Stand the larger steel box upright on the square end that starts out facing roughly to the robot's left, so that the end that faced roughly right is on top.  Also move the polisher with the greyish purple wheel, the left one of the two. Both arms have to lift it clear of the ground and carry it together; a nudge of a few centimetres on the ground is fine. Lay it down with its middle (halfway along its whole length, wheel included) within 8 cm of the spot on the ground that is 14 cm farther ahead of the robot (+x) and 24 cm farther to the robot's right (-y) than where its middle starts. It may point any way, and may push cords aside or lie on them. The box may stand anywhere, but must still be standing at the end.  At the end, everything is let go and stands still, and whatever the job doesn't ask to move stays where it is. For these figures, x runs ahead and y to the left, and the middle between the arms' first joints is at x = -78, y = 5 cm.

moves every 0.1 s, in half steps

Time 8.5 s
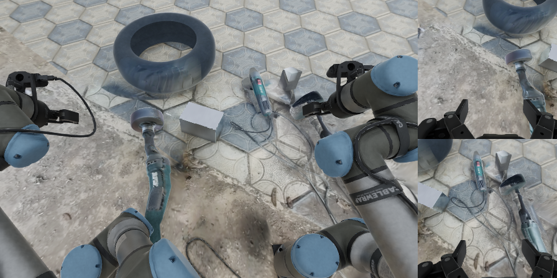C557 R586651369498589545600501503088 L391650364499588548600499503088

R486506492499500502500 L503502505499504502500
R473514486497498503500 L507506511499506502500
R440532467493496505500 L514514521496514505500
R417542454489494507500 L520518529495518506500
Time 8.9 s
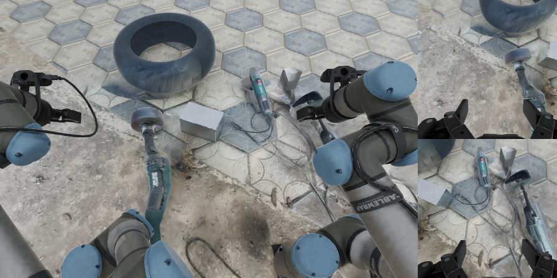C557 R579654365495590543600503505088 L392651366500588547600501498088

R390554439487494510500 L530528542492528509500
R384556437487494510500 L537530550493532512500
R381560435487494510500 L542536559492538514500
R381560435487492510500 L545538562492540514500
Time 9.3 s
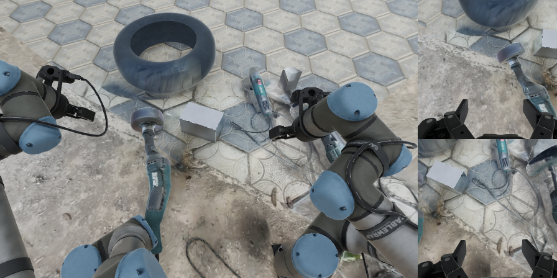C557 R558665354488593534599510508088 L399657375503591542597508477088

R382560433486492512500 L545540565490540512500
R379560433486492512500 L545538565489540514500
R379558433486494512500 L545538565490542515500
R379560433487494510500 L545538565490542515500
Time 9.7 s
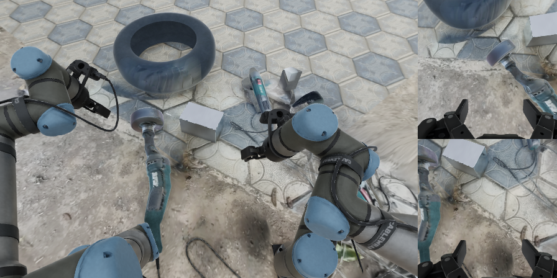C557 R536676342480595525598518511088 L407664387505594535587513453088

R379560433487494510500 L545540565492542514500
R379560433487492510500 L545540565489540514500
R379560433486492512500 L545540565489542514500
R380560432484492510500 L547538566490542515500
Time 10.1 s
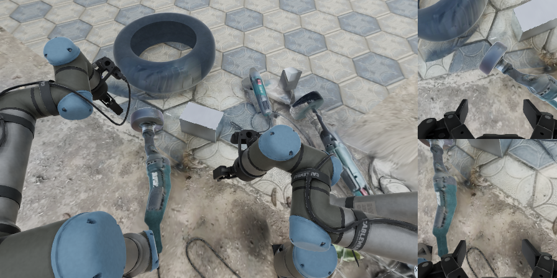C557 R515686330472595516596526514088 L416672399504596527570516431088

R380560432484494510500 L546540568492542514500
R379560433485494509500 L545540565492542514500
R379560433487494510500 L545540565489542514500
R379562433487492510500 L545538565490542515500
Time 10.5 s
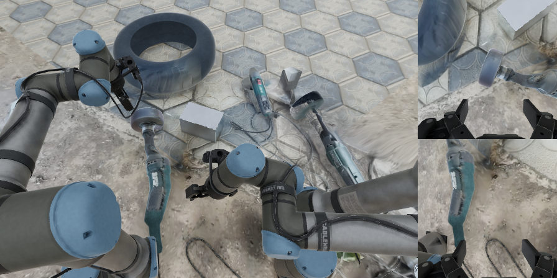C557 R493697318466594506593533515088 L424679410502598520548517414088

R382560433486492512500 L544538564490538512500
R382562433486492512500 L540536558491536511500
R388556435487494510500 L534530548492530509500
R394554440488494508500 L530526539494526511500
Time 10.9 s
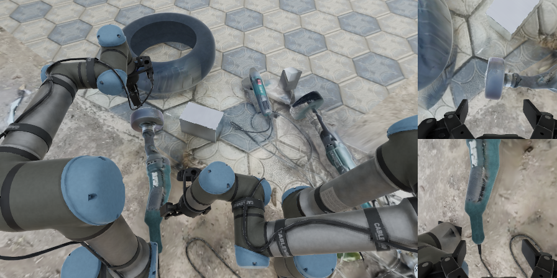C557 R472708306460591497590540516088 L431685420499599515527515405088

R423538456491496505500 L519518528497518507500
R444526470493496505500 L515512520496512505500
R474510484 L505506509499506502500
R488504493 L503502505
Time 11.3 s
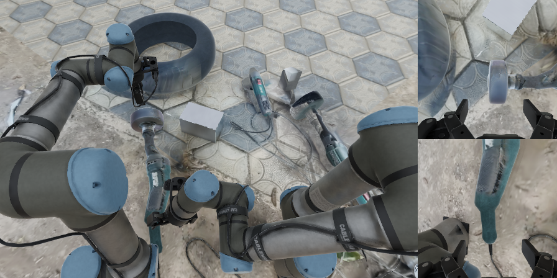C557 R463713301457590493589543516088 L433687423497599514520514403088

hold
hold
hold
R490514500500500500487 L498518499500500500487
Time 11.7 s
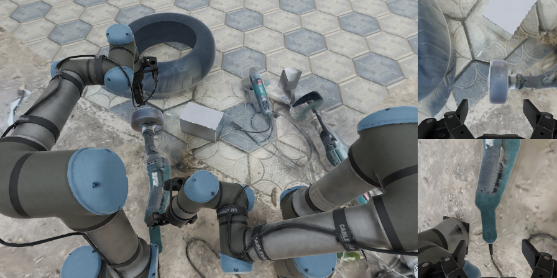C557 R462713301457590493589543516087 L433687424497599514520514403088

R480530499500502500487 L498538499500500500487
R459564500500502500487 L496578499500502500487
R448588501 L493604499
R449590500 L491604498
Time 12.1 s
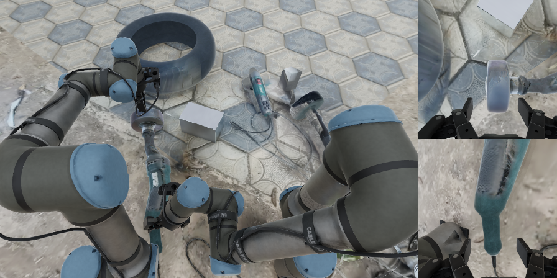C557 R455724301457590493589543515075 L432701423497599514519514403075

R458574497 L494586498
R467558496 L497568500
R470558496 L500566500
R477550497 L500556500
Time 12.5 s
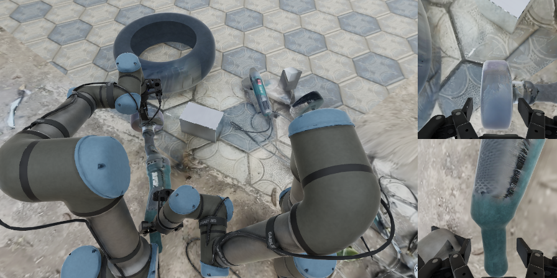C557 R449735300457590493589543515075 L432714423497599514519514403075

R480544497 L498550499
R488524498 L498530499
R493510499 L500514500
hold
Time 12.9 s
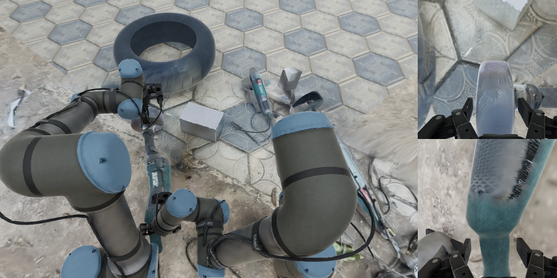C557 R447739300457590493589543515075 L432719423497599514519514403075

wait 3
R503502500 L499504504
R503502500 L498510506
R503502500 L499508504
L499504502
hold
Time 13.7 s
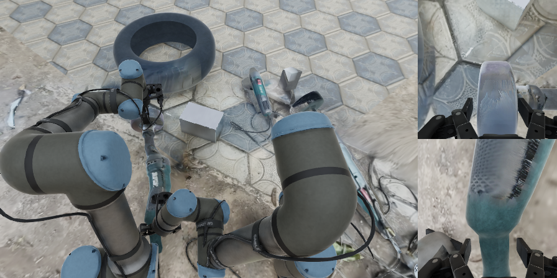C557 R447740300457590493589543515075 L432720424497599514519514403075

hold
R502502501498500499460 L500500500500502500460
R500502500498500499460 L500500500500502500460
R500500500500500500460 L500500500500502500460
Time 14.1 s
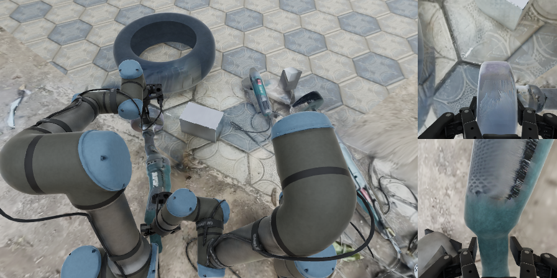C557 R448740300458590492589543515049 L432720424497599514518514403057

R500498500499500502460 L498500499500500500460
R500500500500500500460 L500496497497500500460
R500500500499500502460 L500496497498500499460
R499500502500500500460 L501496498498500499460
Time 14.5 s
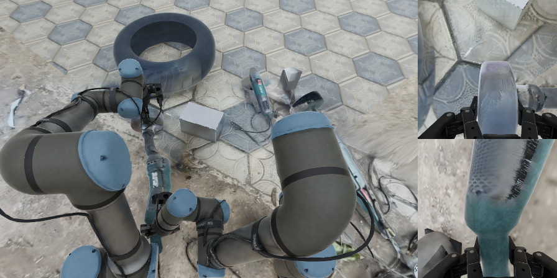C557 R448740300457590492589543515042 L432719424498599513519513403057

hold
hold
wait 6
R500496500 L500496500
R500496500 L500494500
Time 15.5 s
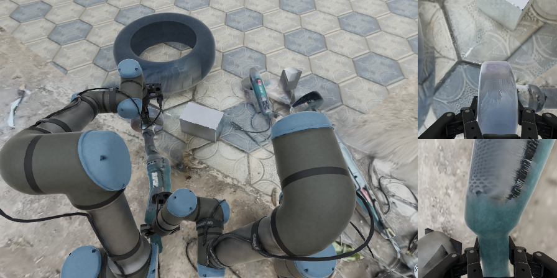C557 R448740300458590492589543515042 L432719424498599513519513403057

R500492500 L500490500
R498488499 L500486503
R498478499 L500476503
R497472500 L499468504
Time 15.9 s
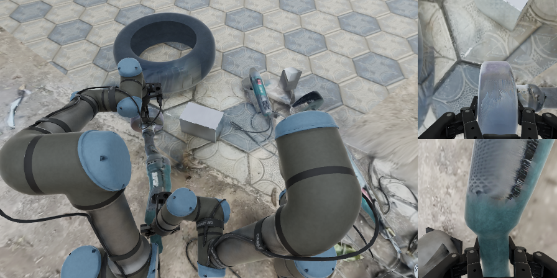C557 R448738299458590492589543515042 L432718423498599512519512403057

R496464502 L499458504
R496460502 L499456504
R496456502 L499452504
R497458500 L502452504
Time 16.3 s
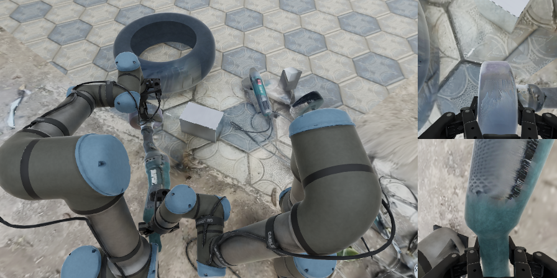C557 R448732299458590492589543515042 L432712423498599512519512403057

R497458500 L500452503
R497458500 L500452503
R497458500 L500452503
R496456502 L501452506
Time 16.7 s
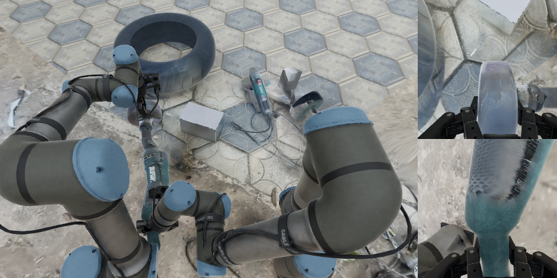C557 R448725299458590492589543515042 L432705423498599512519512403057

R497462500 L501458506
R497468500 L501462506
R497482500 L500474503
R497490500 L500482503
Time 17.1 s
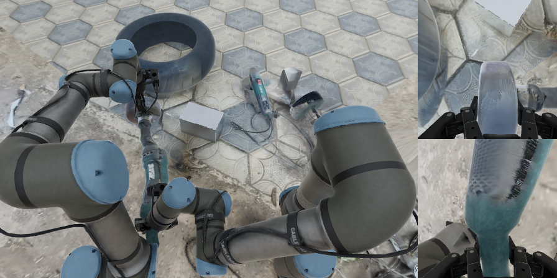C557 R448721300458590492589543515042 L432701424498599512519512403057

R497496500 L500488503
R497496500 L500490503
R497496500 L500490503
R497496500 L500492503
R497496500 L500494503
R497496500 L500494503
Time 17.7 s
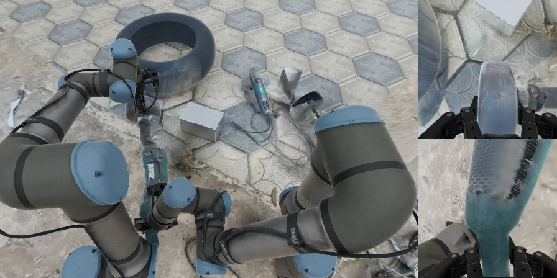C557 R448721300458590492589543515042 L432700424498599513519513403057

L500494503
L500496503
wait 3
R503500500
R506500499
R512500502500498500490 L500498503502496501490
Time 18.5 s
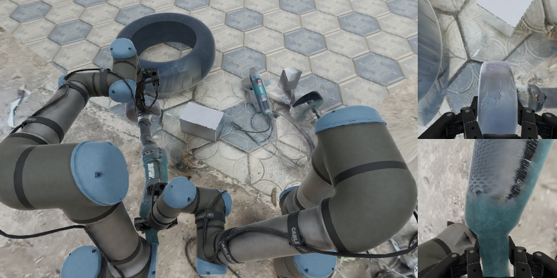C557 R448720300457590492589544515042 L432700424498599513519513403057

R519500502500496500490 L499500504
R523502503500494500490 L499500504500494500490
R525504504500494500490 L499500504500496500490
R525504504500494500490 L499502504500494500490
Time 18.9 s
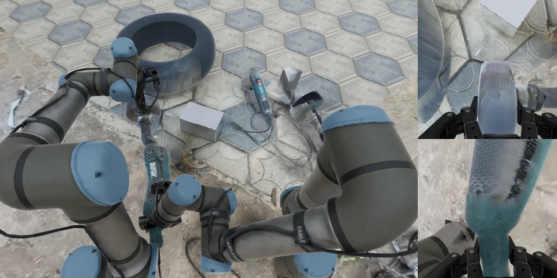C557 R452720301457590491588544518042 L432700424497599514521514403056

R500500500500500500490 L500500500500500500490
R500500500500500500490 L500500500
L500500497
R508504499 L500504487
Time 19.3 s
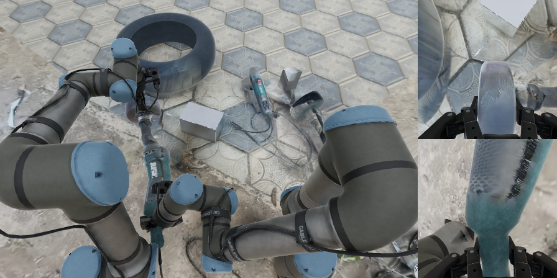C557 R452720301457590491588544518042 L432700424497599514521514403056

L500502477
L499504482
R503502497 L500506497
R503502490 L498510512
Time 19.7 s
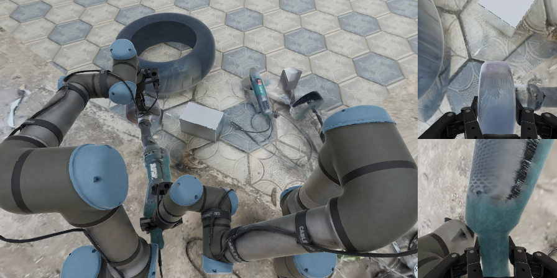C557 R452720300457590491588544518042 L432699423497599514521515403055

R505502491 L498508509
R503502493 L499504504
R502502494 L501498493
R503502493 L502502478
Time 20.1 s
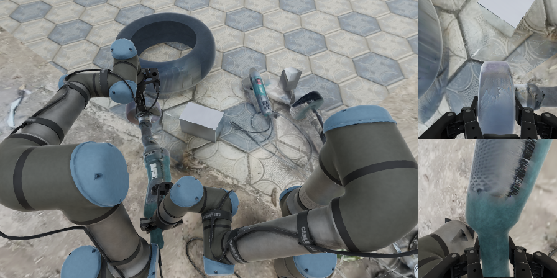C557 R452720300456590492588544518042 L432700423497599514521514403055

R501504498 L501500483
R503502497 L500502472
L501506480
L500500474
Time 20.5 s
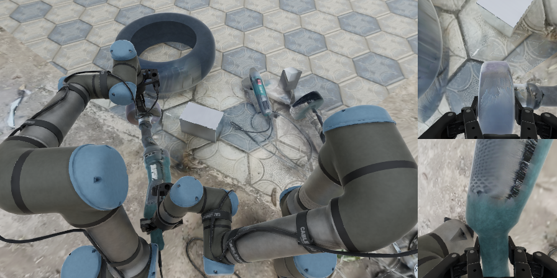C557 R452720299457590491588544518042 L432700422497599514521514403055

L501504480
L499494479
L499490476
R501500506 L498492478
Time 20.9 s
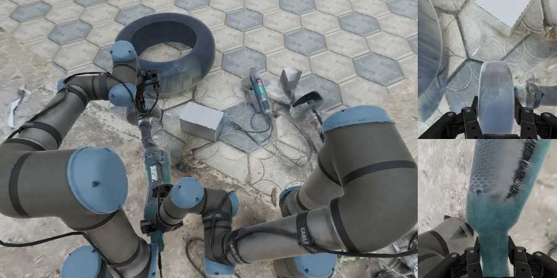C557 R452720298457589490588545518042 L432700421497599514521515403054

R498498512 L500506490
R501500508 L498496483
R500498510 L502510491
R498498512 L502506491
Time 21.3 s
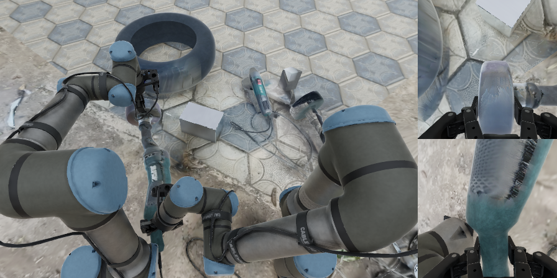C557 R452720299457590490588544518042 L432699421497599515521516404054

R498498509 L502508488
R499500504 L501510486
L501510483
R499500507 L502510491
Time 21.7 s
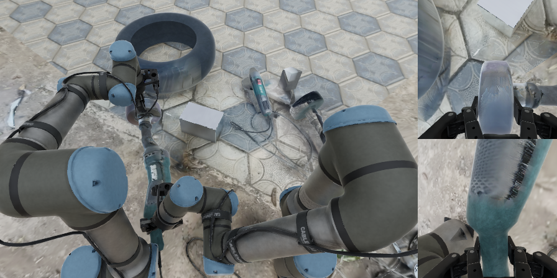C557 R452720299457590491588544518042 L432699422497599516521516404054

L501510483
L501510483
R499502507 L502508491
R501500506 L502510488
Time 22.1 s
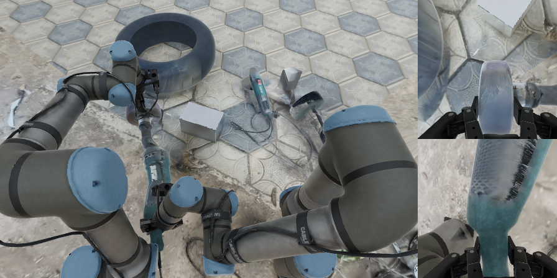C557 R452720299457590490588544518042 L432699421497599515521516403054

L501510486
R499500507 L500508490
R498498512 L501506496
R498498512 L501506496
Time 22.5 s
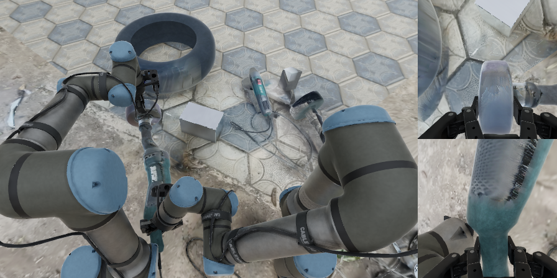C557 R452720298457590490588544519042 L432699421497599515521515403054

R499500507 L501508493
R499500507 L501508493
R499502507 L501510493
R501506508 L501512493
R501514508 L501520493
R501520508 L501526493
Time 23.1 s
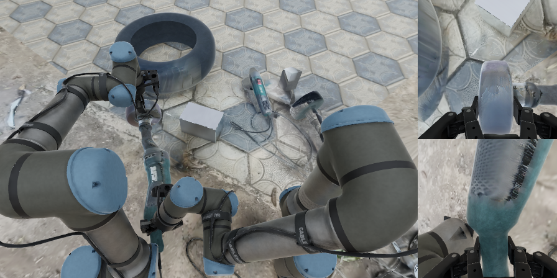C557 R452721298457590490588544519042 L432700421497599515521515403054

R501528508 L501534493
R500532510 L501538493
R501526508 L501532493
R502524510 L502530491
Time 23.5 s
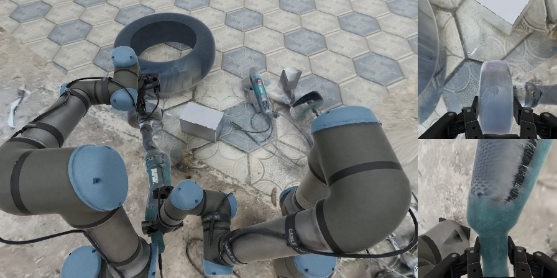C557 R452726299457590490588544519042 L432704421497599515521516403054

R501522508 L502530491
R501528508 L502534491
R501518508 L502528491
R502518510 L502526491
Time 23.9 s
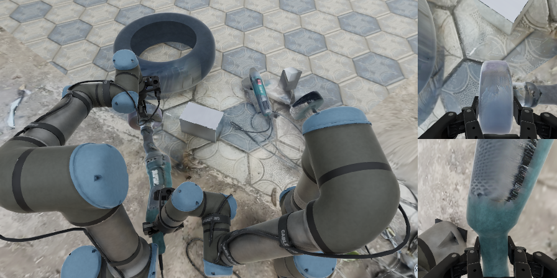C557 R452730299457590490588544519042 L432707421497599515521516404054

R501518508 L502526491
R501522508 L502530491
R501518508 L502528491
R502514507 L502524491
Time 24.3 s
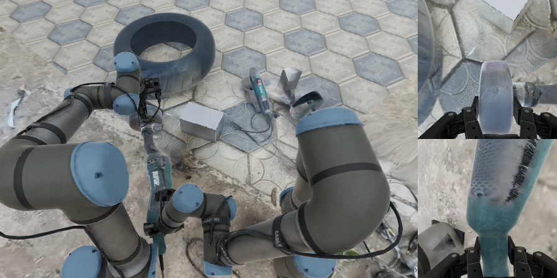C557 R452733299457590490588544519042 L432709421497599515521516404054

R501514508 L502522491
R502514507 L502522488
R501514508 L500524490
R502512507 L502522491
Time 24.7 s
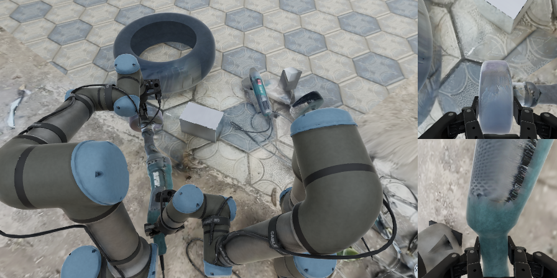C557 R452735299457590490588544519042 L432711421497599515521516404054

R501512508 L502522491
R501510508 L502520491
R501510508 L502520491
R502506507 L502518491
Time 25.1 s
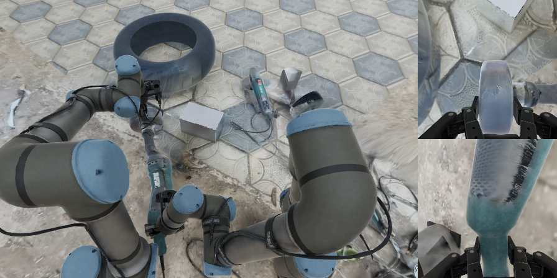C557 R452736299457590490588544519042 L432712421497599515521516404054

R502506507 L503518490
R502506507 L503516490
R501508508 L502518491
R501508508 L502518491
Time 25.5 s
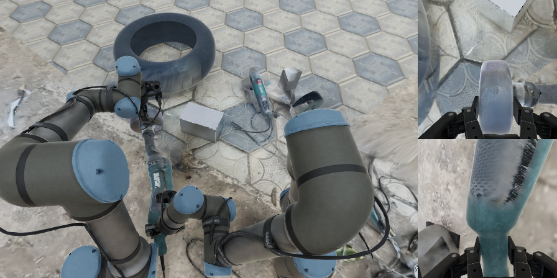C557 R452737299457590490588544519042 L432713421497599515521516404054

R501508508 L502518491
R502508507 L502518488
R502508507 L502518488
R502508507 L502518488
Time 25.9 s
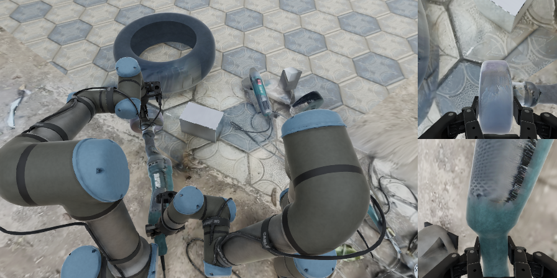C557 R452738299457590490588544519042 L432714421497599516521516404054

R501504508 L502516491
R501506508 L502518491
R501506508 L502518491
R501508508 L502518491
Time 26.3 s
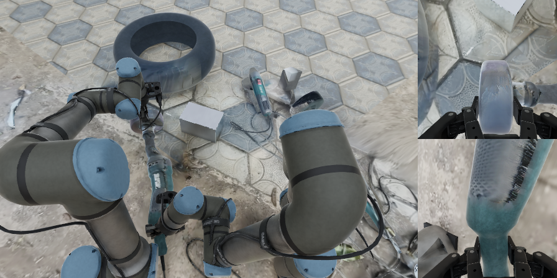C557 R452739299457590490588544518042 L432714421497599515521516404054

R502506507 L502516488
R503506505 L502516488
R505506507 L502514488
R505506507 L502514488
R505506507 L502514488
R505506507 L502514488
R505506507 L502514488
R505506507 L502514488
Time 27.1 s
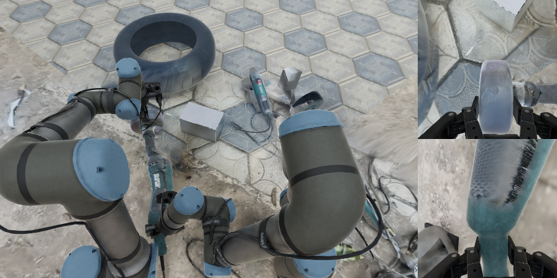C557 R452739299456589490587545518042 L432715421497599516521516404054

R505506507 L502514488496498499525
R505506507 L502514488496498499525
R505506507 L502514488496498499525
R506506505 L502512491496500499520
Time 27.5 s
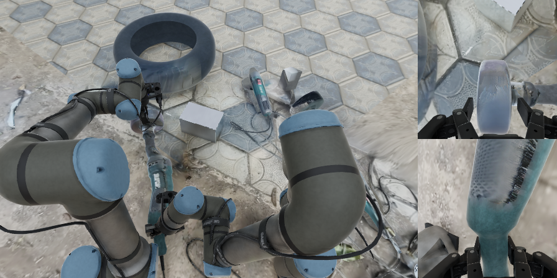C557 R451739299456589490587545518042 L432715420497599515522515404076

R506506505 L501510493497500500505
R506506505 L501508496
R506506505 L501506498
R506506505 L500504500
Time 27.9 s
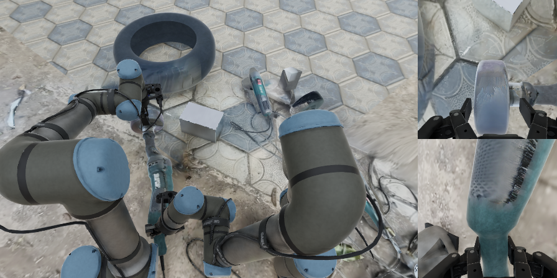C557 R452739300456589490587545518042 L432716420497599514522514403078

R506506505
R506506505
R506506505
R506506505
R506506505
R506506505
R506506505
R506506505
R506506505
R506506505
R506506505
R506506505
R506506505 L500502500500500500492
R506506505 L500504503500500500492
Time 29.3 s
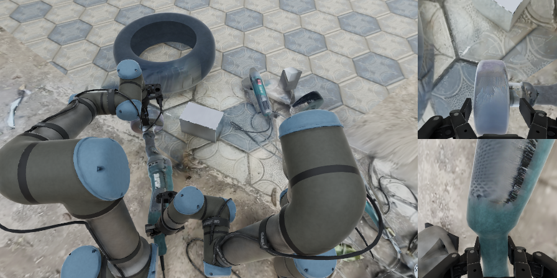C557 R452739300456589490587545518042 L432716420497599514522514403075

R506506505 L499504504500500500492
R506506505 L499504504
R506506505 L499502504
R506506505 L501504506
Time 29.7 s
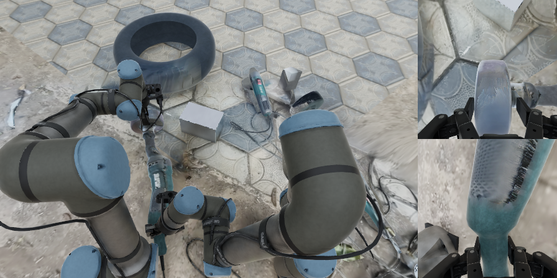C557 R452739300456589490587545518042 L432717420497599514522514403070

R506506505 L501504506
R506506505 L500504503
R506506505 L500504503
R506506505 L500504503
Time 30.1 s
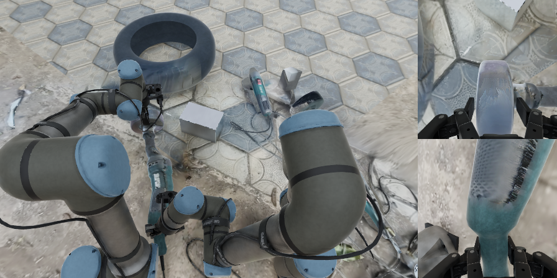C557 R452739300456589490587545518042 L432718421497599514522514403070

R506506505 L501504506
R506506505 L499502504
R506506505 L500502503
R506506505 L500504500
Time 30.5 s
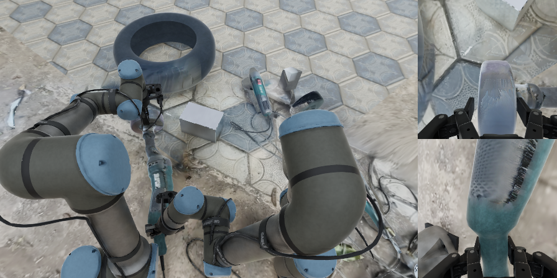C557 R452739300456589490587545518042 L432718422497599514522514403070

R506506505 L500506500
R506506505 L500508500
R506506505 L500508500
R506506505 L501508498
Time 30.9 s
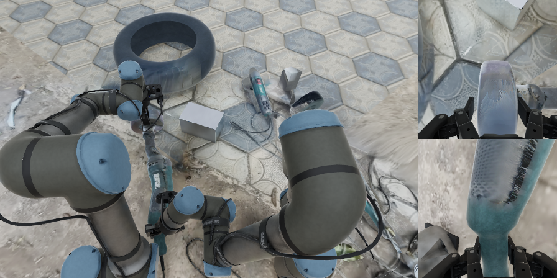C557 R452739300456589490587545518042 L432719422497599514522514403070

R506506505 L501506498
R506506505 L501506498
R506506505 L502506501
R506506505 L500508500
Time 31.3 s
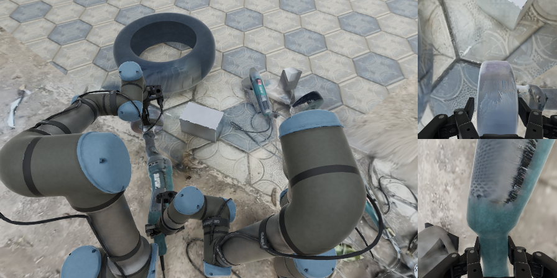C557 R452739300456589490587545518042 L432720422497599514522514403070

R506506505 L500508500
R506506505 L500504500
R506506505 L500500500
R506506505
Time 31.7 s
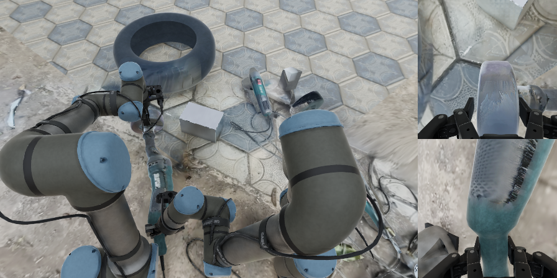C557 R452739300456589490587545518042 L432721422497599514522514403071

R506506505 L501498498
R506506505
R506506505
R506506505 L501492498
R506506505 L501486498
R506506505 L501486498
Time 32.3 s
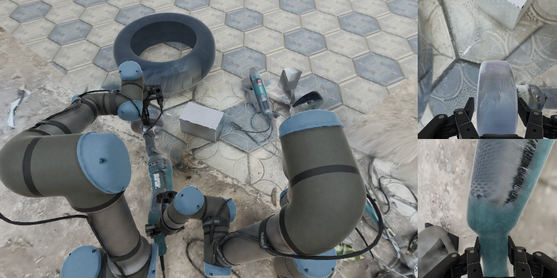C557 R452739300456589490587545518042 L432720422497599514522514403071

R506506505 L500492500
R506506505 L500496500
R506506505
R506506505
R506506505
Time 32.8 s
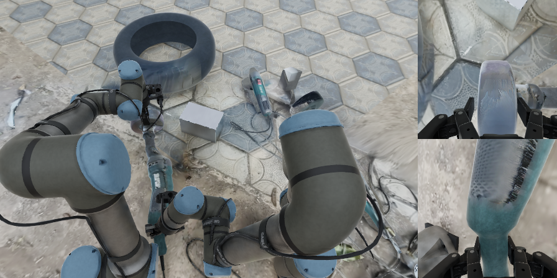C557 R452739300456589490587545518042 L432719422497599514522514403071

R506506505
R506506505
R506506505 L500500500500500500460
R506508505 L500500500500500500460
R506506505 L500500500500500500460
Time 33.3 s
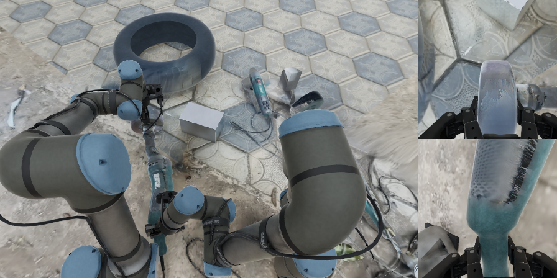C557 R452739300456589490587545518042 L432719422497599514522514403056

R505506504 L501500498500500500460
R505506504 L501500498500500500460
R505506504 L501500498500500500460
R506506505
R506506505
R505506504
R505506504
R505506504
R506506505
R506506505
R505506504
R505506504
R505506504
R506506505
R506506505
R505506504 L500498500
R506504502 L500496500
R506500499 L500492503
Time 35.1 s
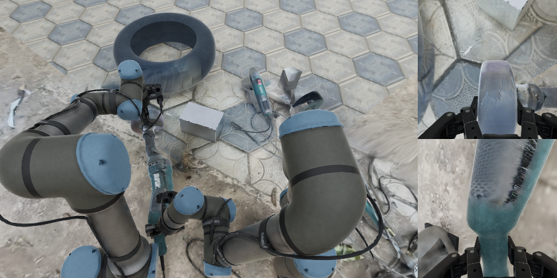C557 R452739300456589490588545518042 L432719422497599514522514403056

R505496497 L500488503
R504486498 L500480503
R504480498 L499472504
R508470499 L503458505
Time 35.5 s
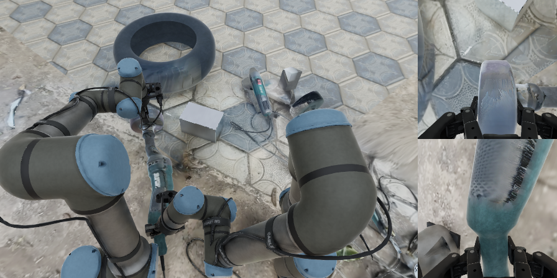C557 R452736299457590491588544518042 L432716422497599513522513403056

R510464498 L509450505
R518458497 L517444504
R521458496 L522444502
R525458494 L524446502
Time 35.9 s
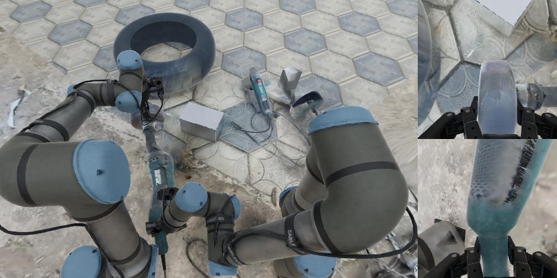C557 R455728299457590491588544518042 L434708421497599513522513403056

R526462493 L524448502
R525468494 L522456502
R522474495 L519460502
R517482495 L513468503
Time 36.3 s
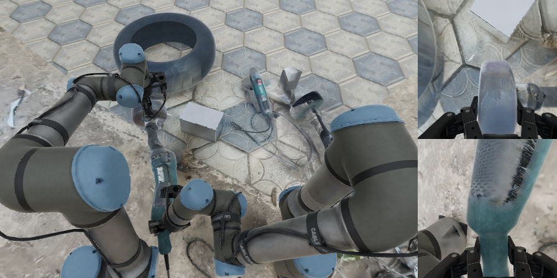C557 R459722298456590491588544518042 L438702421497599513522513403056

R513488497 L510474503
R507498498 L503482505
R504502498 L501488506
R504504498 L501490506
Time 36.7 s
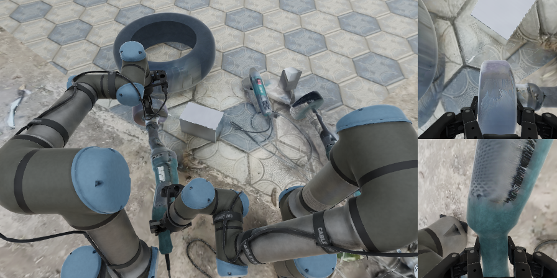C557 R459720298456590491588544518042 L439700420497599513522513403056

R504504498 L501490506
R504504498 L501490506
R503504497 L499492504
R503502497 L499492504
R503502497 L499492504
R503502497 L499492504
R503504497 L499494504
R503504497 L499494504
R504504498 L499494504
R506502499 L499494504
R513502500498496499490 L499494504503496500490
R519502502 L499494504
R525504504500494500490 L498494506503494500490
R526502503500494500490 L497494503502494501490
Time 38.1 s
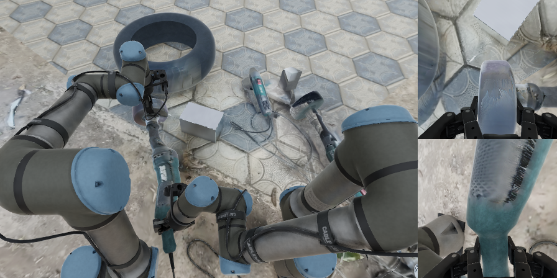C557 R463720299457590490587544520042 L439700421497599513524514404056

R527502504500492500490 L497494503502494501490
R527500504498492499490 L497494503502494501490
R529502505500492497490 L499496504503494500490
R529502505500494497490 L497496503503492500490
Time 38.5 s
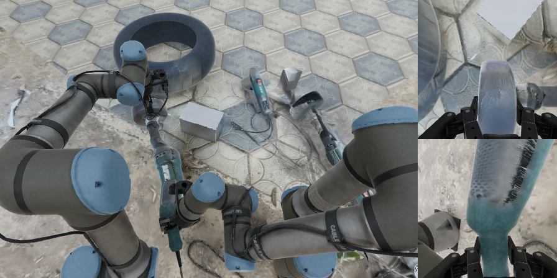C557 R467720300458590488586544524042 L439700421496599513528514405056

R529502505500494500490 L497496503503492500490
R529502505500494500490 L497494503502492501490
R529502505500492500490 L497494503502494501490
R529502505498492499490 L497494503502494501490
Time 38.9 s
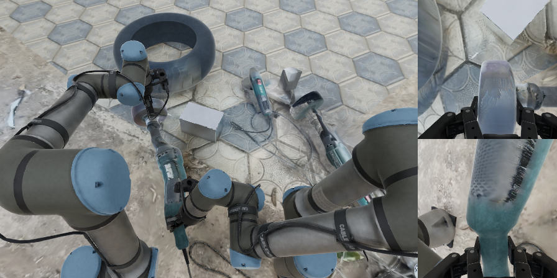C557 R472720301458590487585544528042 L438700421495599513532514406056

R529504505498492499490 L497496503501494498490
R529502505498494499490 L499496502501494498490
R529502505500494500490 L499498502500494500490
R529502505500494500490 L497496503502492501490
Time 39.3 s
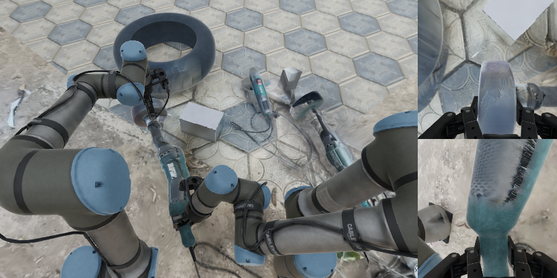C557 R477720303458590485584545531042 L438700420495599513536514408056

R528504507498492499490 L497496503502492501490
R528504507500492497490 L497498503502492501490
R528502507500492497490 L497498503502494501490
R526500506 L497498503500494500490
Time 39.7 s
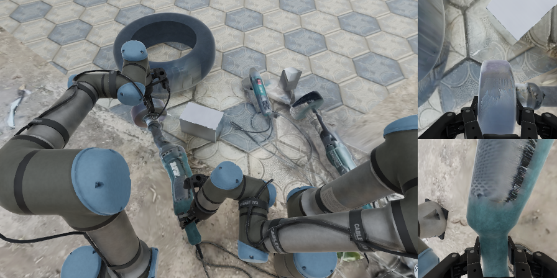C557 R481720304459590483583544535042 L438700420494599513540514409056

R519502505 L497496503
R517504504498496499490 L499498504501496498490
R519504505 L497498503
R521504506498494499490 L497498503503496500490
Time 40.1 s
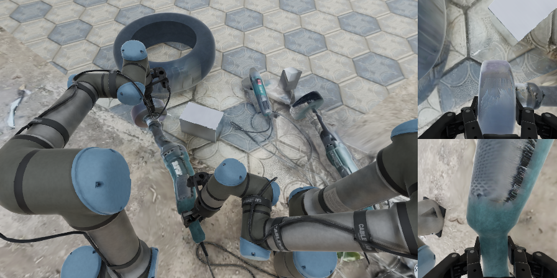C557 R484720305460590482582544537042 L438700420494599513542514410055

R517502504 L496496502502496501490
R516504505500496500490 L496496502
R516502503 L497496503500496500490
R516502503500496500490 L499496504
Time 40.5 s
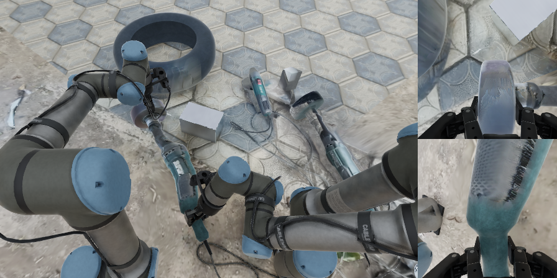C557 R487720306460590481581544539042 L438700420494599513544514411055

R513502503 L499496504500496500490
R513504503 L497498503
R512504502498498499490 L497498503502496501490
R512504502
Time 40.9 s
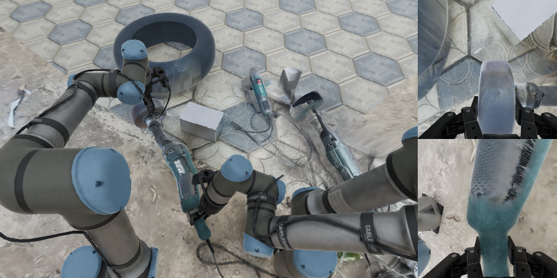C557 R488720307460590481580545540042 L438700420493599512545514412055

R510504500500496497490 L497498503
R510502500 L497496503
R508502499 L497496503503498500490
R507502501 L497496503
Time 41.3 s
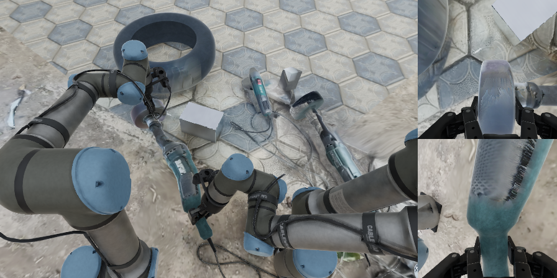C557 R489720308461590480580544541042 L438700420493599512546514412055

R506504499 L497496503
R507504501 L497496503
R508504499498498499490 L499496502500498500490
R510502500 L497496503
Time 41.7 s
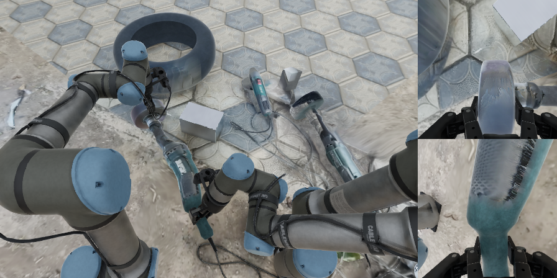C557 R490720308461590480580544541042 L438700420493599513547514413055

R510502500 L497496503
R507502501 L497496503
R507504501498498499490 L497498503502498501490
R507504501 L497498503
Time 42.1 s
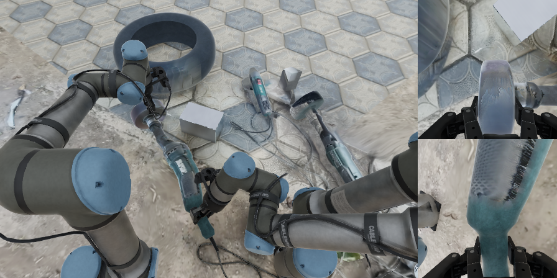C557 R491720308461590479579544542042 L437700420493599512548514413055

R507504501 L497498503
R504502498 L499498504
R504502498 L499498504
L499498504
L499498504
L499498504
L499498504
L499498504
L499498504
R507502501500498500490 L497498503501498498490
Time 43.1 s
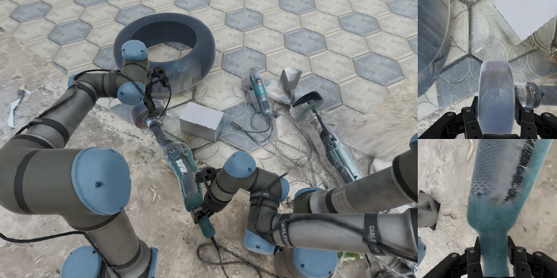C557 R492720309461590479579544542042 L437700420493599512548514413055

R510502503 L497498503501496498490
R521502509498494499490 L497498503501494498490
R527504511498492499490 L497498503502492501490
R525502510498492499490 L496498502502494501490
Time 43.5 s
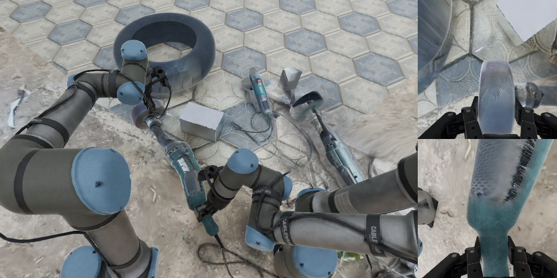C557 R495720310462590478578544545042 L437700420493599512551514415055

R524500509500492500490 L496496502502494501490
R525502510498492499490 L497498503500494500490
R530502514498492499490 L496496502500492500490
R522502510498494499490 L497496503502494501490
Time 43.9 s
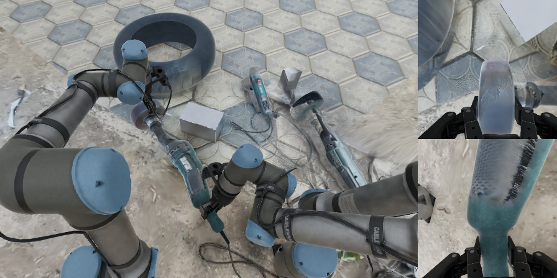C557 R499720313463590476575544548042 L437700420492599512554514417055

R524502512498494499490 L496498502502492501490
R526502513500492500490 L496498502502492501490
R530500517500492500490 L496496502500490500490
R527500514500492500490 L496496502500492500490
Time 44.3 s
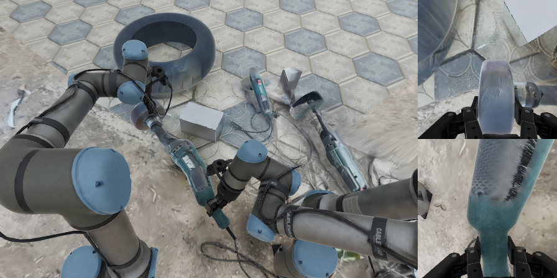C557 R504720315464590474573544552042 L436700419491599511558514420054

R527500514498492499490 L496496502502492501490
R529502515498492499490 L494500501503492500490
R529502515498492499490 L494500501503492500490
R526502516498492499490 L496496502501492498490
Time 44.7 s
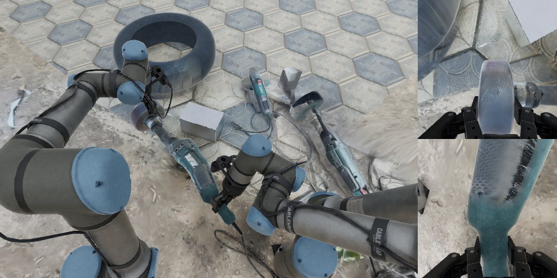C557 R508720319465590473571544555042 L436700419491599511562514423054

R526500516498492499490 L494494501502492501490
R526500519498492499490 L494494501502492501490
R500500500500500500490 L500500500500500500490
R500500500500500500490 L500500500
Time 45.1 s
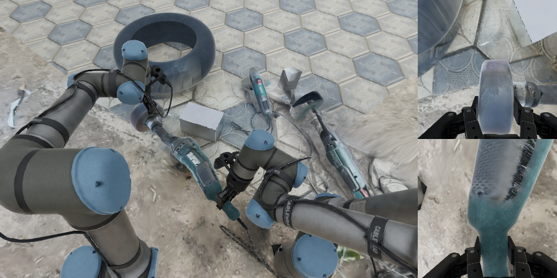C557 R511720320466590471569544557042 L436700419491599511564514425054

R497500495 L511502506
R509500505 L518502512
L523500519
L516498513
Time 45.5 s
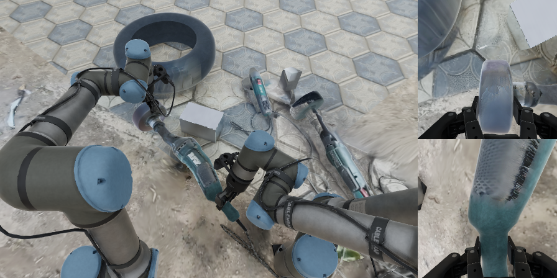C557 R512720320467590471569544557041 L438700421491599511563514424054

L508500506
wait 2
R500504500 L502502501
R500506500 L502504501
R500514500 L500510500
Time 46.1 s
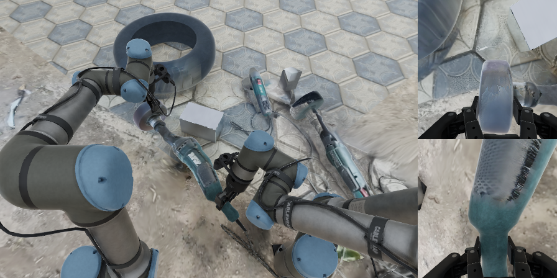C557 R511720320467590471569544558041 L439700421491599511563514424054

R500520500 L498516499
R500528500 L498522499
R500532500 L497526497
R500538500 L497530497
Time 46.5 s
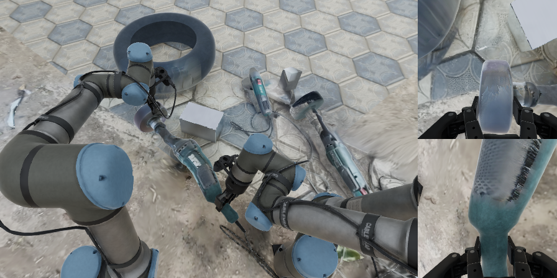C557 R511725320466590471569544558041 L439704421491599511564514424054

R502540501 L495532496
R502542501 L497532497
R502542501 L495532496
R502540501 L495532496
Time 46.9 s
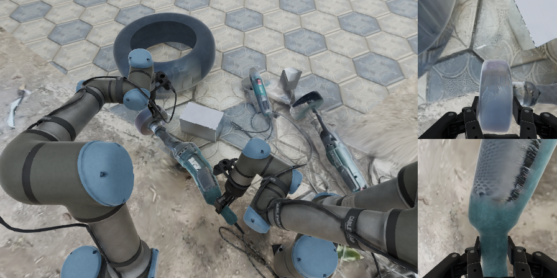C557 R511732321466590471569544558041 L438709420491599511564514424053

R502538501 L495530496
R502532501 L497526497
R502528501 L497522497
R500500500 L500500500
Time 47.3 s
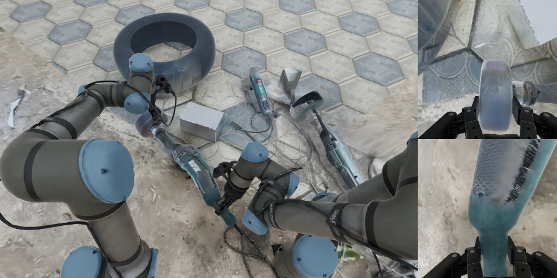C557 R511737321466590471569544558041 L438713420491599511564514424053

R500500500 L500500500
L502484501
R500506500 L503480503
R502500501 L503466503
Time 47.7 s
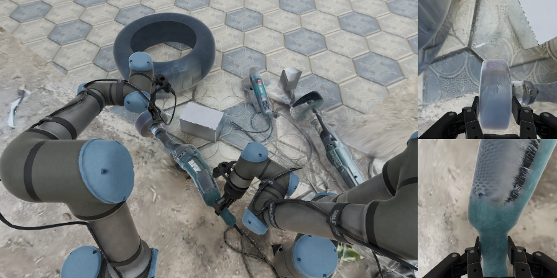C557 R510737321466590471569544558041 L438711420491599510564514424053

L505468504
L503466503
R503504500 L503466505
R502504501 L502474504
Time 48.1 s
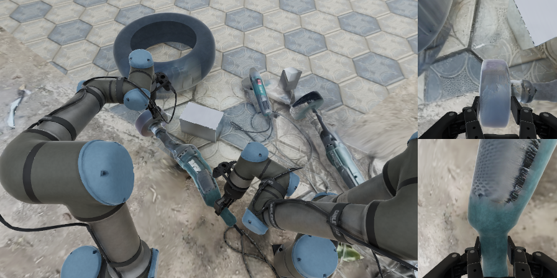C557 R510737321466590471569544558041 L438710420491599510563513424050

R500492503 L503468503
R503492500 L503454503502500501460
R501492498 L502496494499500502460
L501496498500500500466
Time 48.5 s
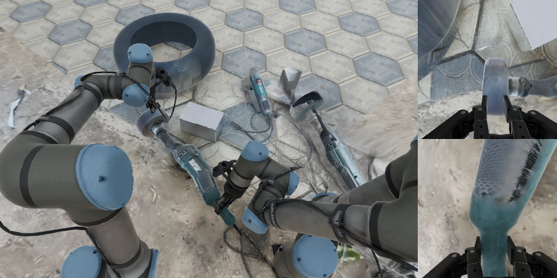C557 R510735321466590471569544558041 L439704421491599512564515424020

L500502497498500499472
L500504497498500499488
L498504496
L498504499
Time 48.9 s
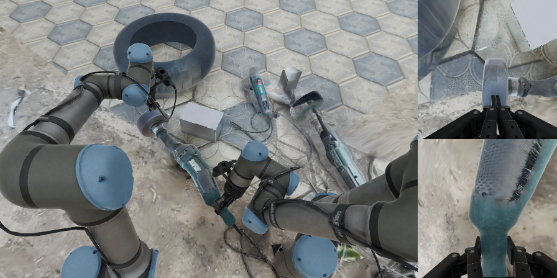C557 R510735321466590471569544558041 L439704421491599512564515424000

L498504499
R503504500 L504508498497502500540
R503506500 L507510498497506500540
R503510500 L507512501499504502540
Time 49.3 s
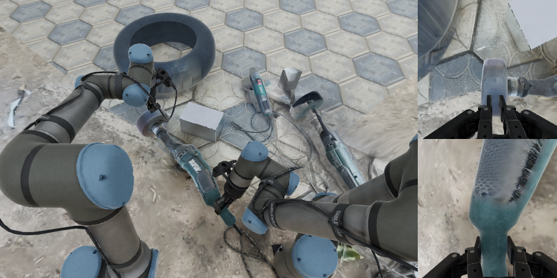C557 R510736321466590471569544558041 L439705421491599511562514423021

R501512498 L504512501500502500540
R501512498 L502514501500500500540
R500510500 L500514500500500500534
R502506501 L497520500499500502521
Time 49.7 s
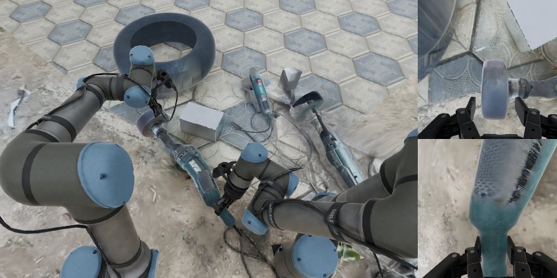C557 R510737321466590471569544558041 L440706421491599511562514423070

L497526500499500502508
R504502501 L497538503
R504502501 L496546505
R504502501 L496548505
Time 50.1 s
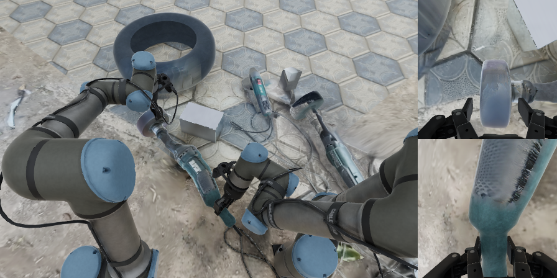C557 R510737321466590471569545558041 L439713422491599511562514423074

L496544502
L497534503
L499526502
L499514502
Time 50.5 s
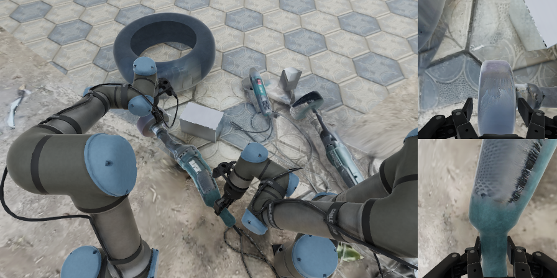C557 R510737321466590471569545558041 L439718422491599511562514423074

L498506499
hold
hold
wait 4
R503502500500500500525
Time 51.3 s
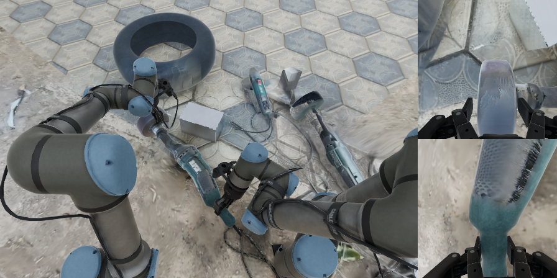C557 R510737321466590471569545558041 L439719422490599511562514423074

R503502500500500500525
R503502500500500500525
R503502500500500500518
R503502500500500500505
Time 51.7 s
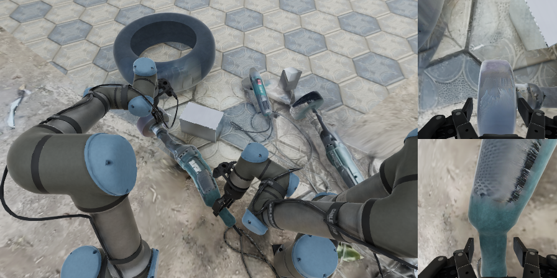C557 R510738321466589471568545558066 L439719422490599511562514423074

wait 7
R500502500
R498502499
R497506497
R497510495
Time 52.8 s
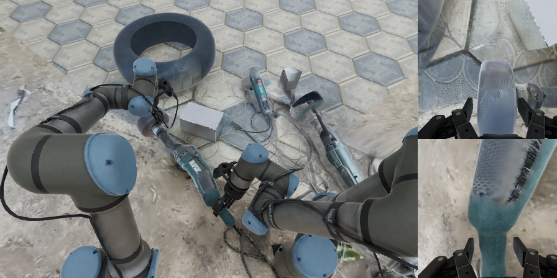C557 R510738321466589471568545558066 L439719422490599511562514423074

R497512495
R498510496
R498506499
hold
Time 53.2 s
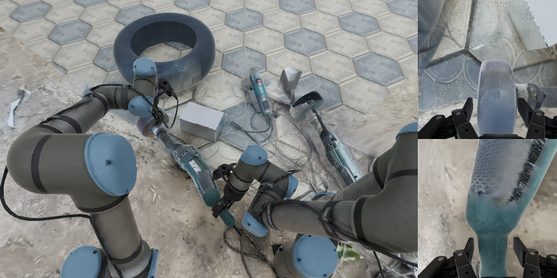C557 R510740320466589471568545558066 L439719422490599511562514423074

hold
hold
hold
R500500500500500500460 L500500500500500500460
R500500500500500500460 L500500500500500500460
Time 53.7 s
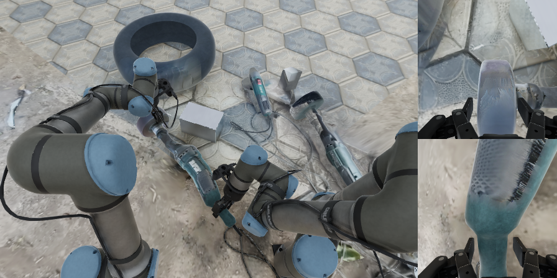C557 R510740320466589471568545558056 L439719422490599511562514423066

R500500500500500500460 L500500500500500500460
R500500500500500500460 L500502500500500500460
R502502501500500497460 L501502498498500499460
R502502501500500497460 L501502498498500499460
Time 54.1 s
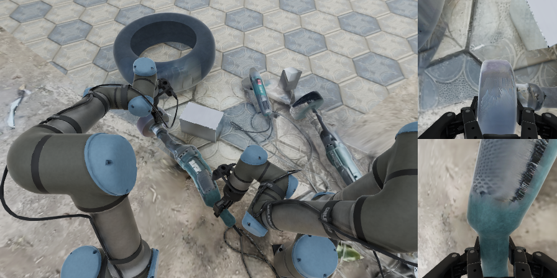C557 R510740320466589471568545558042 L438719422491599511562514423056

R502502501501500498460 L501502498498500499460
hold
hold
hold
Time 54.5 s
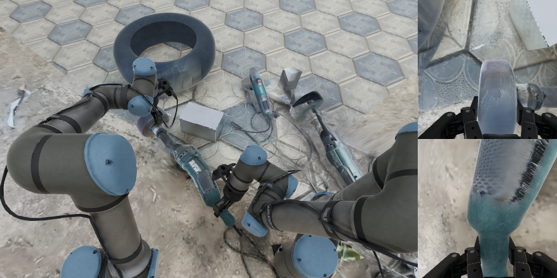C557 R510740320466589471568545558042 L438719422491599510562514423056

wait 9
R502498501 L503498500
R502494501 L503494500
R502490501 L502488501
R500486500 L500484503
R499480502 L500476503
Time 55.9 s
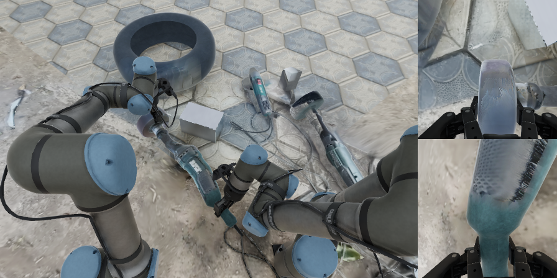C557 R510739320467590471569544558042 L438718421491599509562513422056

R496474502 L501468506
R496466499 L502458501
R499460494 L504452498
R503458487 L508448491
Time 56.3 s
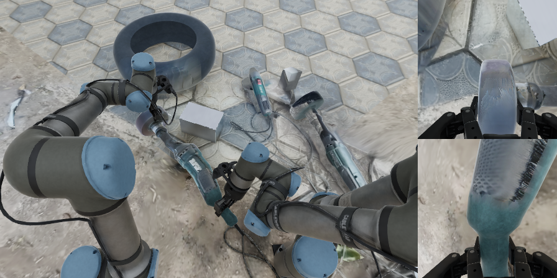C557 R511733319467590471569544558042 L439713420491599509562512422056

R505458484 L510446488
R506462479 L511450483
R506464479 L512452482
R505468481 L510458485
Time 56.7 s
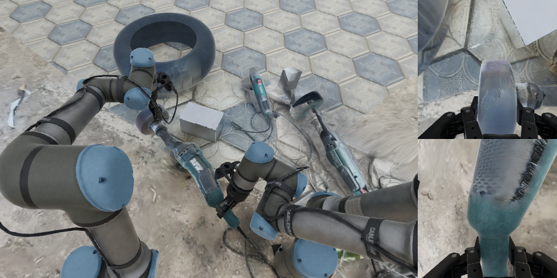C557 R512727315467590471569544558042 L440706417491599509562513422056

R505472484 L508462486
R504480488 L508472491
R502486491 L507476495
R500492497 L504482501
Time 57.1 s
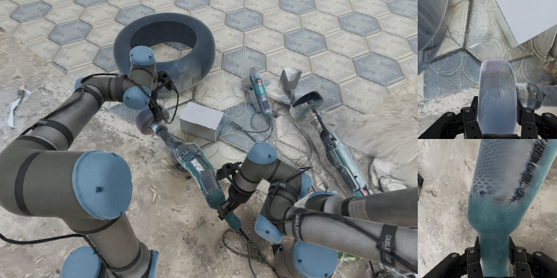C557 R513724313467590471569544558042 L441703415491599509562512422056

R498494499 L503486503
L502488504
R497496500 L502488504
R497496500 L502488504
R497496500 L502488504
R497496500 L502490504
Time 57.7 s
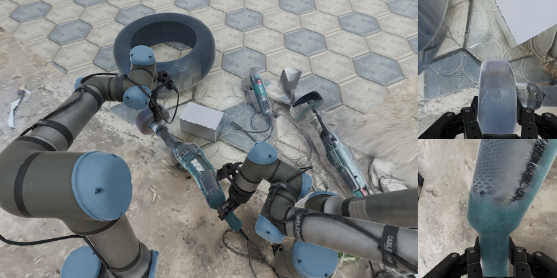C557 R513724313466590471569544558042 L442703415491599509562513423056

L500490503
L500492503
L500496503
hold
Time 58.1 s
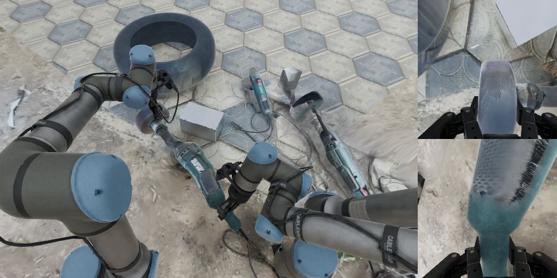C557 R513723313466590471568544558042 L442702415491599510562513423056

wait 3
R503502503
R505502504
R512502507498496499490 L498500499500496500490
R515500510
R520500513498494499490 L497502497500494500490
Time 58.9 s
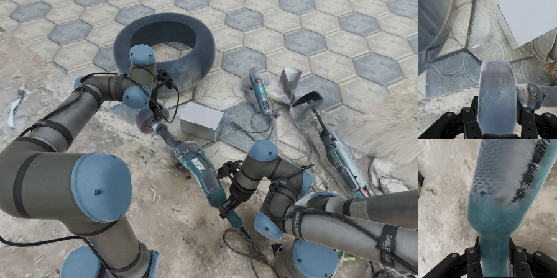C557 R515723314467589470567545559042 L442702415491599510563514424056

R520502513500496500490 L498500499500494500490
R523502516500494500490 L497500497500494500490
R522502515500494500490 L497500497500494500490
R522502518500494500490 L497500497500494500490
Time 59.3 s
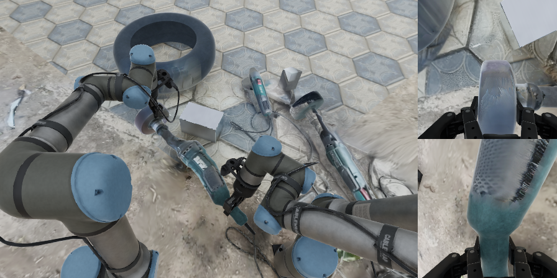C557 R518723317468589469565545562042 L442702415491599510566514426056

R520502516500494500490 L497500497500492500490
R522500518498494499490 L497500497500492500490
R522500515500494497490 L497500497500494500490
R520500516501494498490 L495500496500494500490
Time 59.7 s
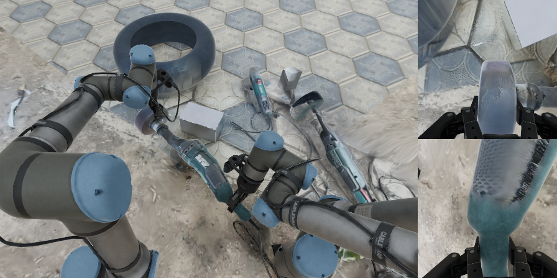C557 R522723320469589468562545564042 L441702415490599510569514429056

R520502516500494500490 L495500496500494500490
R522502518500494500490 L494500495499492502490
R520502516498494499490 L497500495499494502490
R520502516501494498490 L497500495499494502490
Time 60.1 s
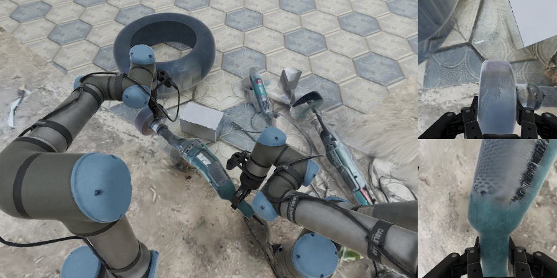C557 R525723323470589467560545567042 L441702414489599509572514432056

R520502516498494499490 L498500496500494500490
R514502511
R512502510498496499490 L498500496500496500490
R512502510 L498500496
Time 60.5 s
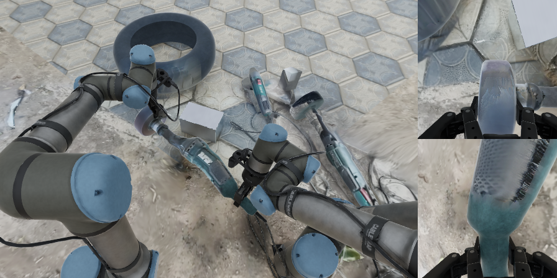C557 R527723325471589465558545568042 L440702414489599509574514434056

R514502511501496498490 L497500495500496500490
R512502510 L497502495
R500500500 L500500500500500500490
R500500500 L500500500
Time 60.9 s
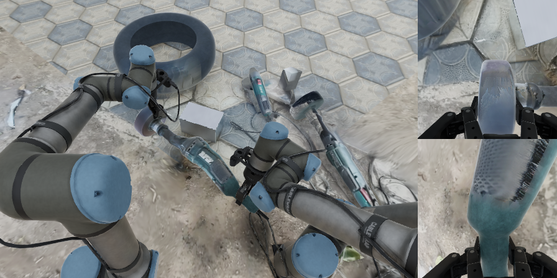C557 R528723326472590465557544569042 L440702414489599509574514435055

L508502509
R503502503 L516504515
L522502520
L521504519
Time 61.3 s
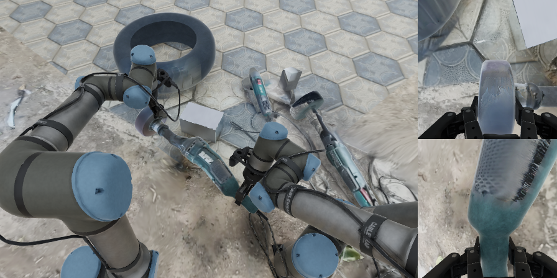C557 R528723326472590465557544569042 L442702416489599509574514434055

L524496524
L511506509
L524494522
L507502501
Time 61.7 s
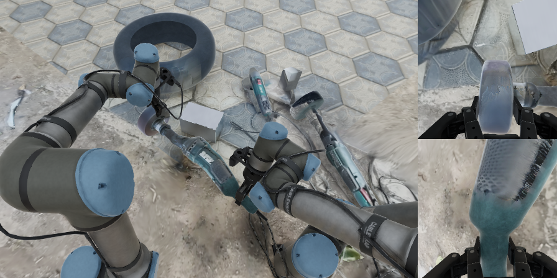C557 R528723326472590465557544569042 L444702418489599509574514434054

L514496508
L509502502
L513496506
L515500510
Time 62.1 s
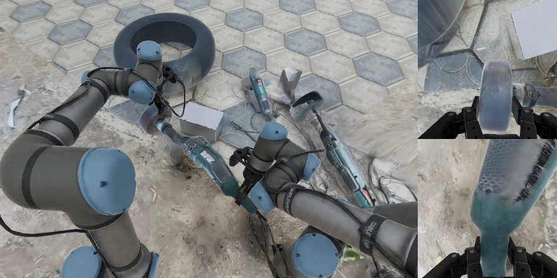C557 R529723326472590465557544569042 L445701419489599510574515435054

L509504505
L509504505
L503504500
L503504500
R500502500 L503504500
R500504500 L503506500
R500510500 L504512498
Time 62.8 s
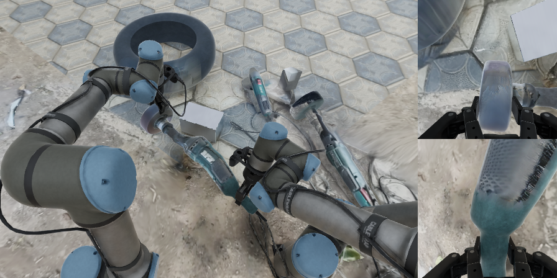C557 R529723326472590465557544569042 L446702419489599509574515435054

R501514498 L504516498
R501520498 L503524497
R500522500 L501526498
R500524500 L501530498
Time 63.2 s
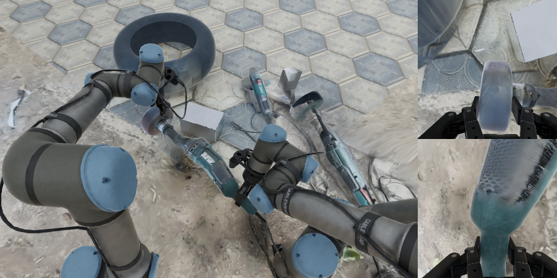C557 R529727326473590465557544569042 L446705419489599510574515435054

R500524500 L501530498
R500518500 L501522498
R500516500 L501520498
R500516500 L501520498
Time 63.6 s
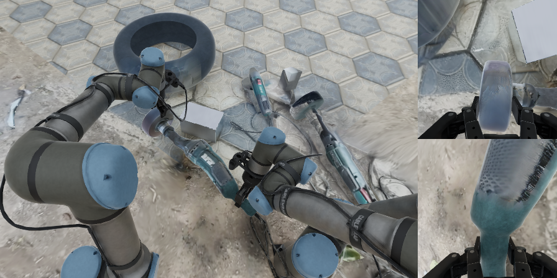C557 R529730326473590465557544569042 L446708420489599510574515435054

R500518500 L501524498
R500518500 L501522498
R500516500 L501520498
R500514500 L503520497
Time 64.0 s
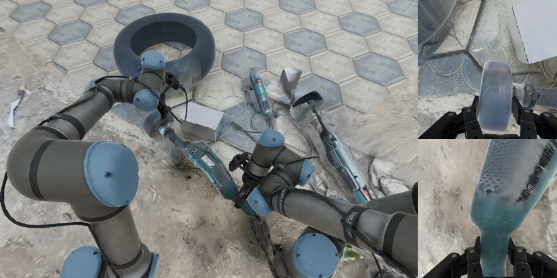C557 R529733326473590465557544569042 L446711420489599510574515435054

R500510500 L503516497
R500510500 L503514497
R500510500 L501514498
R500510500 L503516497
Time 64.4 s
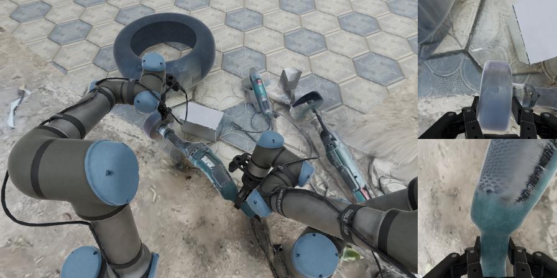C557 R529735326473590465557544569042 L446713420489599510574515435054

R500506500 L503512497
R500506500 L503510497
R500506500 L500512497
R500506500 L500512497
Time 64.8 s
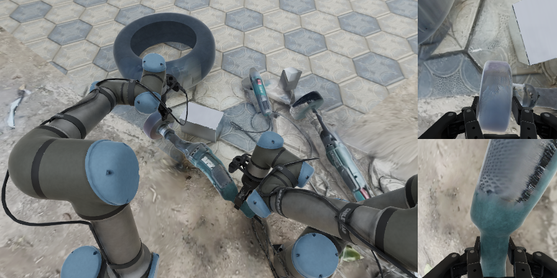C557 R529736326472590465557544569042 L447713420489599510574515435054

R500506500 L500510497
R500500500 L500500500500500500490
L500500500
hold
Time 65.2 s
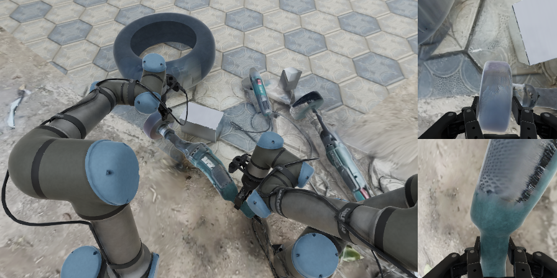C557 R528736326472590465557544569042 L447713420489599510574515434054

hold
hold
hold
L500500500500500500523
L500502500500500500523
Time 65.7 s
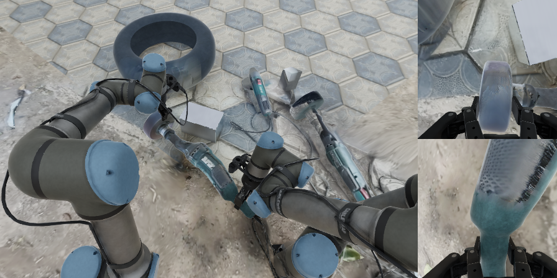C557 R529736326472590465557544569042 L447713420489599510574515435056

L500502500500500500523
L500504497500500500518
R500506500500502500490 L498512493497502500500
R500510500500506500490 L496520492498504499500
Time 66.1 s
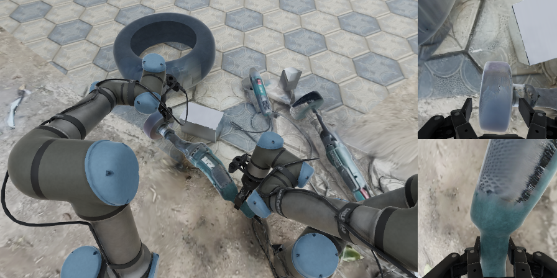C557 R529736326472590466557544569042 L446713420489599511574515434077

R500514500500508500490 L496524492498508499500
R500512500500508500490 L496526492498508499500
R500512500500508500490 L496522492497508500500
R500512500500508500490 L496524492497506500500
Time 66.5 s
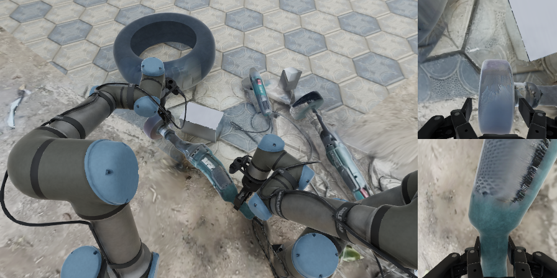C557 R528738326471590467561544566041 L446717419490599511571515431077

R501510498 L498520493
R500500500500500500490 L500500500500500500500
R500500500 L500500500
hold
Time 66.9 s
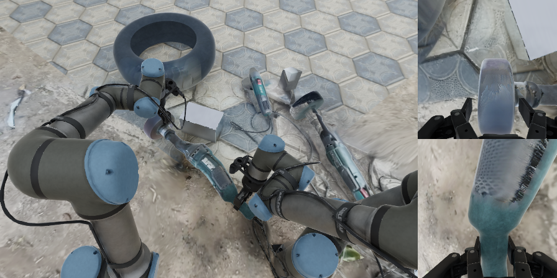C557 R528738326470590467561544566041 L446717418490599511570515430077

R500496500 L500506497
L500504497
L500504497
L502508501
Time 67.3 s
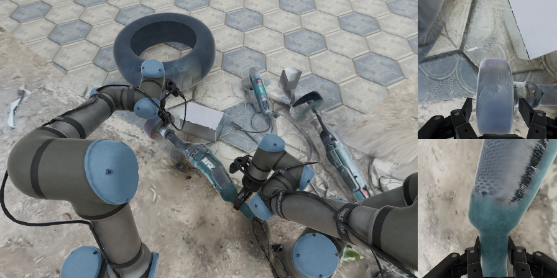C557 R528738326470590467561544566041 L446718418490599511570515430077

L502508504497500500500
L503510505
L502508504
L503508503
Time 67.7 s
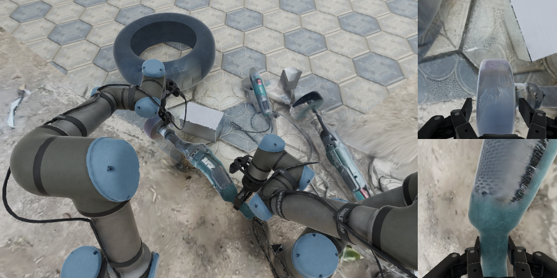C557 R528738326470590467561544566041 L446719419490599509570514430077

L502504501
hold
hold
hold
L500502500500502500460
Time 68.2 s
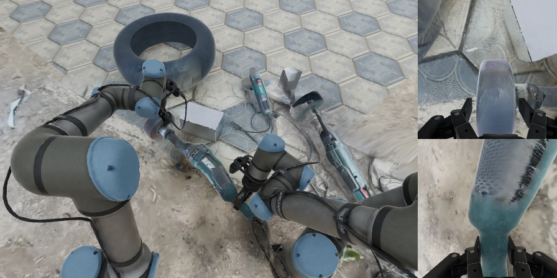C557 R528738326470590467561544566041 L446719419490599509570514430076

L500502500500502500460
L500502500500500500460
L500500500500500500460
L503502497498500499460
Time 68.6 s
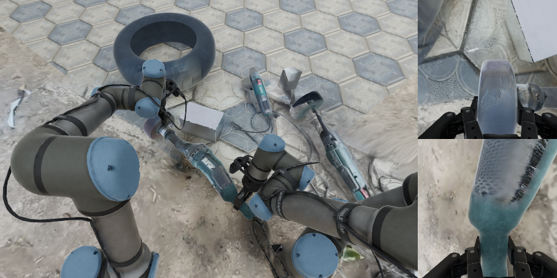C557 R528738326470590467561544566041 L446719419490599510570515430056

L503502497498500499460
L503502497498500499460
L503502497
L503502497
L503502497
L503502497
L503502497
L503502497
L503502497
L503502497
L503502497
L503502497
L503502497
L503502497
R500498500 L503500497
R500496500 L501498498
R500492500 L500494500
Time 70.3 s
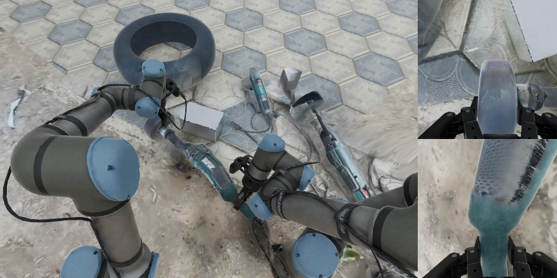C557 R528738326470590467561544566041 L446719419490599509570514430056

R499488502 L499490502
R499482502 L500482503
R497478503 L500476503
R497474503 L500468503
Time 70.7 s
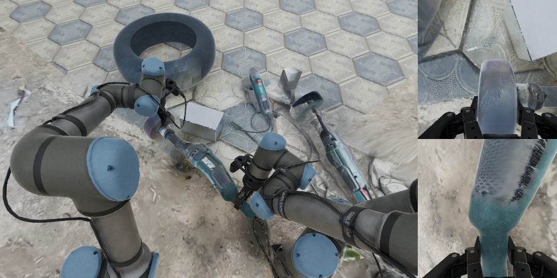C557 R529735326471590467561544565041 L446718419490599508570513430056

R497472503 L499462504
R497472503 L501464506
R497476503 L501468506
R497482503 L502474504
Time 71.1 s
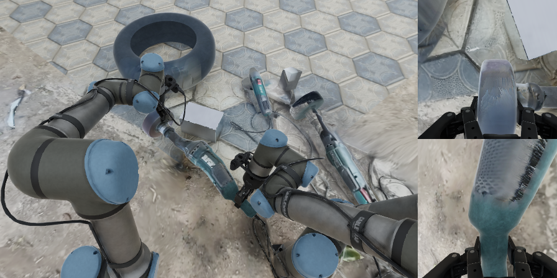C557 R529731326471590467561544565041 L445713419490599508570513430056

R497486503 L500476503
R499492502 L500482503
R499496502 L500486503
L500488503
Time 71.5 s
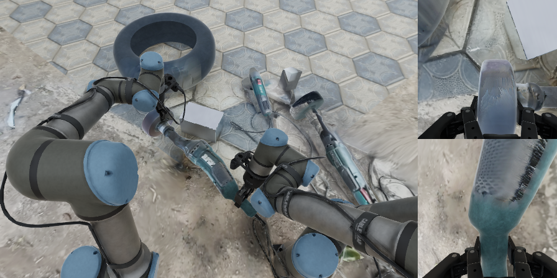C557 R529729326471590467561544566041 L445712419490599508570513430056

L500490503
L500490503
L500490503
L500490503
L500490503
L500490503
R500498503 L499490504
R501498506502498501490 L497490503
R502498507 L496488502503498500490
R505498509502494501490 L493488499503496500490
R508500509 L494492498
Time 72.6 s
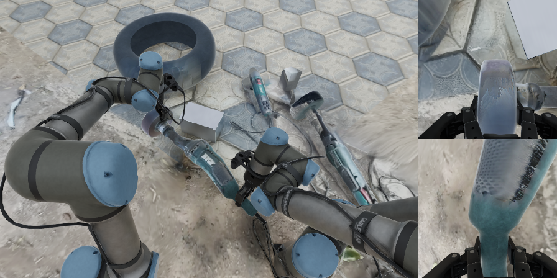C557 R529729327471590467560544567041 L445711419490599509571513431056

R510500510500494500490 L491494498502494501490
R510500510500494500490 L491492498502494501490
R510498513500494500490 L488492496502492501490
R512500514500494500490 L488492496501492498490
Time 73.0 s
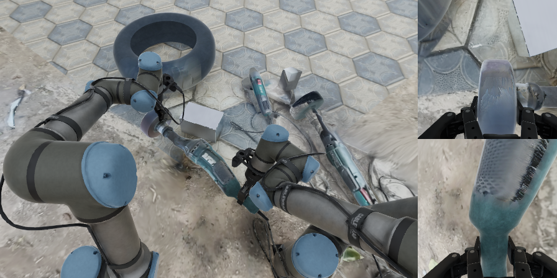C557 R531729329472590466557544569041 L444711418489599508573514433056

R512500514500494500490 L489492494501492498490
R512500514500492500490 L489492494503492500490
R513500513500492500490 L489492494502494501490
R512500514500492500490 L488492496502494501490
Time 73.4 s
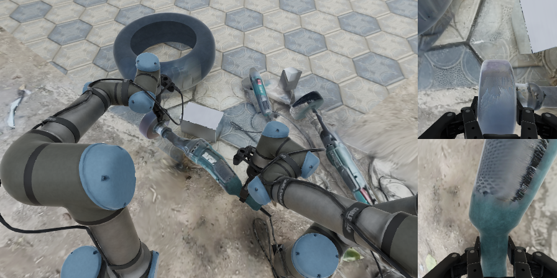C557 R533729331474590464554544572041 L442711416489599508576513437056

R510500516500494500490 L488492496500492500490
R510500516500494500490 L488490496503492500490
R512500514500494500490 L488492493503492500490
R512500514500492500490 L489492494503494500490
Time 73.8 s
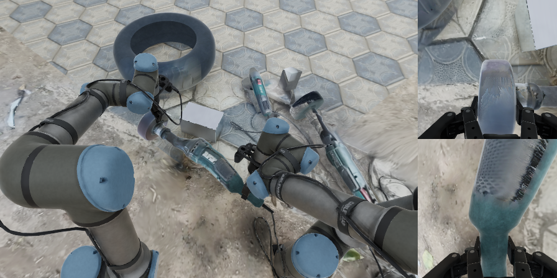C557 R535729334475590463551544574041 L440711414489599507579513440055

R510500516500492500490 L489492494502492501490
R510500516500492500490 L489492494502492501490
R512500514500494500490 L488492493502492501490
R510500516500494500490 L489492494501494498490
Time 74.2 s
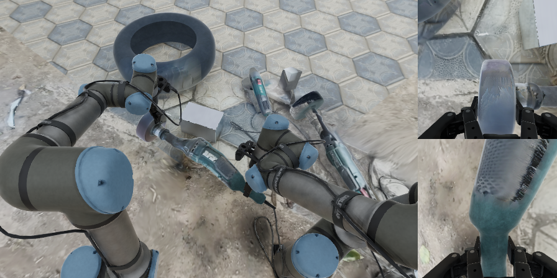C557 R537729336477590462547545576041 L439711413488599507582514444055

R510500516500494500490 L489492494501494498490
R510500516501494498490 L491494492503492500490
R512500514501494498490 L491494492502492501490
R510500516500494500490 L489492494502492501490
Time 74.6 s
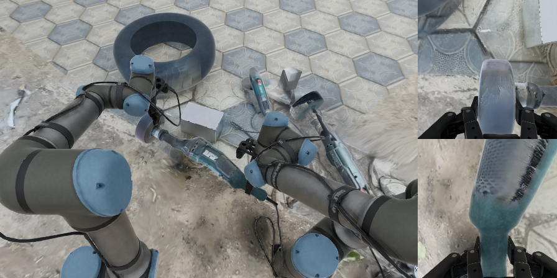C557 R539729339479590462544544578041 L437711411488599506584513447055

R509500518500492500490 L489492494500492500490
R509500518500492500490 L489492494503492500490
R507500511 L492494494
R505500509 L493492497
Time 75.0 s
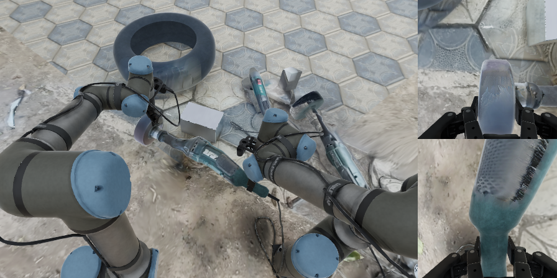C557 R540729342480590461541544580041 L436711410488599506586513451055

R505500509500496500490 L494492498502496501490
R507500511 L493494497
R507500511500494500490 L494494495502494501490
R505500509 L494492498
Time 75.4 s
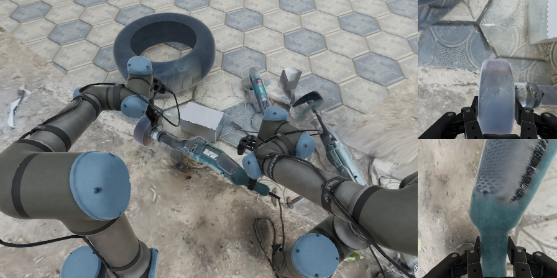C557 R541729343481590460539544581041 L435710409487599506587514453055

R505500509 L494492498503496500490
R503500505500498500490 L496494499
R505500507 L494494498500496500490
R504500508500496500490 L494494501
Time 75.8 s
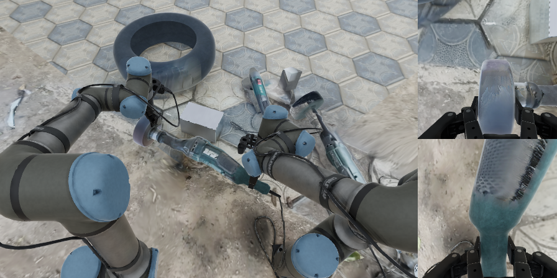C557 R542729345482590460538544581041 L435710408487599505588514454055

R504500508 L496492499
R503500505 L494494501503498500490
R503500505500498500490 L496494499
R503500505 L496494499503496500490
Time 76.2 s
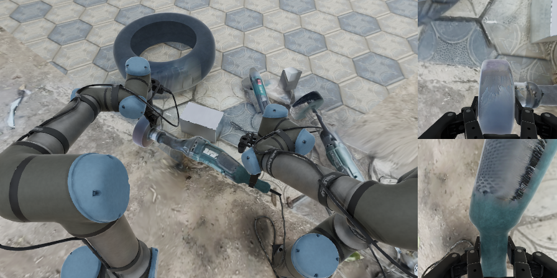C557 R542729346482590460537544582041 L434710407488599505588513455055

R503500505 L497494500
R503500505500498500490 L496494499
R503500505 L496494499
R503500505 L494494501502498501490
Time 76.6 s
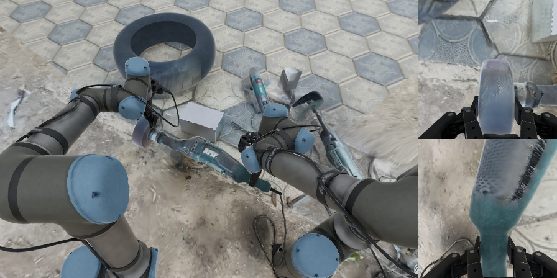C557 R543729346482590459536544582041 L434710407488599505589513456055

R502500504500498500490 L496494502
R503500505 L494494501502496501490
R503500505500496500490 L496494499
R503500505 L496494499
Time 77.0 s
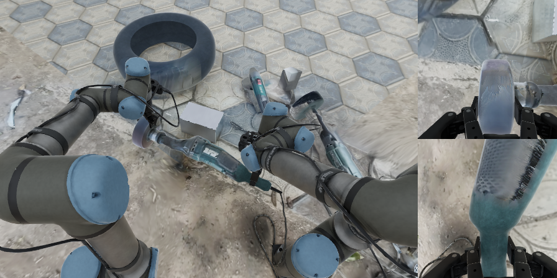C557 R543729347483590459534544583041 L434710406487599505590514458054

L496494502
L497494503
L497494503
L497494503
L497496503
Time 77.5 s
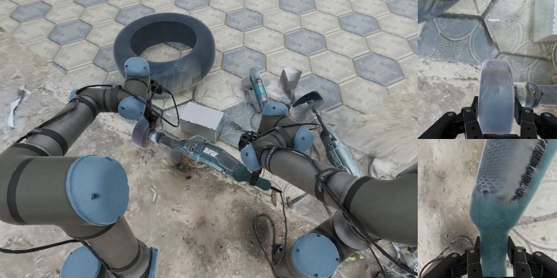C557 R543729348483590459534544583041 L433710406487599505590514458054

L497496503
L499496502
L499496502
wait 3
R501504498 L499500502
R500506500 L499502502
R500512500 L499508502
R501516498 L500514500
R501514498 L500514500
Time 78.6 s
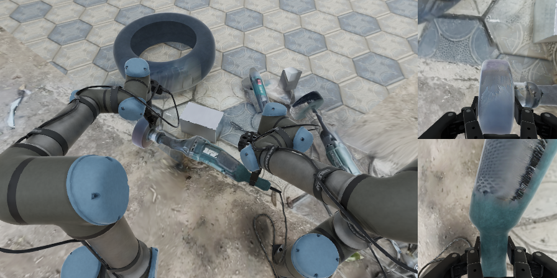C557 R543731348483590459534544583041 L433710406487599506590514458054

R501514498 L500514500
R501514498 L500514500
R503516497 L501516498
R503514497 L501514498
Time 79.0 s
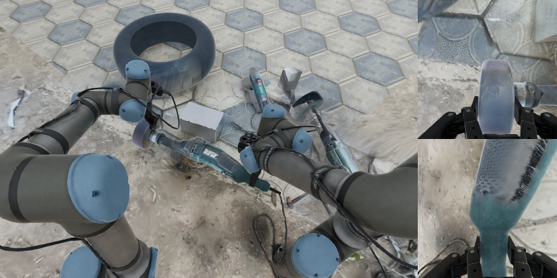C557 R543733348483590459534544583041 L433712406487599506590514458054

R503512497 L500512500
R501512498 L500512500
R501510498 L500510500
R503510497 L500510500
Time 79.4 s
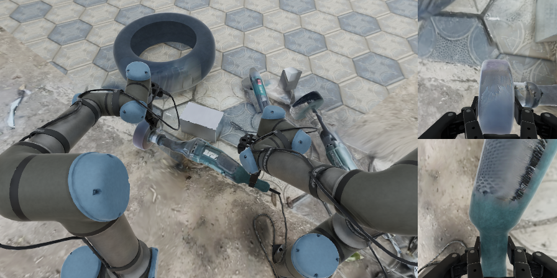C557 R543735348483590459534544583041 L433714406487599506590514458054

R503510497 L500510500
R503510497 L500510500
R503508497 L500508500
R503506497 L500508500
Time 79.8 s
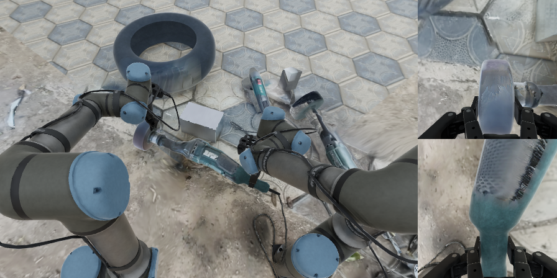C557 R543736348483590459534544583041 L433715406487599506590514458054

R503508497 L500508500
R501508498 L500508500
R501508498 L500508500
R503508497 L500508500
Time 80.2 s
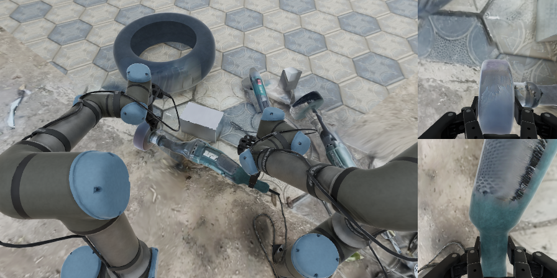C557 R543737348483590459534544583041 L433716406487599506590514458055

R503508497 L500508500
R503506497 L500508500
R503506497 L500508500
R503508497 L498508499
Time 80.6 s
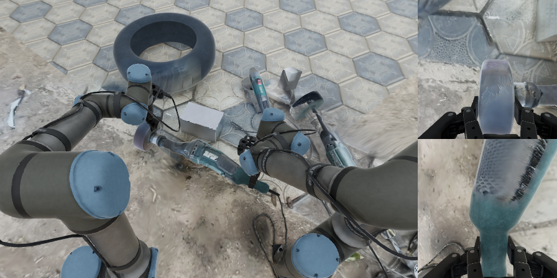C557 R543738348483590459534544583041 L434716407487599506590514458055

R503508497 L498510499
R503506497 L497510497
R501502498 L497510497
L497508497
R501502498 L497508497
R501502498 L497508497
R501502498 L497510497
R501502498 L497510497
R501502498 L497508497
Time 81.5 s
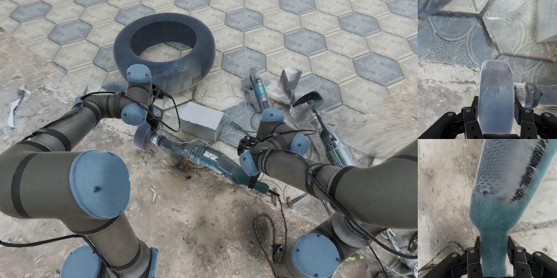C557 R543738348483590459534544583041 L434716407487599506590514458055

R500500500500500500539 L500504497498500499526
R499498502500500500539 L503500497498500499526
R499496502500500500539 L503500497498500499526
R500496500500500500531 L503500497500500500521
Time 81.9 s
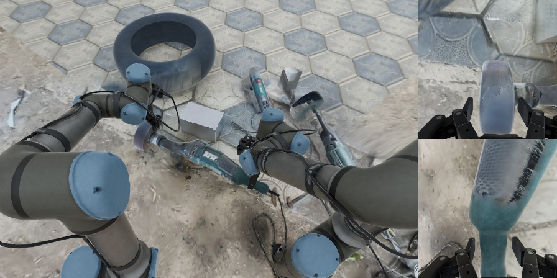C557 R543738348483590459534544583069 L434715407488599507590514458077

R503480503500500500517 L503490497499500502507
R503466505 L503476497
R507430513 L504446495
R508410519 L504426495
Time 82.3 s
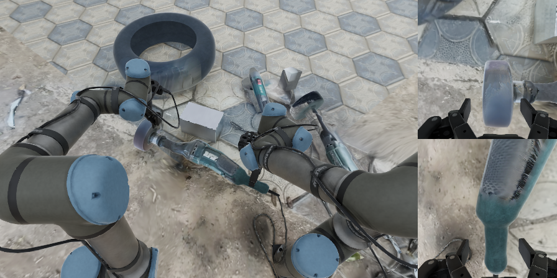C557 R543729350483590459534544583080 L434708407487599507590515458081

R511390524 L503408497
R511392524 L503410497
R509414518 L503430497
R506440512 L503452497
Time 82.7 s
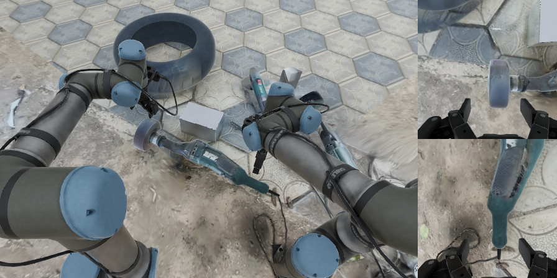C557 R545712354483590459534544583080 L434693407487599507590515458081

R503474505 L503482497
R503488503 L503496497
L502508494
L502508494
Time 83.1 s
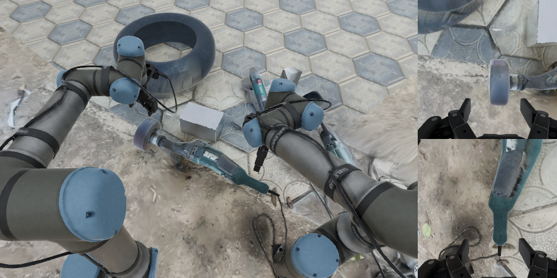C557 R545709354483590459534544583080 L434691407487599507590515458081

L503506497
hold
hold
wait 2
R495502509503500503460 L506506505501508493460
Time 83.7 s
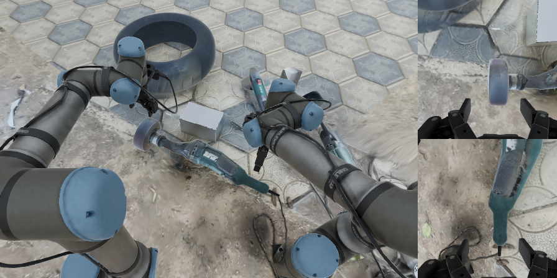C557 R545709354483590460534544583080 L434691407487599506589514458081

R492502519506502505460 L511510512504516485460
R482504545517504511460 L524522527508534471460
R475506560522506515460 L535526539514544460460
R466508583529508521460 L546534548517558450460
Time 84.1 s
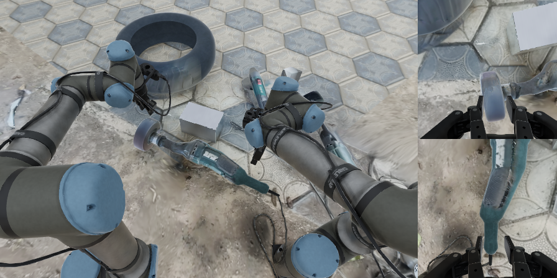C557 R542710363475592470533537587032 L439695412509599513580501440033

R461510597531510525461 L550538550518562445460
R458510607536512529475 L550540553520566444475
R458510607537512527491 L551540554520566444492
R458508607537512527500 L550540553520566444500
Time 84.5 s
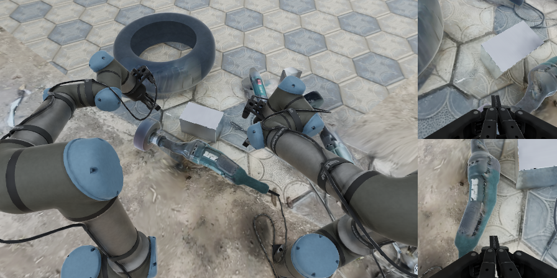C557 R535711382458591493534522591000 L449702421548587512546487412000

R458508607537510527500 L550538553518566445500
R458508607536510529500 L548536552520566444500
R459508605537510527500 L548536552520566444500
R462508592531510525500 L545534549517560447500
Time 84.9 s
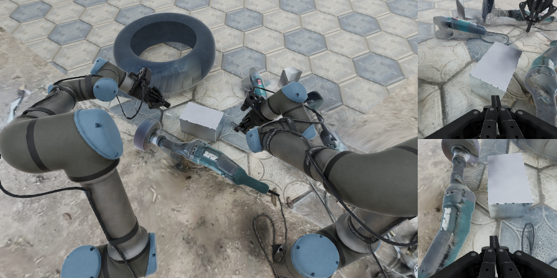C557 R527712401444581517537507592000 L458709430577564494501490401000

R467508579526508521500 L542534547516556451500
R477506554517506514500 L531526532512542463500
R486504537512504510500 L522518523510530475500
R493500518506502505500 L508508509503512490500
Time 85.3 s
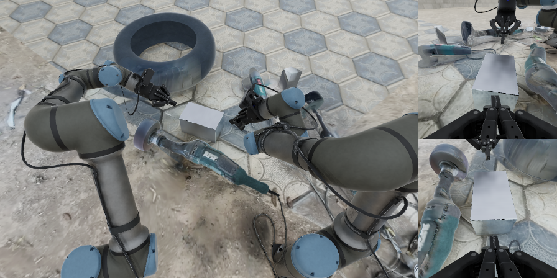C557 R523713411438573528540500591000 L464713436585547478475499403000

R495500509 L503504505501506496500
hold
hold
hold
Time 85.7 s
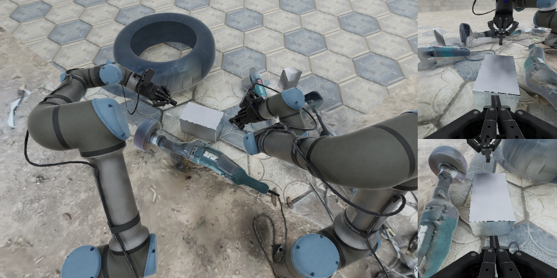C557 R523713411437572528541500591000 L464714436586546477474499403000

hold
R497514500 L501518498
R494528501 L501534498
R489560501498502499500 L505570497502500501500
R485582503 L507594498
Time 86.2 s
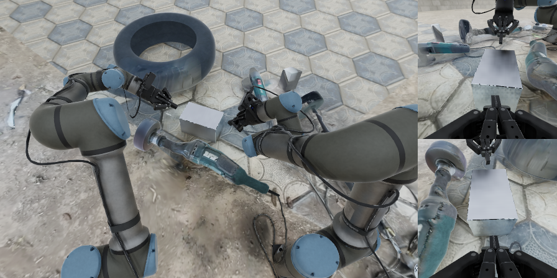C557 R522720412437573528541500591000 L464721436585547477474500403000

R481592505 L514602496
R481584508 L515592494502500501500
R477568510 L523574490
R474556510 L527566489
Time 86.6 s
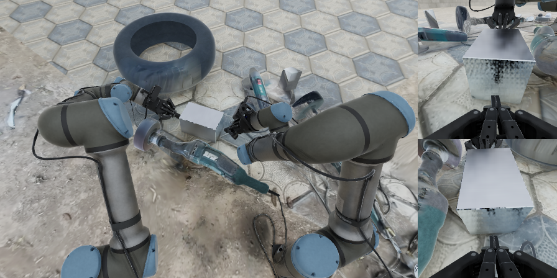C557 R518734413438573528541500591000 L467737435585548477474501403000

R477532510 L526542490
R481518508 L520524491
R488496506 L512506494
R491484505 L507502498
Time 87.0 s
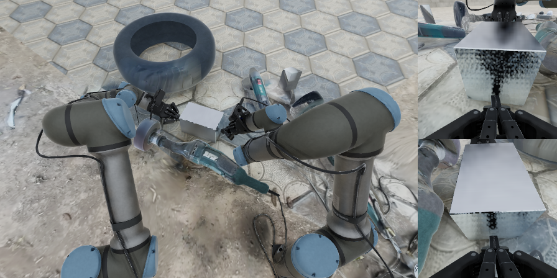C557 R515737414438573528541500591000 L470742434585548477474501403000

R493470502 L502500501
R492464504 L499500502
R489460504 L496500502
R488460506 L496500502
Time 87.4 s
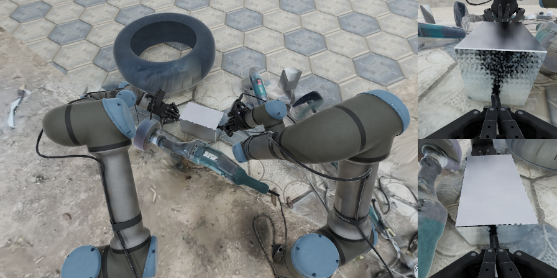C557 R513731415438573528541500591000 L470742434585548477474501403000

R488460506 L495500503
R485458506 L495500503
R485462506 L496500502
R485466506 L497502500
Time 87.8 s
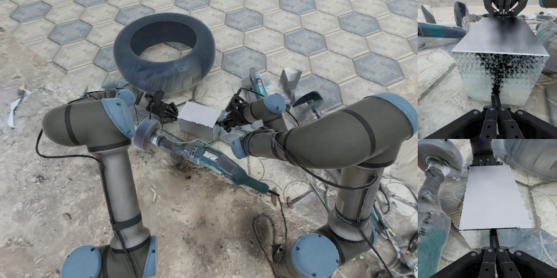C557 R511725416438573528542500591000 L470742434585548477474501403000

R491480505
R495488503
R497496500
hold
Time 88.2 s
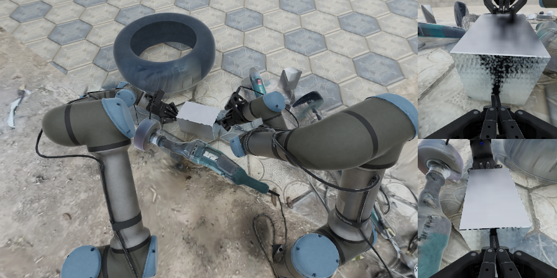C557 R511723416438573528542500591000 L469742434585548477474501403000

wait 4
R493488502 L501500498
R490480502 L504500498
R481464508 L501500498
R474454510 L498500499
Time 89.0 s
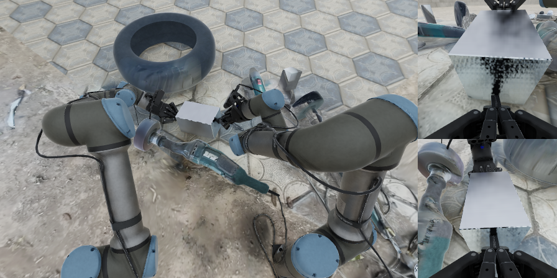C557 R509719417438573528542500591000 L469742434585548478474501403000

R466448514 L497500500
R464452512 L496500502
R462456516 L496500502
R462458516 L495500503
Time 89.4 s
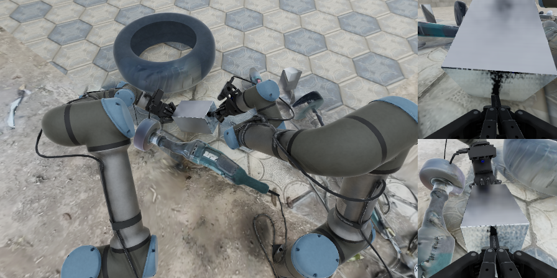C557 R503711420438573528542500591000 L468742434585548477474501403000

R459458516 L492496504
R459462516 L492494504
R458464517 L488490506
R458466517 L484488507
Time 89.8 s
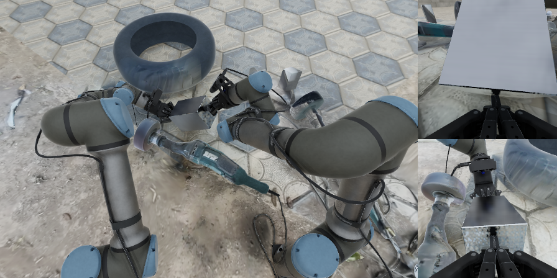C557 R495704423438573528541500591000 L467741435585548477474500403000

R458472517 L478484511
R458476517 L476486511
R461482517 L472488513
R462484516 L469490513
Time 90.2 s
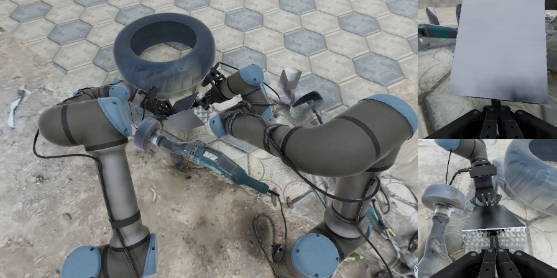C557 R488700426438573528541500591000 L462739437585547477474501403000

R466488514 L439474525500498500500
R469488513 L410458538
R473490511 L403432540500490500500
R473492511 L420420533502486501500
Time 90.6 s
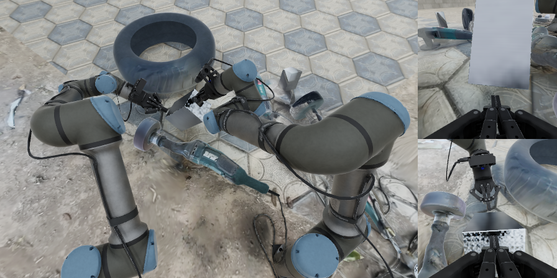C557 R483697429438573528541500591000 L448731443586547480477500403000

R477494510 L463400514500480503500
R477494510 L495386503502480504500
R478494508 L539390483500480503500
R477494510 L560398474500480503500
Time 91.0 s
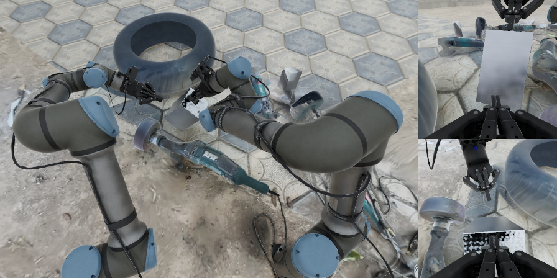C557 R478696430438573528541500591000 L449712443587549491489500401000

R477496510 L586428464500482503500
R476496511 L594448460500484503500
R469496513 L563478473502488501500
R465496515 L522490489500492500500
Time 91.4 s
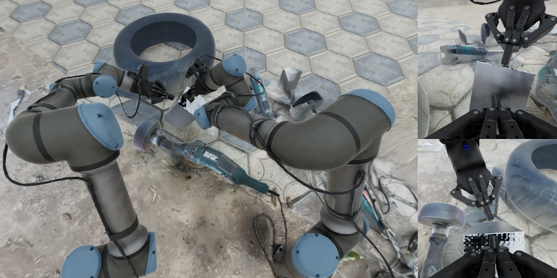C557 R474695432438573528541500591000 L462704437586550499499500400000

R461496517 L484502507
R459498516 L473504511
R469498513 L461510517
R479498506 L454516519
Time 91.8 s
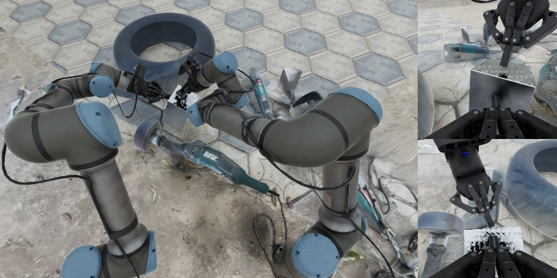C557 R467694435438573528541500591000 L457705439586550500500500400000

R504488498 L450524521
R518480491 L450526521
R542470483 L457528519
R552466477 L461526517
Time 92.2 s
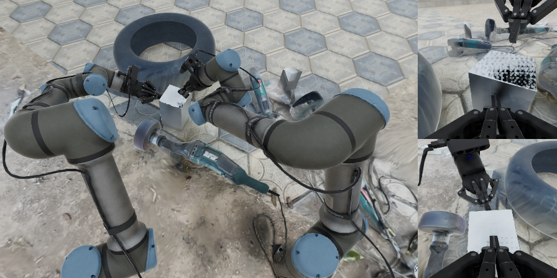C557 R471691433438573528541500591000 L449710443586550500500500400000

R563468473 L472522513
R563472473 L477518510
R553480479 L474500510
R539486483 L463486514
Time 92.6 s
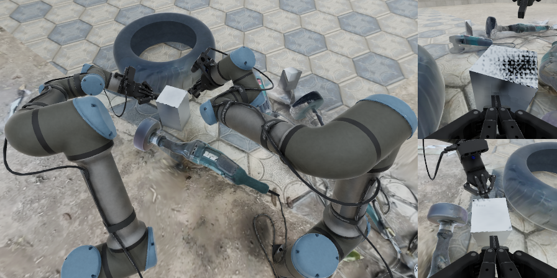C557 R481686429438573528541500591000 L444712445586550500500500400000

R545492480 L455444518
R560496474 L454414519
R556498475 L462412516
R542500483 L473430511
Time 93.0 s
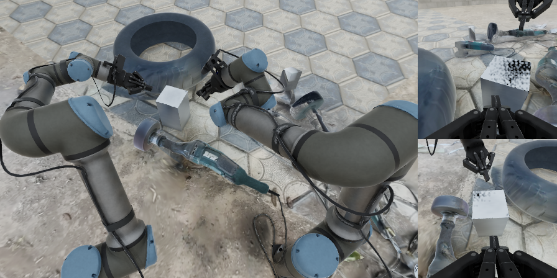C557 R490686425438573528541500591000 L437699448587550500500500400000

R520500491 L487466503
R511498496 L494482501
L498496499
L499496502
L499496502
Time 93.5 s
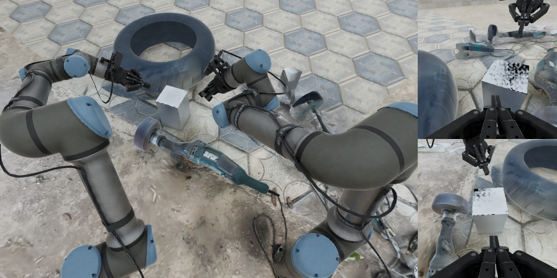C557 R492686425438573528541500591000 L436696448586550500500500400000

hold
hold
hold
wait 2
R503488500500500500540 L494486498502500501540
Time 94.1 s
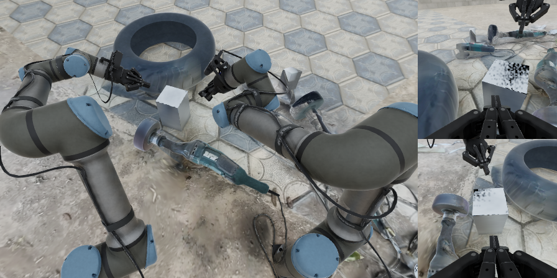C557 R492685424438573528541500591001 L436696448586550500500500400001

R506472499500500500540 L490474497503500500540
R510454498500500500540 L484458497503500500540
R511446496500500500540 L483454499500500500540
R511448496500500500540 L483454502500500500540
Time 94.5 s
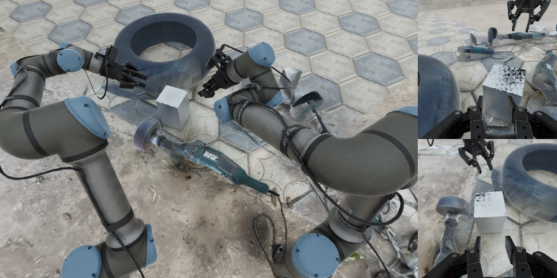C557 R494678424438573528541500591048 L433689448586550500500501400047

R511454496500500500540 L484460500500500500540
R507472498500500500533 L492476501500500500535
R503486500500500500520 L497490500500500500522
R499498502500500500507 L500500500500500500508
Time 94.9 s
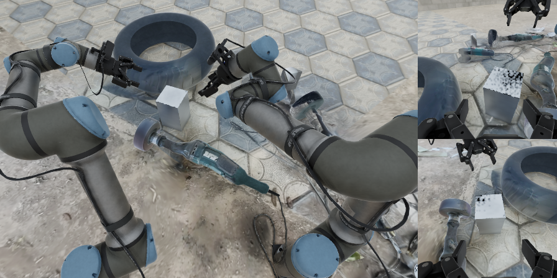C557 R495673423438573528541500591088 L432685448586551500500501400088

hold
hold
hold
hold
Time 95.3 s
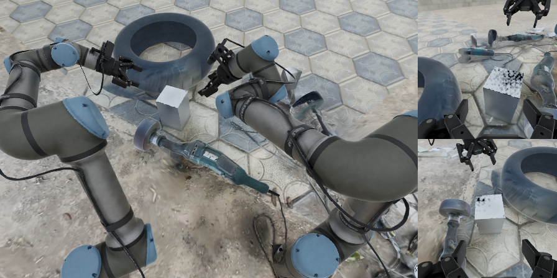C557 R495673423438573528541500591088 L432685448586550500500501400088

hold
hold
hold
hold
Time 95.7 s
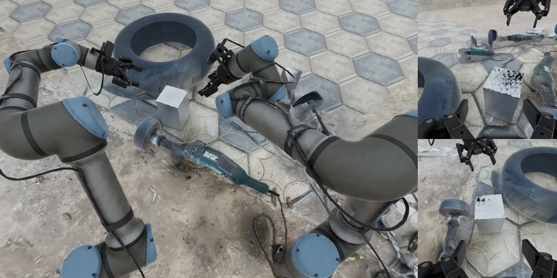C557 R495673423438573528541500591088 L432685448586550501500501400088

hold
hold
hold
hold
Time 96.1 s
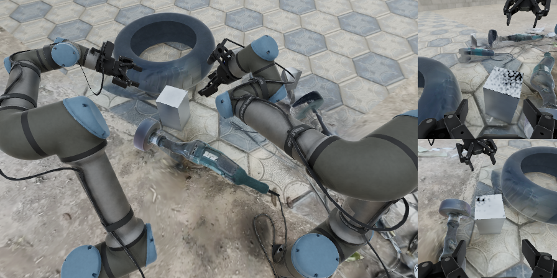C557 R495673423438573528541500591088 L432685448586550501500501400088

done
